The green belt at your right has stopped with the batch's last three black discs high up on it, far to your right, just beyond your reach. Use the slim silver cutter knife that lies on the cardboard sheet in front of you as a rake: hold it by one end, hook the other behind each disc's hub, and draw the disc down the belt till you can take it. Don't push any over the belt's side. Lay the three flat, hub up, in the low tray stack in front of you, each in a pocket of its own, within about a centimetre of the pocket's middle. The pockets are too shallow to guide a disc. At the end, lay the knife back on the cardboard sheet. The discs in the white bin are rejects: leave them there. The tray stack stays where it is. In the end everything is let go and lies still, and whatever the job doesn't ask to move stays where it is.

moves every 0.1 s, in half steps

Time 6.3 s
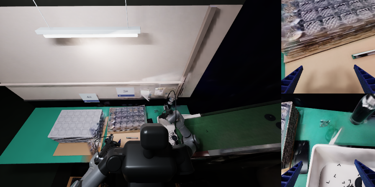C551 R567772395493581558599498515104e606746317 L433804345524557578596499472104e406724238

L502504501e499504502
L510514508497504503500e495514512
L522528515493512504500e490526527
L534538523491518506500e487536540
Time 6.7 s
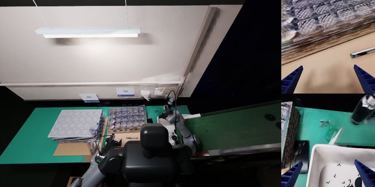C551 R567772395493581558599498515104e606746317 L435807347526560576595499468104e405726241

L545546526490522509500e484544553
L560550527488530509500e483548566
L568550527486538512500e484548580
L573548524485546514500e485546590
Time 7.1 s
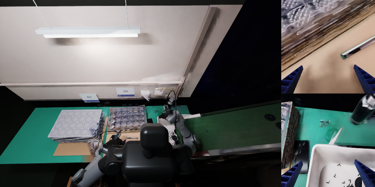C551 R567772395493581558599498515104e606746317 L449819352538570560583503444104e402737256

L576542519485552516500e487540600
L571532514486556518500e490532605
L563524506486560518500e495522606
L552514502488562519500e496512606
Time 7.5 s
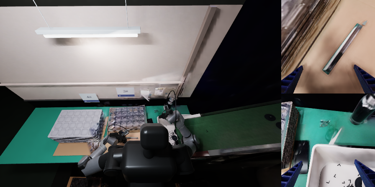C551 R567772395493581558599498515104e606746317 L464826353549581533552504415104e400742277

L539506499490562519500e500502603
L526498498492558516500e502492594
L512494499494552516500e504486583
L503490497494546516500e507484572
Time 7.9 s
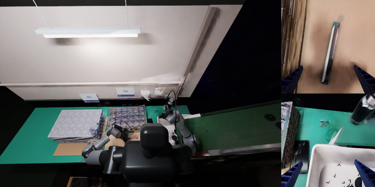C551 R567772395493581558599498515104e606746317 L469825351547588507512502401104e401741296

L498488499495538512500e506484558
L496488501496528509500e504486542
L494494501498514507500e504492524
L498496500e500496508
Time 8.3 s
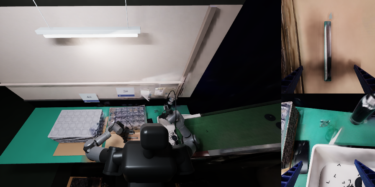C551 R567772395493581558599498515104e606746317 L468824351542591498495500400104e402739304

hold
hold
hold
hold
L494508501500502500460
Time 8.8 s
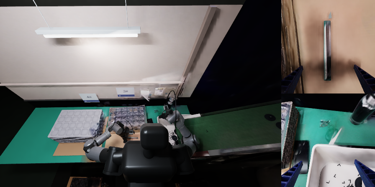C551 R567772395493581558599498515104e606746317 L468824351542591497495499400097e402739304

L490516502500502500460
L493512504500500500460
L494512501500500500466
L494514501500502498478e496488511
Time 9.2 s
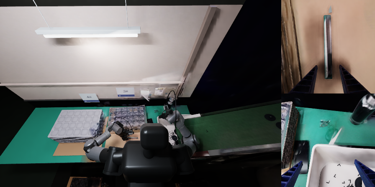C551 R567772395493581558599498515104e606746317 L466826352542591497494499400042e402739304

L494514501500500498491e497486513
L491512504
L498512500
L500508502500500500464
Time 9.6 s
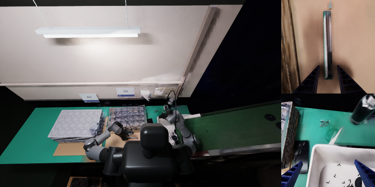C551 R567772395493581558599498515104e606746317 L465828352542591497494499400037e401738305

L500502502500500500464
L500500502500500500478
L500500500500500500485
L500500500500500500485
L502500500500500500485
L502488500
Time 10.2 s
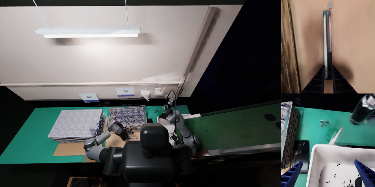C551 R567772395493581558599498515104e606746317 L465828352542591496494499400016e401738305

L502476500
L499470504e486470512
L499470504e486468512
L499482502
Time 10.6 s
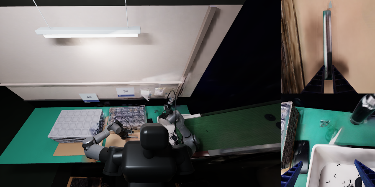C551 R567772395493581558599498515104e606746317 L465823352542591497494499400016e399733307

L502494500
hold
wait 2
L498494499501498498490e494494493
L492480492502490493490e478476476
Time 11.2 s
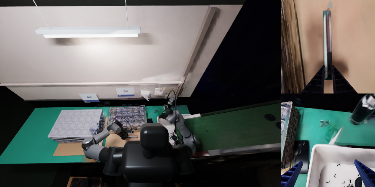C551 R567772395493581558599498515104e606746317 L465822352543590498495500400016e398731305

L484460483505482486490e463452457
L482442476506476482490e454430443
L486428466506474480490e457410440
L497420460504476481490e465398449
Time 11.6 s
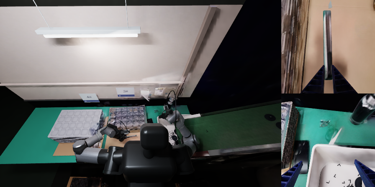C551 R567772395493581558599498515104e606746317 L462811348553584509511503401016e390719296

L506422455500478484490e478396460
L514432456496482484490e490406474
L515448461495486489490e497424486
L510470475499492494490e501452494
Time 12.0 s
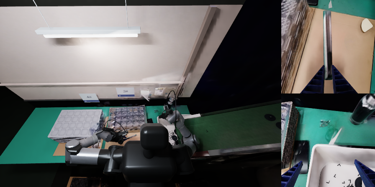C551 R567772395493581558599498515104e606746317 L464796339560578516526500403016e387699290

L507488488e501482498
L501498498
hold
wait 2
R494502499500496500500e498500500
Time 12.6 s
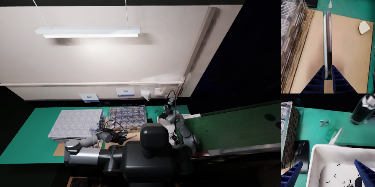C551 R566772395493581558599498515104e606746317 L465795338561578516527499404016e387697290

R472508496498484499500e497500503
R442518489496468499500e492500508
R416524483496456499500e488502511
R397530473496444499500e487502513
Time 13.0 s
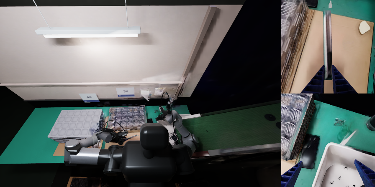C551 R556775393482583553594498535104e605746318 L465795338561578516527499404016e387697290

R380532461494434501500e483500516
R372532448495428503500e482500519
R368530437497426505500e480500519
R369528424499426506500e478500520
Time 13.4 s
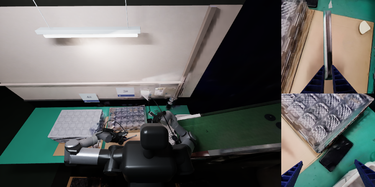C551 R526783380454583531557501582104e601746322 L465795338561578516527499404016e387697290

R375526415500424510500e478500518
R386522410501428512500e479500517
R398516409501436514500e479498517
R411510410502440516500e481498515
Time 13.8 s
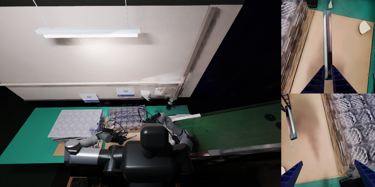C551 R502786361436577503508503600104e596746325 L465795338561578516527499404016e387697290

R427508417502448516500e483498514
R440506430503458514500e484498512
R453504441503466512500e486498510
R467502456500476510500e490498509
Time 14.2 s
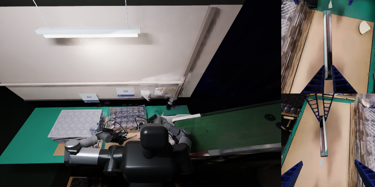C551 R491787347431570484478500598104e593746327 L465795338561578516527499404016e387697290

R484502475499486506500e495498503
R494502491e497500503
hold
hold
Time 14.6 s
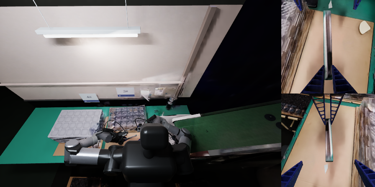C551 R489787345430569481474500597104e593746328 L465795338561578516527499404016e387697290

hold
hold
R494504499500500500460
R485510497500502500460
R489508498502502500460
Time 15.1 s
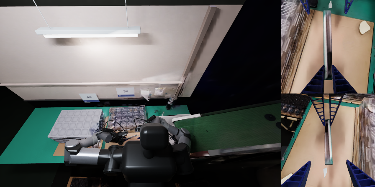C551 R488788345430569482474499597071e592746328 L465795338561578516527499404016e387697290

R491508498500500500462
R489510496500500500475
R491510498500500498490
R491508498
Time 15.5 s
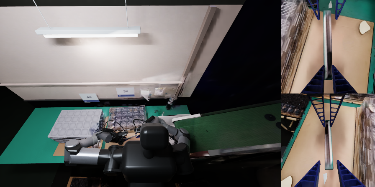C551 R485790344430569482474499597034e590747328 L465795338561578516527499404016e387697290

R492508500
R491510498
R494506499
R498502499500502500465
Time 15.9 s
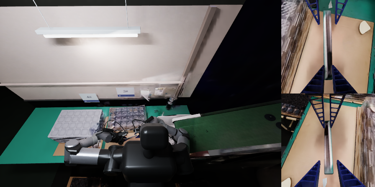C551 R484791344430570482475499597028e589748328 L465795338561578516527499404017e387697290

R500500500500502500465
R500502500500500500479
R500502500500500500485
R502502500500500500485
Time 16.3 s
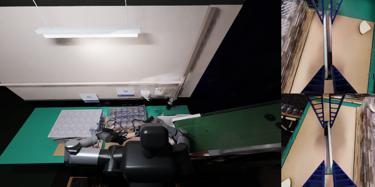C551 R484791344430569482475499597016e589748328 L464795338561578516527500404016e387697290

R502500500500500500485
L501500498500500500514
L501500498500500500513
L500500500500500500510
hold
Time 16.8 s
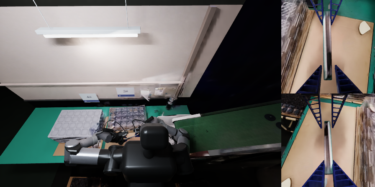C551 R484791344430569482475499597016e589748328 L465795338561578516527500404028e387696290

hold
hold
R507492502 L493492498500500500533
R515484505 L486482495500500500533
R518480506 L483478496500500500520
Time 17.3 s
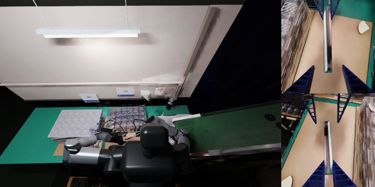C551 R486790344430570482475500597016e590747328 L463792338561578516527499404059e388692290

R516480506 L485480495
R509488504 L491490498
R500494502
hold
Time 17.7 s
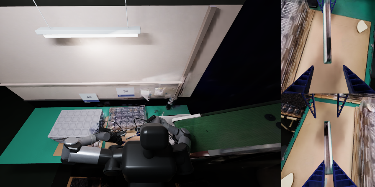C551 R488788345430570482475499597016e592746328 L461791337561578516527499404060e389687291

hold
R493488504499502504490e500500500
R481462515497506515490e501502498
R464422531495510530490e503502495
R457382551494516543490e503504495
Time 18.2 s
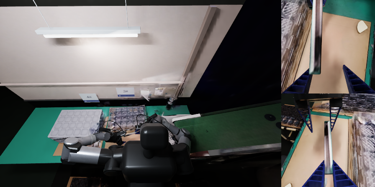C551 R483776349420557484480499598016e592746327 L461791337561578516527499404060e389687291

R460344575493524555490e504504493
R477308594493530565490e507506488
R509278613493534574490e509508487
R549256628494538579490e509508486
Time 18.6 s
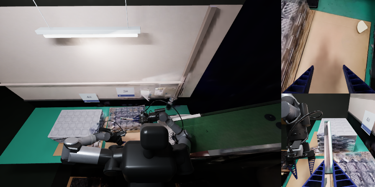C551 R481733369401510502502500600016e594748325 L461791337561578516527499404060e389687291

R597248637495542583490e511508485
R648250635496544585490e512508483
R697268628495546583490e512510481
R738294610497548581490e511510479
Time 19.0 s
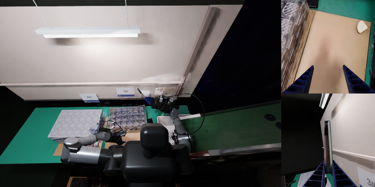C551 R514682395419452532530513595016e596749322 L461791337561578516527499404060e389687291

R761328586498546577490e511510479
R769366559496542571490e511508479
R760402537497536564490e510508481
R734434516499530556490e508508484
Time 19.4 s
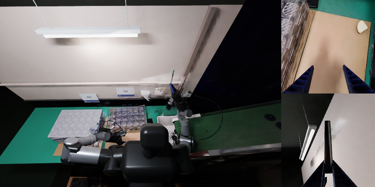C551 R568655406463422551543534584016e598751318 L461791337561578516527499404060e389687291

R696460504499526546490e507506486
R646478498498518533490e505506488
R583492496498510519490e502504493
R533500500500504508490e500502498
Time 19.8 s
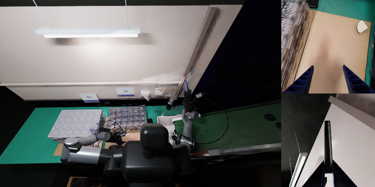C551 R593651405486417554544544579016e599752316 L461791337561578516527499404060e389687291

R509502502
hold
hold
hold
R522500505497502503490e508496498
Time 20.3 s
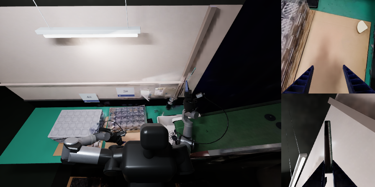C551 R594651405487417554544544578016e599752316 L461791337561578516527499404060e389687291

R584494517493510512490e520486499
R676488522488522528490e537474499
R761478508488532546490e549460499
R825472467494538561490e559448498
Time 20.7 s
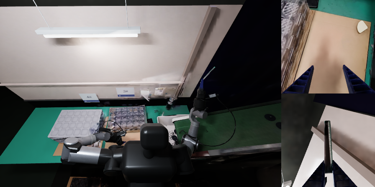C551 R636648408517422560542561567016e608745316 L461791337561578516527499404060e389687291

R704484468499524537490e536466497
R726486430504524544490e538460495
R825488363518532574490e555436491
R733490383514526552490e539454493
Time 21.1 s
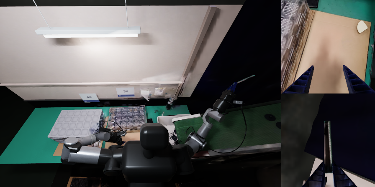C551 R687645390556433550528571564016e617735314 L461791337561578516527499404060e389687291

R731508346527526559490e540446486
R787532273545530584490e552424477
R686524332531522554490e533448484
R645546342539514550490e527450483
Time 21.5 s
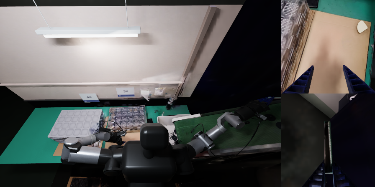C551 R731650355587457525508562578016e625723310 L461791337561578516527499404060e389687291

R671584295560516572490e533430476
R658604273572518579490e535420467
R603612336570510568490e525432467
R562600389560506553490e518446471
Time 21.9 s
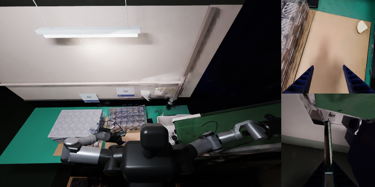C551 R758670316600500505495518598016e631709305 L461791337561578516527499404060e389687291

R533576432544502539490e511460479
R516546465526500523490e505476488
R505518488513500509490e503490495
R500506500
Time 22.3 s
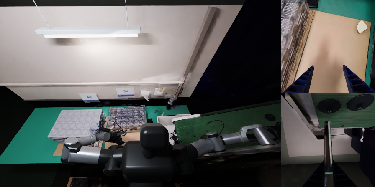C551 R762678310599513506494501600016e632705302 L461791337561578516527499404060e389687291

hold
hold
hold
R509506502
R518514506498500500490
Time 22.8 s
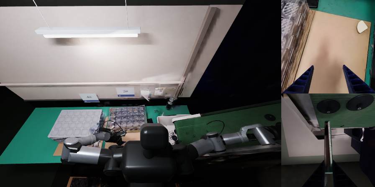C551 R763678310599513506494500600016e632704302 L461791337561578516527499404060e389687291

R520520507
R518522508
R515524505
R511524502
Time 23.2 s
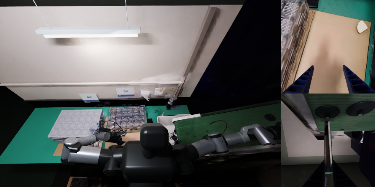C551 R766683311599513506494501600016e633701300 L461791337561578516527499404060e389687291

R498520499
R485514497
R477508499500506500490
R476506502502510500490
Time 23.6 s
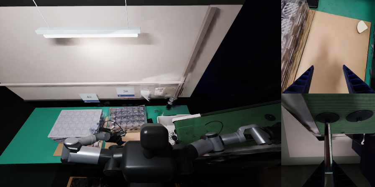C551 R763686311599514503497501600016e632708303 L461791337561578516527499404060e389687291

R475508508504510499490
R473508508504510499490
R473508508504510499490
R473506508504510499490
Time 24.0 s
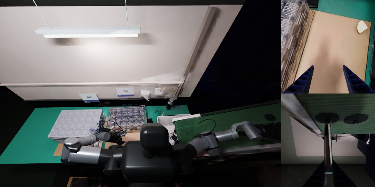C551 R758688313599514496505499600016e628714309 L461791337561578516527499404060e389687291

R473506508504506499490
R475508506504504499490
R474508502
R472506503
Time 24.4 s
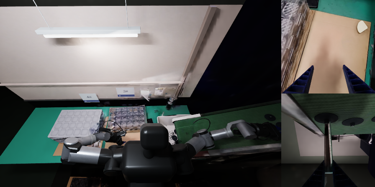C551 R752690314599514493507497600016e625720313 L461791337561578516527499404060e389687291

R472506503
R473508500
R473508500
R473508500
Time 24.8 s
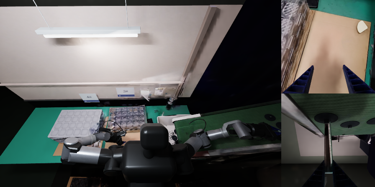C551 R747692314599514493507497600016e622725315 L461791337561578516527499404060e389687291

R474508502
R474508502
R474508502
R475508500
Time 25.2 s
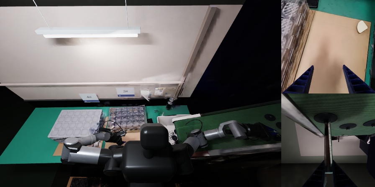C551 R741694315599513493507497600016e618730317 L461791337561578516527499404060e389687291

R484504500
R485504499
R484504502
R482506502
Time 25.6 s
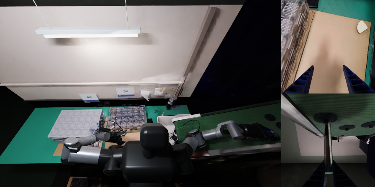C551 R738695315599513493507497600016e616733318 L461791337561578516527499404060e389687291

R484504502
R486506501
R488506501
R488504501
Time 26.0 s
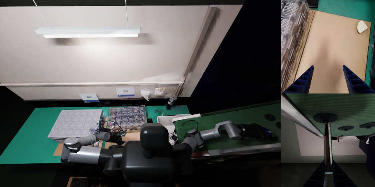C551 R735697315599513493507496600016e614735319 L461791337561578516527499404060e389687291

R492502500
R490494500
R487488499
R488478501
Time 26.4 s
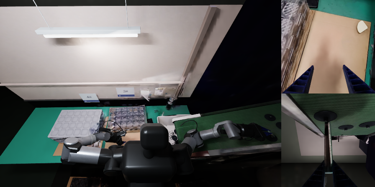C551 R733695315599514493507497600016e614735319 L461791337561578516527499404060e389687291

R492472500
R496480499
R498492499
R500500500
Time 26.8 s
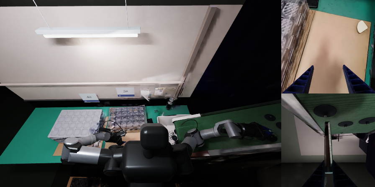C551 R732692315599513493507497600016e614733320 L461791337561578516527499404060e389687291

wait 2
R505498503e502494501
R517494510498498500490e509484502
R531486519496496501490e518472500
R543482527494494501490e526460496
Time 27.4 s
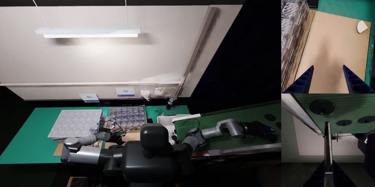C551 R737690318599513495506499600016e617729319 L461791337561578516527499404060e389687291

R553478533494490501490e530450495
R558478536494488501490e531442493
R559480533494488501490e532438488
R559482531495488503490e531434482
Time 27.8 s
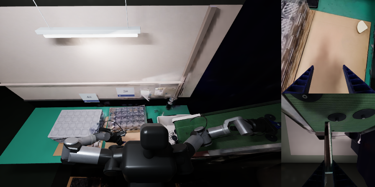C551 R749685324599514502498504600016e623718317 L461791337561578516527499404060e389687291

R554484528497488503490e530432478
R545486526497488503490e525436476
R538490522497490503490e521440475
R530490515499490502490e517446475
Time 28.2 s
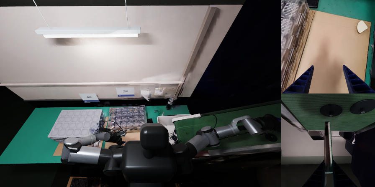C551 R758681329599515509490506599016e628705312 L461791337561578516527499404060e389687291

R523496511499492502490e513456476
R516500506500494502490e508468482
R508502506e504480489
R503502503e503492495
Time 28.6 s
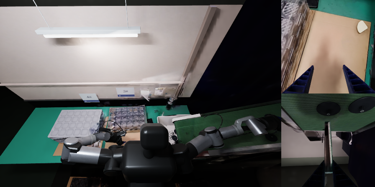C551 R761681330598516512487506599016e630699309 L461791337561578516527499404060e389687291

hold
hold
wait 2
R504508499
R508518500
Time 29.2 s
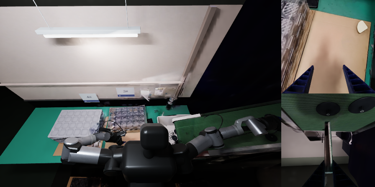C551 R761681330598515512486506599016e630699309 L461791337561578516527499404060e389687291

R512524499
R512524499
R500520498
R489518498
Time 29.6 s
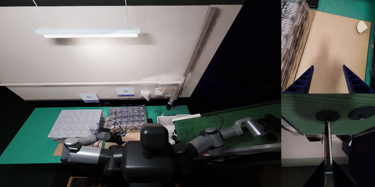C551 R762686330598516513486506599016e630701309 L461791337561578516527499404060e389687291

R481512496502502501490
R476508495502506500490
R475508498504508499490
R475508498504508499490
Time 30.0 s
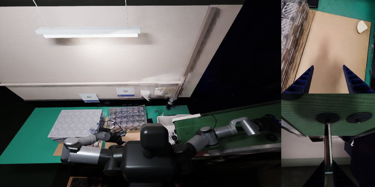C551 R757688330598516509490504599016e627709314 L461791337561578516527499404060e389687291

R473508500504508499490
R472508503504508501490
R472508503502506501490
R474508502
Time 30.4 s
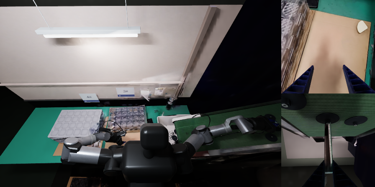C551 R752690330599516505495502600016e623715319 L461791337561578516527499404060e389687291

R473508500
R472508496502502500490
R472510496
R474510496
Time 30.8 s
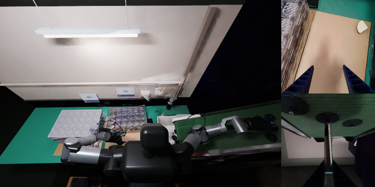C551 R746692330599516504496502600016e619720322 L461791337561578516527499404060e389687291

R474512496
R474512496
R472512496
R472510494
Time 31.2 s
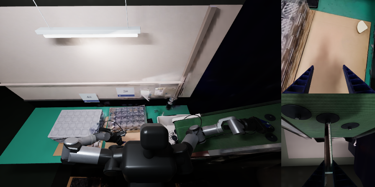C551 R741694330599516504496502600016e616725324 L461791337561578516527499404060e389687291

R474510496
R476508495
R485506497
R485506497
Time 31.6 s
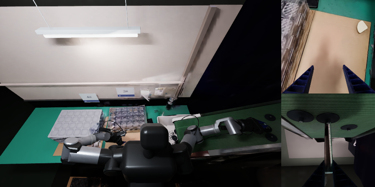C551 R737696329599516504496501600016e613729325 L461791337561578516527499404060e389687291

R483508498
R481508498
R483506498
R485506499
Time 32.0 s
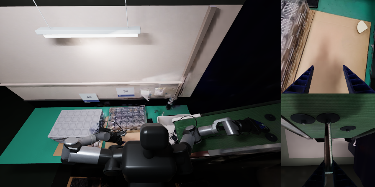C551 R733697329599516504496501600016e611731326 L461791337561578516527499404060e389687291

R487506499
R488506501
R492504500
R490496500
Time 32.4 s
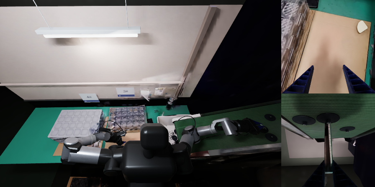C551 R731698329599516504496501600016e609733326 L461791337561578516527499404060e389687291

R487490499
R487480499
R492474500
R496480499
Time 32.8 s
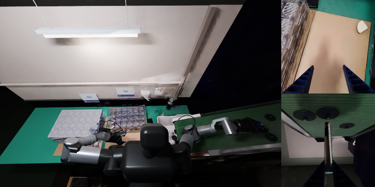C551 R729694329599516504496502600016e609732327 L461791337561578516527499404060e389687291

R498494500
hold
hold
R503498503e502498500
R513494511498498500490e508488500
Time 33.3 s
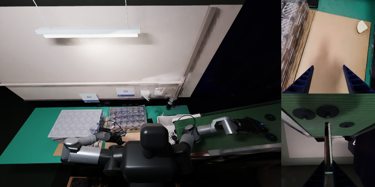C551 R730693330599516504496502600016e610730327 L461791337561578516527499404060e389687291

R526488523496496499490e516476500
R539482534496494499490e522464499
R547480542496492501490e530454495
R550478544496490501490e533446492
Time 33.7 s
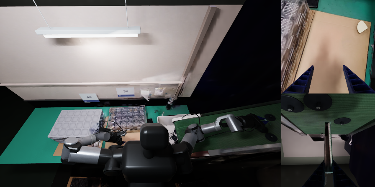C551 R738689336598515508491505599016e615723326 L461791337561578516527499404060e389687291

R552480545494488501490e532442488
R550482544496488501490e533438484
R547484540497490503490e530438480
R542488537497490503490e527440477
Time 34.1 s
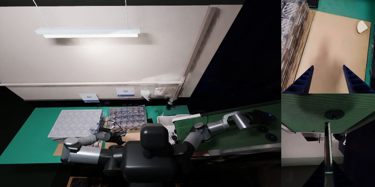C551 R748684344598516515484508598016e621711323 L461791337561578516527499404060e389687291

R534490529497490503490e523446476
R526498525497490503490e519452477
R521498520499492502490e515460478
R513502513499494502490e510470483
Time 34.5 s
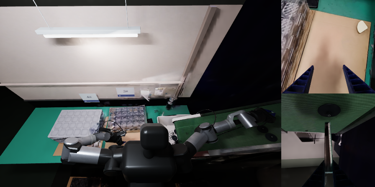C551 R753683348596518520478509597016e625702318 L461791337561578516527499404060e389687291

R506500509e506482490
R503502503e503492495
hold
hold
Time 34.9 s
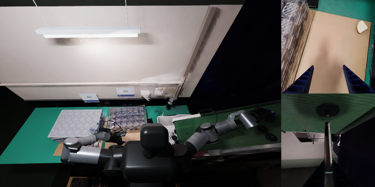C551 R754683349596518521477510597016e626700317 L461791337561578516527499404060e389687291

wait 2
R508508500502498501490
R516514500
R515522501
R509528504
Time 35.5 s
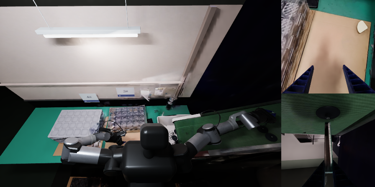C551 R757686349596518522476508597016e627699315 L461791337561578516527499404060e389687291

R498522500
R488516495
R482512494502504500490
R478508495504508499490
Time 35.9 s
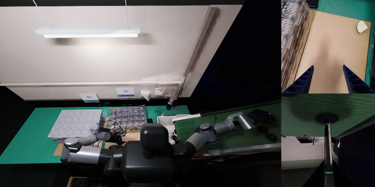C551 R754689349596518521477508597016e625705318 L461791337561578516527499404060e389687291

R475510498504510499490
R473508498504512499490
R473508500504512501490
R472508505506510501490
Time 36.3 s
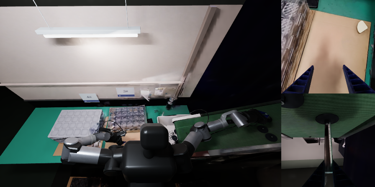C551 R749691348598518513486505599016e620711325 L461791337561578516527499404060e389687291

R472508503504508499490
R473508500502506500490
R475508498
R472508496
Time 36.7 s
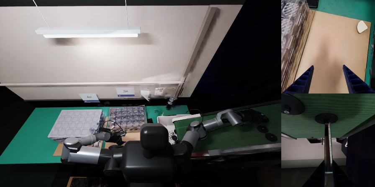C551 R743693349598517510489504599016e615716329 L461791337561578516527499404060e389687291

R472510496
R474510494
R474512494
R474512494
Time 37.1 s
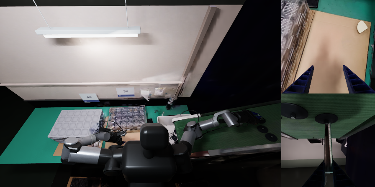C551 R738695348598517510489504599016e611721331 L461791337561578516527499404060e389687291

R474510494
R474510494
R474510496
R476510495
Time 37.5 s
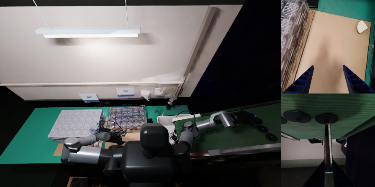C551 R732697347598517510489504599016e607726332 L461791337561578516527499404060e389687291

R485506497
R485506497
R481508498
R481508498
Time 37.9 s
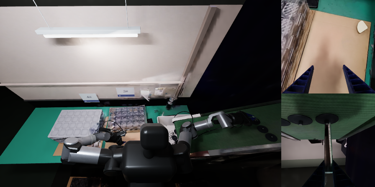C551 R729699347598517510489503599016e604728333 L461791337561578516527499404060e389687291

R485506497
R485506499
R485506499
R487506499
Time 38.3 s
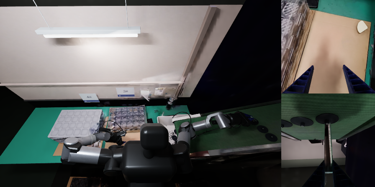C551 R726700347598517510489503599016e602730334 L461791337561578516527499404060e389687291

R492504500
R490496500
R487488499
R488478501
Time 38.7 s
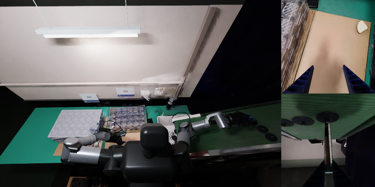C551 R724699346598518510489504599016e601731334 L461791337561578516527499404060e389687291

R490472502
R496480501
R498492499
hold
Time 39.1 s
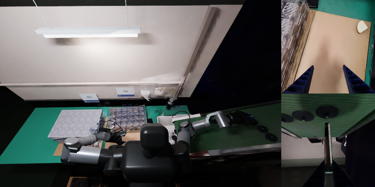C551 R723696346598517510489504599016e601729335 L461791337561578516527499404060e389687291

hold
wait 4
R497490505497502497490e498500500
R489460513488502484490e496508499
R472420529476500467490e491518496
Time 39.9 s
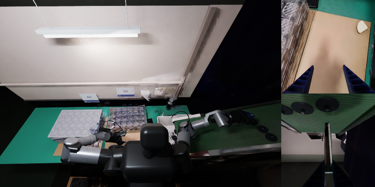C551 R722692348599513509490508599016e601729335 L461791337561578516527499404060e389687291

R448384547466498451490e486528493
R415358576456496436490e483534490
R374348608451494425490e480542484
R324356643449490417490e477546481
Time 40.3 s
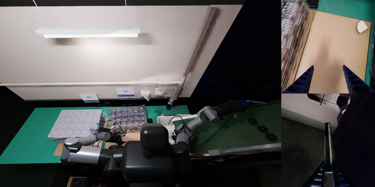C551 R700660367592465515502544590016e597737332 L461791337561578516527499404060e389687291

R271380670448484412490e474550477
R225418683450478409490e471552472
R328468607473486447490e483530481
R310496601475482446490e481530480
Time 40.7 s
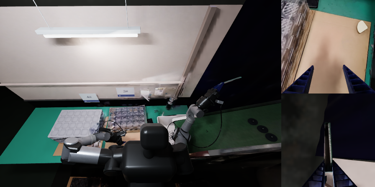C551 R655645396560431540522562575016e592746328 L461791337561578516527499404060e389687291

R218516627465474424490e475542471
R291522591478476450490e481528480
R299542562483476453490e482528478
R225574562478470435490e474536469
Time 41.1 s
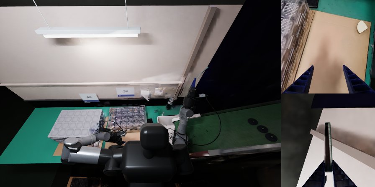C551 R605652415518422560537562569016e587752323 L461791337561578516527499404060e389687291

R303562543484476459490e480526478
R331564518489478464490e485520479
R289584505488472451490e479524474
R276598494487466456490e477526471
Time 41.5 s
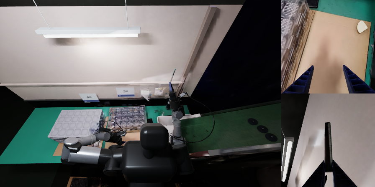C551 R561668419480429567542555572016e583758318 L461791337561578516527499404060e389687291

R345572481493476469490e484518477
R412544486498484482490e491510488
R470518495499494494490e497504495
R496508501
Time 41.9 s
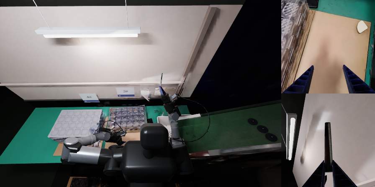C551 R545676416466433566542552574016e581760316 L461791337561578516527499404060e389687291

hold
hold
hold
R490506500499498496490e500500500
R454518499499494488490e500498502
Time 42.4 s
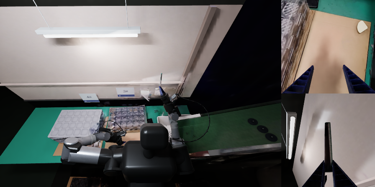C551 R543677416464434566542552575016e581760316 L461791337561578516527499404060e389687291

R408540495498488476490e503496503
R365564487497482464490e506494507
R335592474498478455490e508494506
R315622456498472447490e510494506
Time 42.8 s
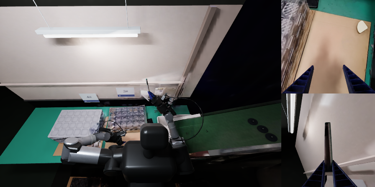C551 R514693412438449560545540580016e582759317 L461791337561578516527499404060e389687291

R308654435498468439490e512492507
R317684414499466434490e512492507
R337714393500462430490e514492505
R368736377501460428490e514492505
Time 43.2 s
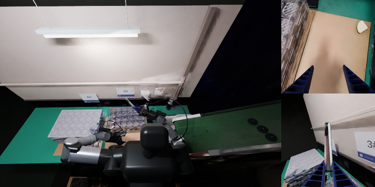C551 R478733393409488540538519591016e585757318 L461791337561578516527499404060e389687291

R406746364501460428490e515492505
R445750355502460430490e517492502
R483742352503460434490e517492502
R518724360502462438490e516492500
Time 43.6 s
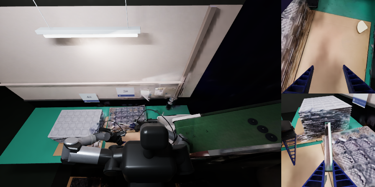C551 R469784363407535514516503599016e589756318 L461791337561578516527499404060e389687291

R544698372503464444490e515494501
R556666390503468452490e513494501
R559632412501474461490e513494501
R551594436501482471490e508496500
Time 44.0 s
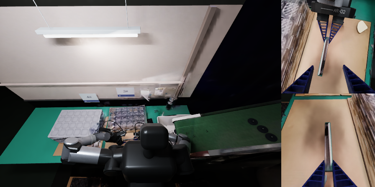C551 R480816342422563496495500600016e591755318 L461791337561578516527499404060e389687291

R533552465502490483490e506498501
R513518487501496494490e502498501
R504502499
hold
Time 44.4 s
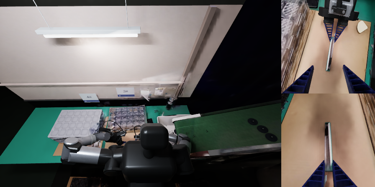C551 R483820339426567494492500600016e592755318 L461791337561578516527499404060e389687291

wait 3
R500508502
R500516500
R500520500
R502520500
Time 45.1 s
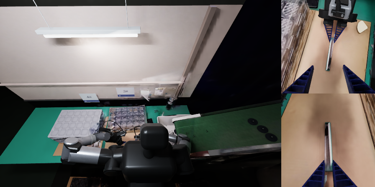C551 R483823339426567494492499600016e591755318 L461791337561578516527499404060e389687291

R504520499
R506522499
R504518499
R503516497
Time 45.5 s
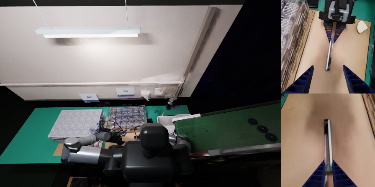C551 R483826340426567494492499600016e591756317 L461791337561578516527499404060e389687291

R503514497
R501510498500500500514
R501506498500500500511
R501504498500500500508
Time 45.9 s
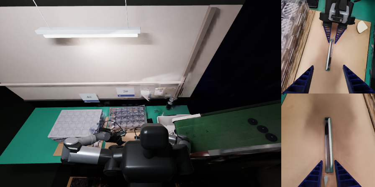C551 R483827339426567494492499600026e591756317 L461791337561578516527499404060e389687291

hold
hold
hold
R500490500
R500478500
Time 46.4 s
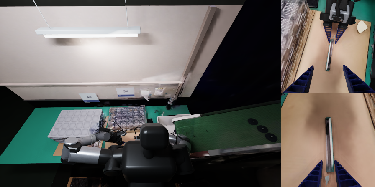C551 R484826339426567494492500600026e591756317 L461791337561578516527499404060e389687291

R500468502
R499468504
R499480502
R499492502
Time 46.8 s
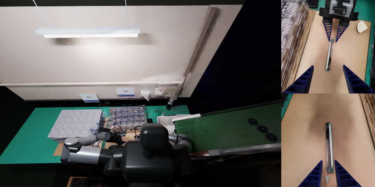C551 R483821339426566494492499600026e592754318 L461791337561578516527499404060e389687291

hold
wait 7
R512494518501502498500e506494507
R544476565506506490500e521476518
R587444625512514483500e538452532
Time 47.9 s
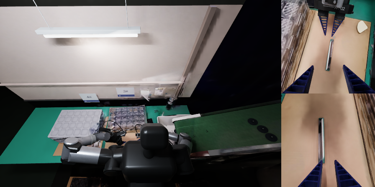C551 R491818348429571498495497600026e596750320 L461791337561578516527499404060e389687291

R623402672522520478500e557428540
R649358693531524474500e566406542
R665314691536530471500e568390535
R670278669541532472500e565382523
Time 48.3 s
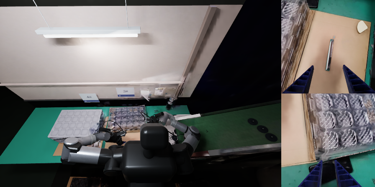C551 R524787386448581527512475596026e609731327 L461791337561578516527499404060e389687291

R665256631543530473500e560380508
R649258590541530476500e550386496
R624284553539528481500e540402486
R592332523530520487500e529426483
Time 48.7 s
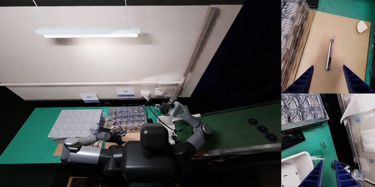C551 R554741403471576558525447581026e618710327 L461791337561578516527499404060e389687291

R553398506519512491500e516456488
R518460500507506496500e505484497
R501494498
hold
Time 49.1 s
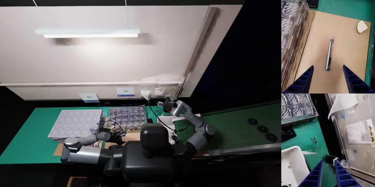C551 R558732403476573564527442577026e620705325 L461791337561578516527499404060e389687291

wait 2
R506496509500502502500e501502498
R534482529504514509500e504504493
R574462558510532516500e511508485
R619448578516546523500e516510480
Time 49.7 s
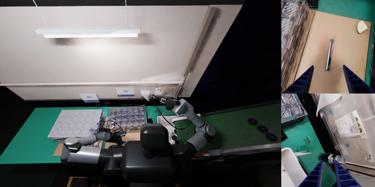C551 R568726412480568571543441568026e621706323 L461791337561578516527499404060e389687291

R666436584521558528500e520512471
R718432577522570532500e523512466
R762434557524578533500e522510464
R801442523526584533500e523510458
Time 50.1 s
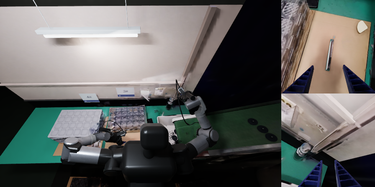C551 R616712426508551586581446524026e626708317 L461791337561578516527499404060e389687291

R826456478526588531500e524508455
R836470428525590529500e524506453
R696490443514552517500e513502470
R688500418514550515500e511502471
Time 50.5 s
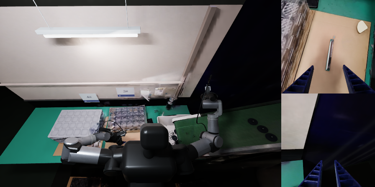C551 R666706417541543580588459476026e629709310 L461791337561578516527499404060e389687291

R751504364519570518500e515500461
R678510392511550512500e511498471
R649516384511546510500e510498473
R686520332513560513500e511496467
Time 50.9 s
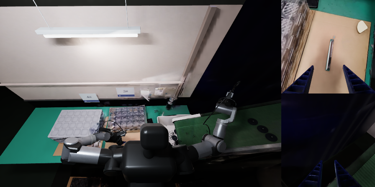C551 R711707389570540560571473435026e632709303 L461791337561578516527499404060e389687291

R692534296512566514500e512492462
R645534315511556512500e511494467
R604532343508544508500e508494471
R571524382505530505500e505496478
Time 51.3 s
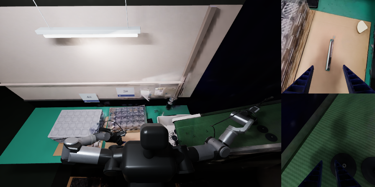C551 R738712357584541536546483413026e633708297 L461791337561578516527499404060e389687291

R539516431503518503500e504498489
R514506474502508501500e501498496
R502500493
hold
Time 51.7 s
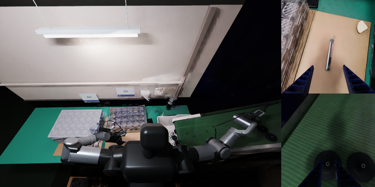C551 R742714348586542529539485409026e634708295 L461791337561578516527499404060e389687291

hold
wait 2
R504510501
R507516502
R504514501
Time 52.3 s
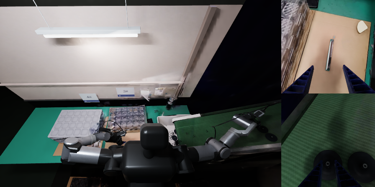C551 R743716348586542529539485409026e634708295 L461791337561578516527499404060e389687291

R504510501
R505512503
R505512503
R504510501
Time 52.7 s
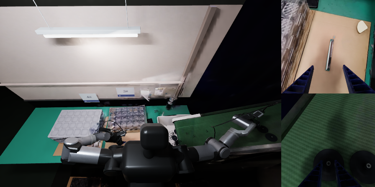C551 R744718348586542530539485409026e634708296 L461791337561578516527499404060e389687291

R504508501
R502506500498498500474
R500502500498498500474
R502498500500500500487
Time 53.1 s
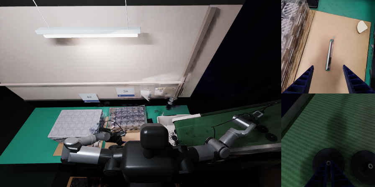C551 R744720348585543530539485409010e634709296 L461791337561578516527499404060e389687291

R502500500500500500490
R500498500500500498490
R500498500500500498490
R496488499
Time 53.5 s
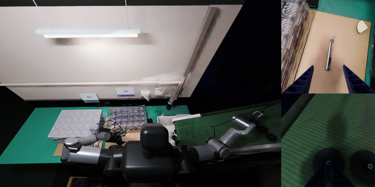C551 R744719348586542530539484409010e634709296 L461791337561578516527499404060e389687291

R492478500
R494480501
R494482501
R492478500
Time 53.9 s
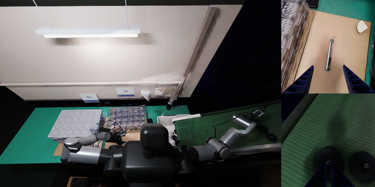C551 R743716348586543529539484409010e634708295 L461791337561578516527499404060e389687291

R494480499
R498492500
hold
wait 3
R493496514500496500490e499500502
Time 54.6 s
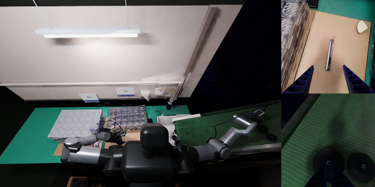C551 R742714349586542530540484410010e634707296 L461791337561578516527499404060e389687291

R471488550498486499490e498502509
R439480599493474496490e496504517
R404472640488460493490e493506524
R366470670485448489490e491508531
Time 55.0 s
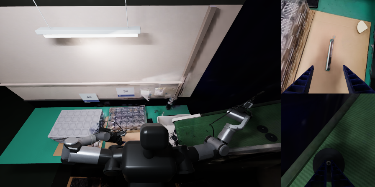C551 R727710371578542546558477422010e633708299 L461791337561578516527499404060e389687291

R326468684482440486490e490508535
R289474684477434483490e487506540
R261482670476428479490e485504543
R241494646474426477490e483502541
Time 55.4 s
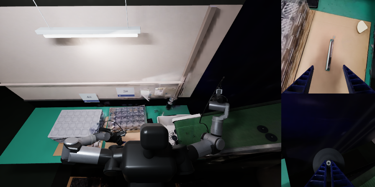C551 R682706407554544572583458463010e630709307 L461791337561578516527499404060e389687291

R235506613474428475490e483500541
R245512577475430473490e482498537
R272520544477438475490e483498533
R312522520482448476490e486496528
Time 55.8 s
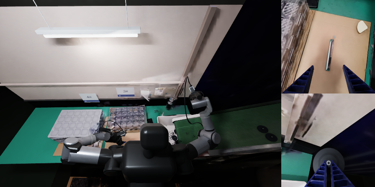C551 R632710421525551582580441512010e627708315 L461791337561578516527499404060e389687291

R361520504485460481490e490496519
R419514499491478490490e493498512
R469504499499492496490e497500505
R494502499
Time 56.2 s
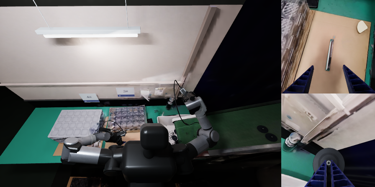C551 R617712421516554583573437527010e625708317 L461791337561578516527499404060e389687291

hold
hold
hold
R488516509497498503490e496504507
R449566529490490511490e484524520
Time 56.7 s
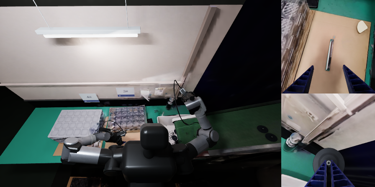C551 R615715423514555582574439529010e624710318 L461791337561578516527499404060e389687291

R395632550485480522490e468550537
R337688557476470530490e448570547
R283720546471466536490e427578556
R237732520470462536490e409582557
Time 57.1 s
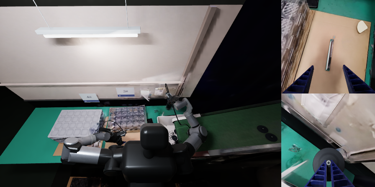C551 R584748433487566574576459550010e615722327 L461791337561578516527499404060e389687291

R337638500480476521490e442548532
R326630478482476519490e433546528
R249660457479468525490e399558534
R311628449481474515490e425544522
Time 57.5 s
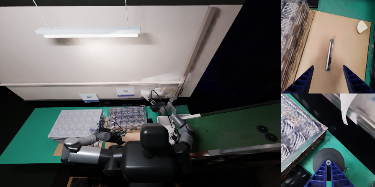C551 R533785427457572555567484573010e595735335 L461791337561578516527499404060e389687291

R338596442486480512490e430532515
R291606418488474517490e407536514
R270618380483466514490e397538508
R347578411489478507490e423522504
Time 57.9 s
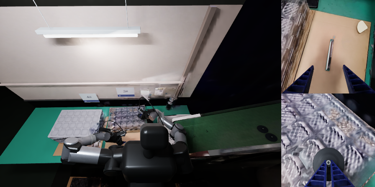C551 R494805410441571539554498584010e579742337 L461791337561578516527499404060e389687291

R411540447497486505490e453512501
R469516481e484504500
R498504499
hold
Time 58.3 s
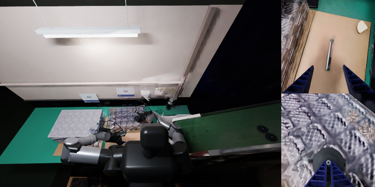C551 R487808405439570536550499587010e574743337 L461791337561578516527499404060e389687291

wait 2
R498506500
R498514499
R498514499
R500514498
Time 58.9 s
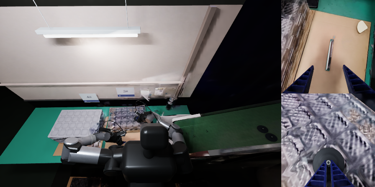C551 R486810406439570536550499587010e573743337 L461791337561578516527499404060e389687291

R500514498
R500510498498500499514
R500504498498500499510
R500500500500500500507
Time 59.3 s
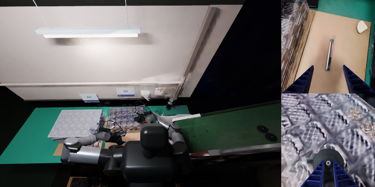C551 R486811405439571536550500587019e573743337 L461791337561578516527499404060e389687291

hold
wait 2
R502490500500500500508
R502478500500500500508
R498482500500500500505
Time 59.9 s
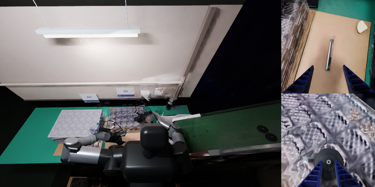C551 R486809405439571536550500587026e574743337 L461791337561578516527499404060e389687291

R496478501
R498474500
R499478502
R499490502
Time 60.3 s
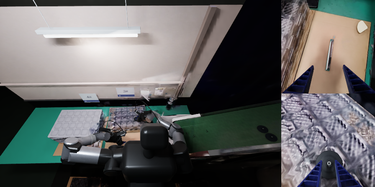C551 R486806405439571536550500587027e575742337 L461791337561578516527499404060e389687291

hold
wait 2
R514496507500504500500e510500498
R555488524500512500500e533502492
R613476541500520498500e564504483
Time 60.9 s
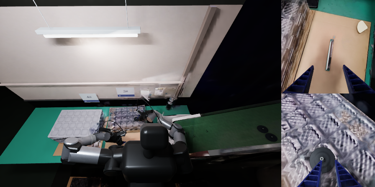C551 R494804408441571539555499584027e580742336 L461791337561578516527499404060e389687291

R667462555501530498500e590500470
R711444558505538495500e609494457
R748428550507540488500e617484445
R765406533512542481500e616472435
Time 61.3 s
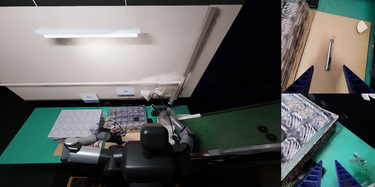C551 R541791419460573556575491565027e602739327 L461791337561578516527499404060e389687291

R769390514517542475500e610460428
R749378492520536471500e600450427
R715376477517532469500e583446433
R668382470515524470500e561446444
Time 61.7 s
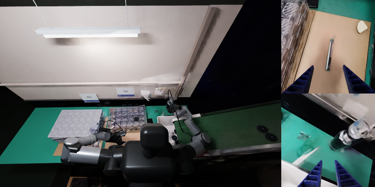C551 R587770418489571570585470544027e620730314 L461791337561578516527499404060e389687291

R617406472512518474500e543456457
R565444480509510486500e525474474
R522480491503502495500e509492487
R503498497
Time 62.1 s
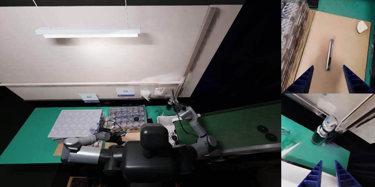C551 R603756415504567575584457534027e626724308 L461791337561578516527499404060e389687291

hold
hold
hold
R515494505502504500500e501500498
R565472515508518500500e503496495
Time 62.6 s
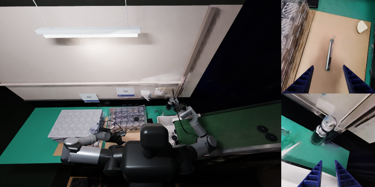C551 R606755415506566575585457531027e626724308 L461791337561578516527499404060e389687291

R636440525516538500500e508490490
R703412522524554498500e511484485
R753392499531566499500e514480482
R791380459533574502500e515478478
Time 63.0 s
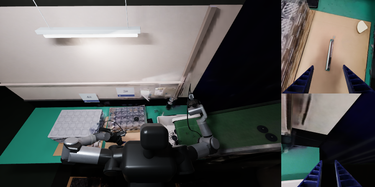C551 R650735417538551577588455487027e628721305 L461791337561578516527499404060e389687291

R808378410534580504500e515476476
R683430432519550504500e509484486
R674438403520550506500e509484486
R732426342529570508500e513478476
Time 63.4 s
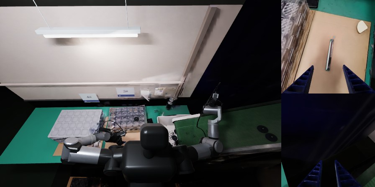C551 R689720403564541565577462449027e630717303 L461791337561578516527499404060e389687291

R662448379522550505500e510482481
R635470367518544506500e508486484
R666472310523560511500e509480479
R668482273526568514500e511474477
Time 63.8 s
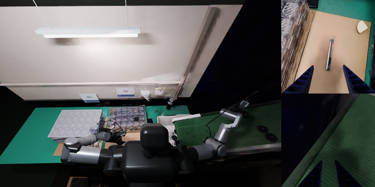C551 R731709363587535535544480412027e633712298 L461791337561578516527499404060e389687291

R621506300522556513500e507478480
R582520334517544512500e506484482
R551522379513532511500e505488486
R528514429508518506500e502490491
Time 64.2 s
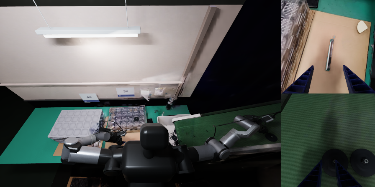C551 R746712334591540514519492402027e634709295 L461791337561578516527499404060e389687291

R510504473502508501500e501496496
R502500493
hold
hold
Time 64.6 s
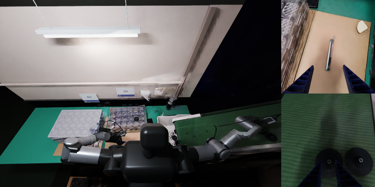C551 R748713330591541512516493401027e634709294 L461791337561578516527499404060e389687291

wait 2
R506506499
R510512500
R506510501
R506510501
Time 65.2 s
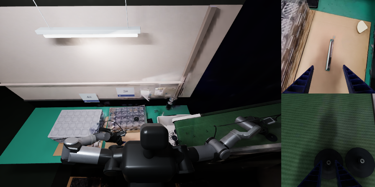C551 R749714330591541511515493401027e634708295 L461791337561578516527499404060e389687291

R508510500
R506512501
R504508501
R504508501
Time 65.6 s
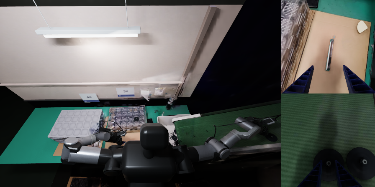C551 R750716330591540511515493401027e634708295 L461791337561578516527499404060e389687291

R504506499500500500473
R502504500500500500473
R500500500500498500486
R500500500500498500490
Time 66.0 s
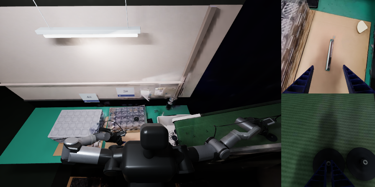C551 R751717330591540512516493401010e634708295 L461791337561578516527499404060e389687291

R500500500502500500490
R500500502500500500490
R496488501
R490478500
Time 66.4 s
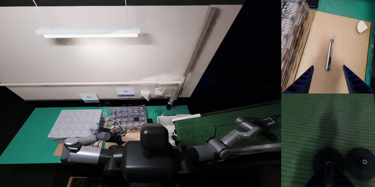C551 R750716330591541512516493402010e634708295 L461791337561578516527499404060e389687291

R490470500
R490470500
R494482501
R498494500
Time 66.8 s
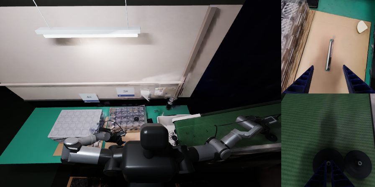C551 R749711330591540512516493402010e634707295 L461791337561578516527499404060e389687291

hold
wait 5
R496498511500498500490e500500502
R484494543500492498490e498504507
R464486589497480495490e497512513
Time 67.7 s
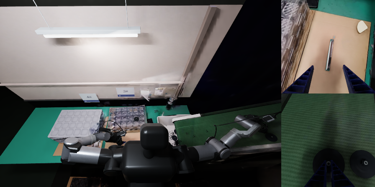C551 R747711334591540514518493402010e634707295 L461791337561578516527499404060e389687291

R439486632494470493490e494518518
R409490670494462493490e491520523
R373500699492452494490e490524527
R331516715488442495490e487528532
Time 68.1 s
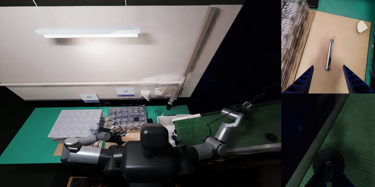C551 R724711373583538541549486414010e632712301 L461791337561578516527499404060e389687291

R287534719485436495490e484530535
R246552709483430496490e482528537
R213570684479426499490e480528538
R326544597487456499490e487516524
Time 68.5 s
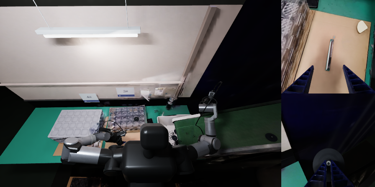C551 R674723411557545569582477448010e628718308 L461791337561578516527499404060e389687291

R313548571487456499490e487514522
R235578571480440501490e480518529
R305560546485456499490e485514522
R325554515485458499490e486512520
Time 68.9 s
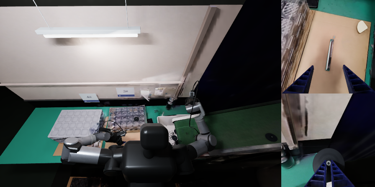C551 R633735422532553578594473480011e625721312 L461791337561578516527499404060e389687291

R271574497480446501490e481514525
R246586478477440499490e478516528
R303566461481452498490e483510523
R359550460485464499490e486508518
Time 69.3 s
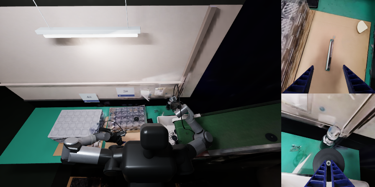C551 R590751416503565576594474519011e622724316 L461791337561578516527499404060e389687291

R419528472492480500490e492504510
R469508489496492499490e495500505
R494498499
hold
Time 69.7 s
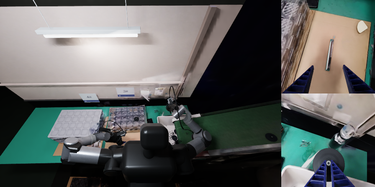C551 R583753414498567574593474526011e621725318 L461791337561578516527499404060e389687291

hold
hold
R487510505500498502490e495506503
R449540510496492507490e481520515
R397578514491484514490e459538528
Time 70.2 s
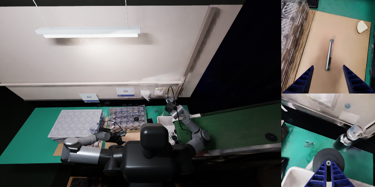C551 R575759415492569572593478531011e617728320 L461791337561578516527499404060e389687291

R343608515488474519490e439550539
R299626501484466520490e419554548
R265630480484460518490e401554550
R244626454487456515490e388548547
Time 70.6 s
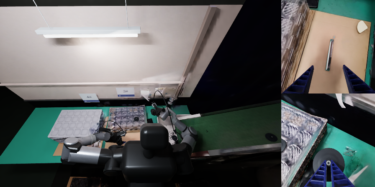C551 R530784414464572559583496555011e600738329 L461791337561578516527499404060e389687291

R240614428492452510490e382540540
R254598407495450505490e380530533
R284580397499454502490e388520523
R326562402502460501490e406512512
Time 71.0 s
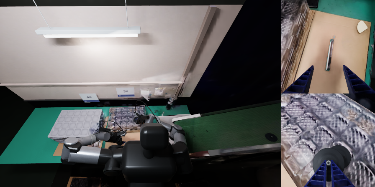C551 R481803394443571541560501580011e577744335 L461791337561578516527499404060e389687291

R376544419504468499490e430506507
R431526451504482499490e457502502
R476510485502494500490e484500502
hold
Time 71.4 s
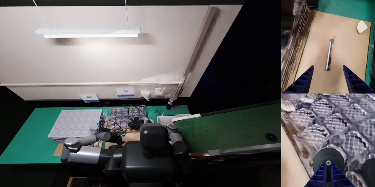C551 R468807386439571536550500586011e569745336 L461791337561578516527499404060e389687291

hold
hold
hold
R500506500
R500514500
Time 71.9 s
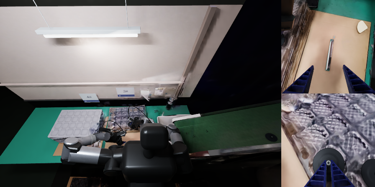C551 R468808386439570536550500586011e568745335 L461791337561578516527499404060e389687291

R501520498
R503520497
R501518498
R501512498
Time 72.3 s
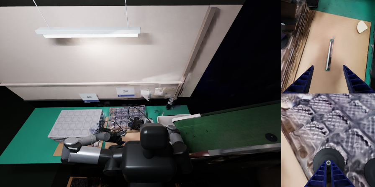C551 R468811386439570536550500586011e568746335 L461791337561578516527499404060e389687291

R501506498500500500514e501494506
R502504500500500500510e501492506
R502502501500500498507
hold
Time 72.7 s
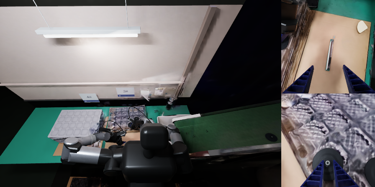C551 R468811386439571536550500586020e568745335 L461791337561578516527499404060e389687291

hold
hold
R500488500500500500508
R500476500500500500508
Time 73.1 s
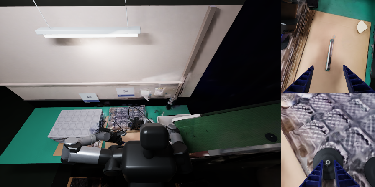C551 R469810386439571536550500586025e568745336 L461791337561578516527499404060e389687291

R498480500500500502505
R498480500
R502476500
R500480500
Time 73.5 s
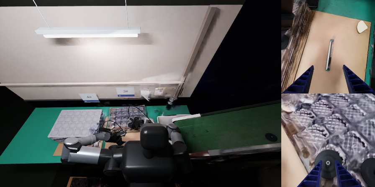C551 R469806386439570536550500586027e569744337 L461791337561578516527499404060e389687291

R498492500
Re499490506
Re499490506
hold
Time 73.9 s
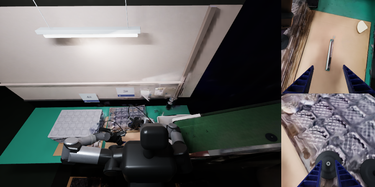C551 R468805386439570536550500586027e570742338 L461791337561578516527499404060e389687291

hold
hold
R515496511501502498500e509498502
R557480542505510495500e533496498
R616454581512520491500e567494494
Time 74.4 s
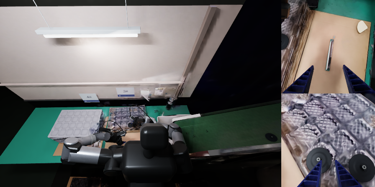C551 R477803392443571541555496584027e575742337 L461791337561578516527499404060e389687291

R676430610519530485500e594490488
R726404619524536480500e612482477
R765380611529540475500e622472467
R786356588534544469500e621462457
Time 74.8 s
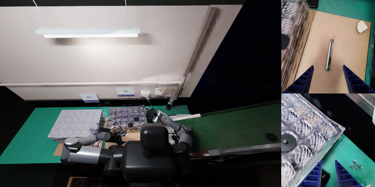C551 R528782415471569566572470563027e597737332 L461791337561578516527499404060e389687291

R785338555535544465500e612454451
R758332523534540463500e597448448
R713342496531534466500e577450453
R654372482524526472500e555458462
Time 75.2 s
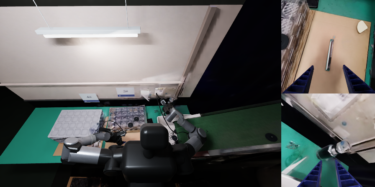C551 R579750419509554583574440531027e616728322 L461791337561578516527499404060e389687291

R587420483514514482500e531472476
R529468491504504493500e512490491
R503494497
hold
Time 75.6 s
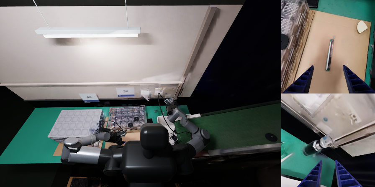C551 R586743417516551585571435526027e619725320 L461791337561578516527499404060e389687291

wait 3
R509496504502502501500e501500498
R542486513505512505500e506498492
R595474520508526506500e511496487
R643462523512538507500e516492482
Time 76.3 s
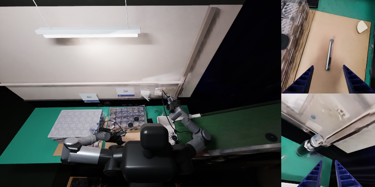C551 R595740420521548585575436518027e620725319 L461791337561578516527499404060e389687291

R687452517517550510500e519490475
R726444499520558514500e522488472
R757438474522564515500e525484467
R778434440526570514500e526480463
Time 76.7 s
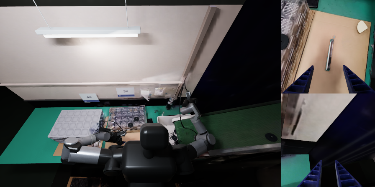C551 R646726418554538575579446471027e625721312 L461791337561578516527499404060e389687291

R786434405528574514500e524478463
R783438367528574516500e524476461
R769444333530572515500e523474459
R747452305530572513500e521472460
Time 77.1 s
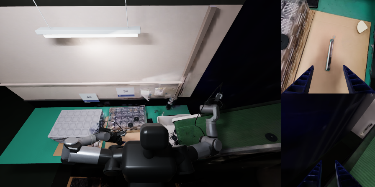C551 R696714395580532551560462429027e630717305 L461791337561578516527499404060e389687291

R716464286530568513500e518470463
R682476280530564513500e516470463
R648490284528558514500e514470466
R615500300526550512500e511470469
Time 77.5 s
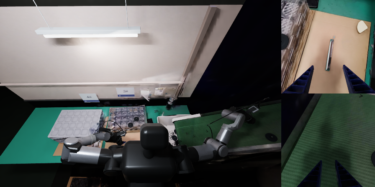C551 R738708346593534514519488403027e633710297 L461791337561578516527499404060e389687291

R586510319523544511500e508474473
R562514345519538510500e507478478
R541516379516530508500e504480483
R525514414512520505500e503486487
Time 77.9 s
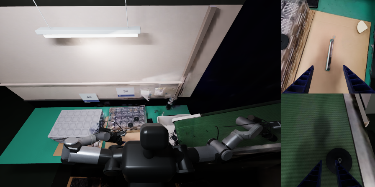C551 R750711318592539496495501400027e634706292 L461791337561578516527499404060e389687291

R513510450505512505500e502492491
R505502478e501494498
R503498495
R501500498
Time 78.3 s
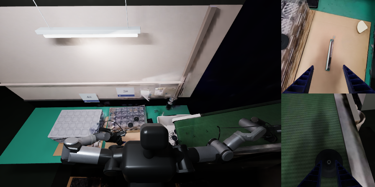C551 R751711314591541493491503400027e635705292 L461791337561578516527499404060e389687291

hold
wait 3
R504508499
R508514500
R506512501
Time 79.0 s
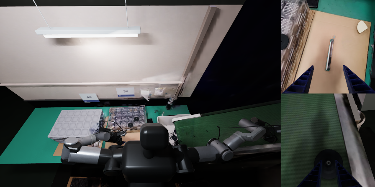C551 R752713313591540493491503400027e635705292 L461791337561578516527499404060e389687291

R506512501
R508512500
R506512501
R504510501
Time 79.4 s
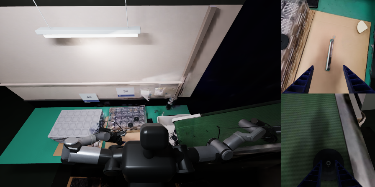C551 R753715313591541493491503400027e634705293 L461791337561578516527499404060e389687291

R504508501
R504506501502500500472
R502502500502500500472
R500500500500500500485
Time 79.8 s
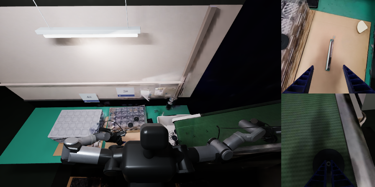C551 R754716313591540493491503400010e634705293 L461791337561578516527499404060e389687291

R500502500500500500490
R500502500500500500490
R500500500500500500490
R494490501
R490478500
R490470502
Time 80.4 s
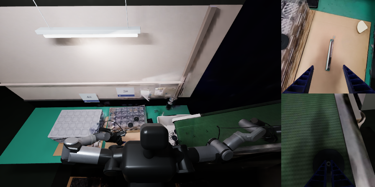C551 R753713313591541493491503400010e635704292 L461791337561578516527499404060e389687291

R490470502
R494482501
R498492500
hold
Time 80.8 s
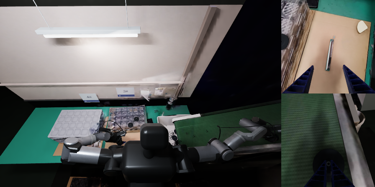C551 R752711313591540493491503400010e635704292 L461791337561578516527499404060e389687291

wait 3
R495500515500496500490e500502502
R483502558500486502490e498506509
R460504615499474504490e497512521
R430502671497460505490e493516532
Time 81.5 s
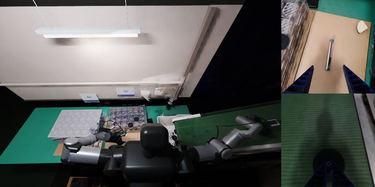C551 R745711330590543506505502400011e634706295 L461791337561578516527499404060e389687291

R394502719495448505490e489520542
R350502750493436506490e485520551
R300498764491424504490e481520556
R251496757486416503490e478516561
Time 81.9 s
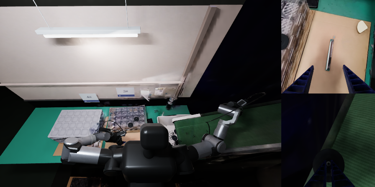C551 R710713381575549545552498415011e631710305 L461791337561578516527499404060e389687291

R343494644492450500490e485506539
R322492625489448496490e483504539
R231502649480424493490e474504554
R304496602488446493490e480502538
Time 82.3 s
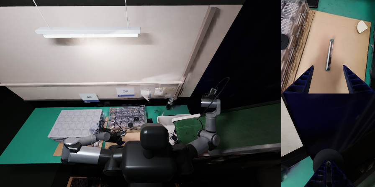C551 R666713410550554568584489446011e626711314 L461791337561578516527499404060e389687291

R314500565487450491490e482498535
R249510560480430486490e474496545
R221512546479422480490e467496551
R279510512483438479490e471490542
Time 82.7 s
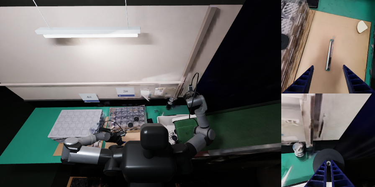C551 R624715419525560576596477486011e622711322 L461791337561578516527499404060e389687291

R339510495488454482490e478492530
R407508491493472489490e488494517
R464502496497490497490e494498508
R494498499
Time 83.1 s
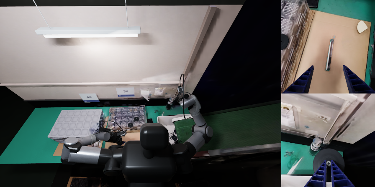C551 R602717418513563576595469510011e619710326 L461791337561578516527499404060e389687291

hold
hold
hold
R486518510498496500490e495508503
R446568525492484502490e484528512
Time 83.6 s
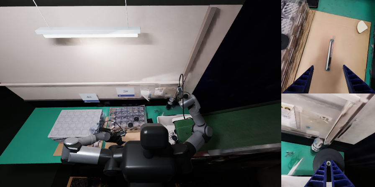C551 R599720420510564576594470513011e617712327 L461791337561578516527499404060e389687291

R391636536486470503490e468556520
R339696532481460505490e450582524
R290734509477450508490e433596522
R250748471476442512490e421604513
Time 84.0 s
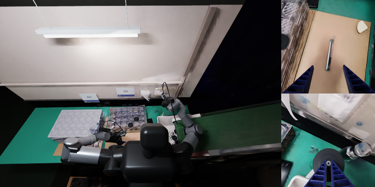C551 R561760424483573567586478545011e607727331 L461791337561578516527499404060e389687291

R350648468485466508490e451562503
R340636442488466509490e448560496
R268660407492450516490e423578490
R330628409488462511490e444558489
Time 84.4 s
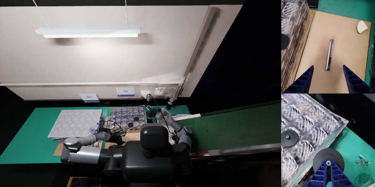C551 R522791410459575552570490571011e593743330 L461791337561578516527499404060e389687291

R359590410492470510490e452544487
R319584389496462517490e436550482
R315584361492460518490e435552477
R401542421496480511490e463528484
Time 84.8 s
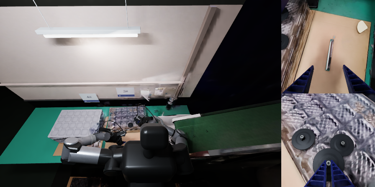C551 R489806389440571537552499586011e583751327 L461791337561578516527499404060e389687291

R464516470499492504490e486510493
R497506495
hold
hold
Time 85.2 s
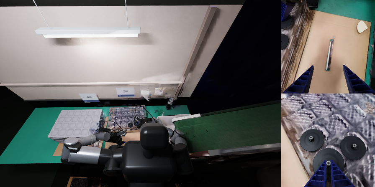C551 R487807387439570536550499587011e582752326 L461791337561578516527499404060e389687291

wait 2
R502510500
R500520500
R502524500
R500520498
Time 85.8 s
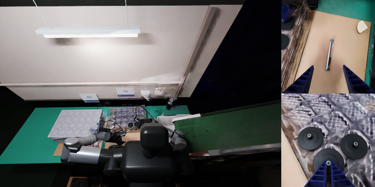C551 R487810387439570536550499587011e581753325 L461791337561578516527499404060e389687291

R500512498498500499514
R500504498498500499509
R500498500500500500507
hold
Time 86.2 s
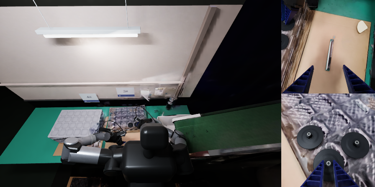C551 R487811387439571536550500587020e581753325 L461791337561578516527499404060e389687291

hold
hold
R500490500500500500508
R500480500500500500508
R498472500500500500505
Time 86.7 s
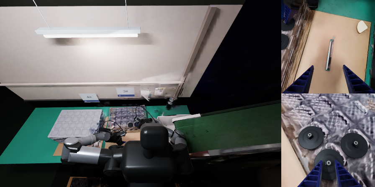C551 R487809387439571535550500587027e582753326 L461791337561578516527499404060e389687291

R498472500
R502472500500500502540
R506474499502500501540
R509476496502500500540
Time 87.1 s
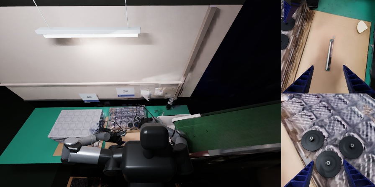C551 R488804387439570536550499586066e583752326 L461791337561578516527499404060e389687291

R510478491500500500540
R511478493500500500531
R510480491500500500515
R510478491
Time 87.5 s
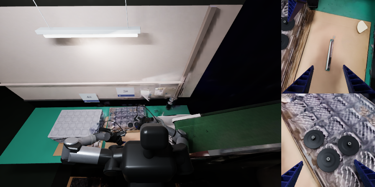C551 R490799385439571536550499586102e586751326 L461791337561578516527499404060e389687291

R512478491
R507488496
R501496498
hold
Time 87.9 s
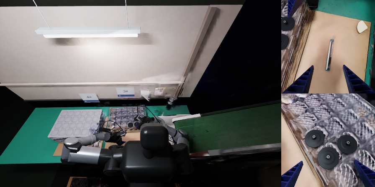C551 R492797385439570536550499586102e588750326 L461791337561578516527499404060e389687291

hold
hold
hold
hold
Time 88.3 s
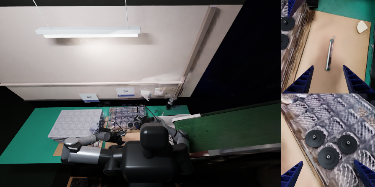C551 R492797384439570536550499586102e588750326 L461791337561578516527499404060e389687291

hold
hold
hold
hold
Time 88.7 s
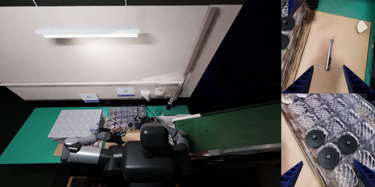C551 R492797384439570536550499586102e588750326 L461791337561578516527499404060e389687291

hold
hold
hold
hold
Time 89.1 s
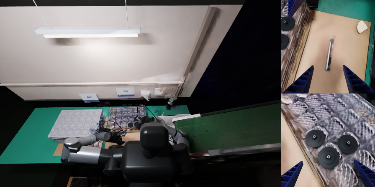C551 R492797384439570536550499586102e588750326 L461791337561578516527499404060e389687291

done
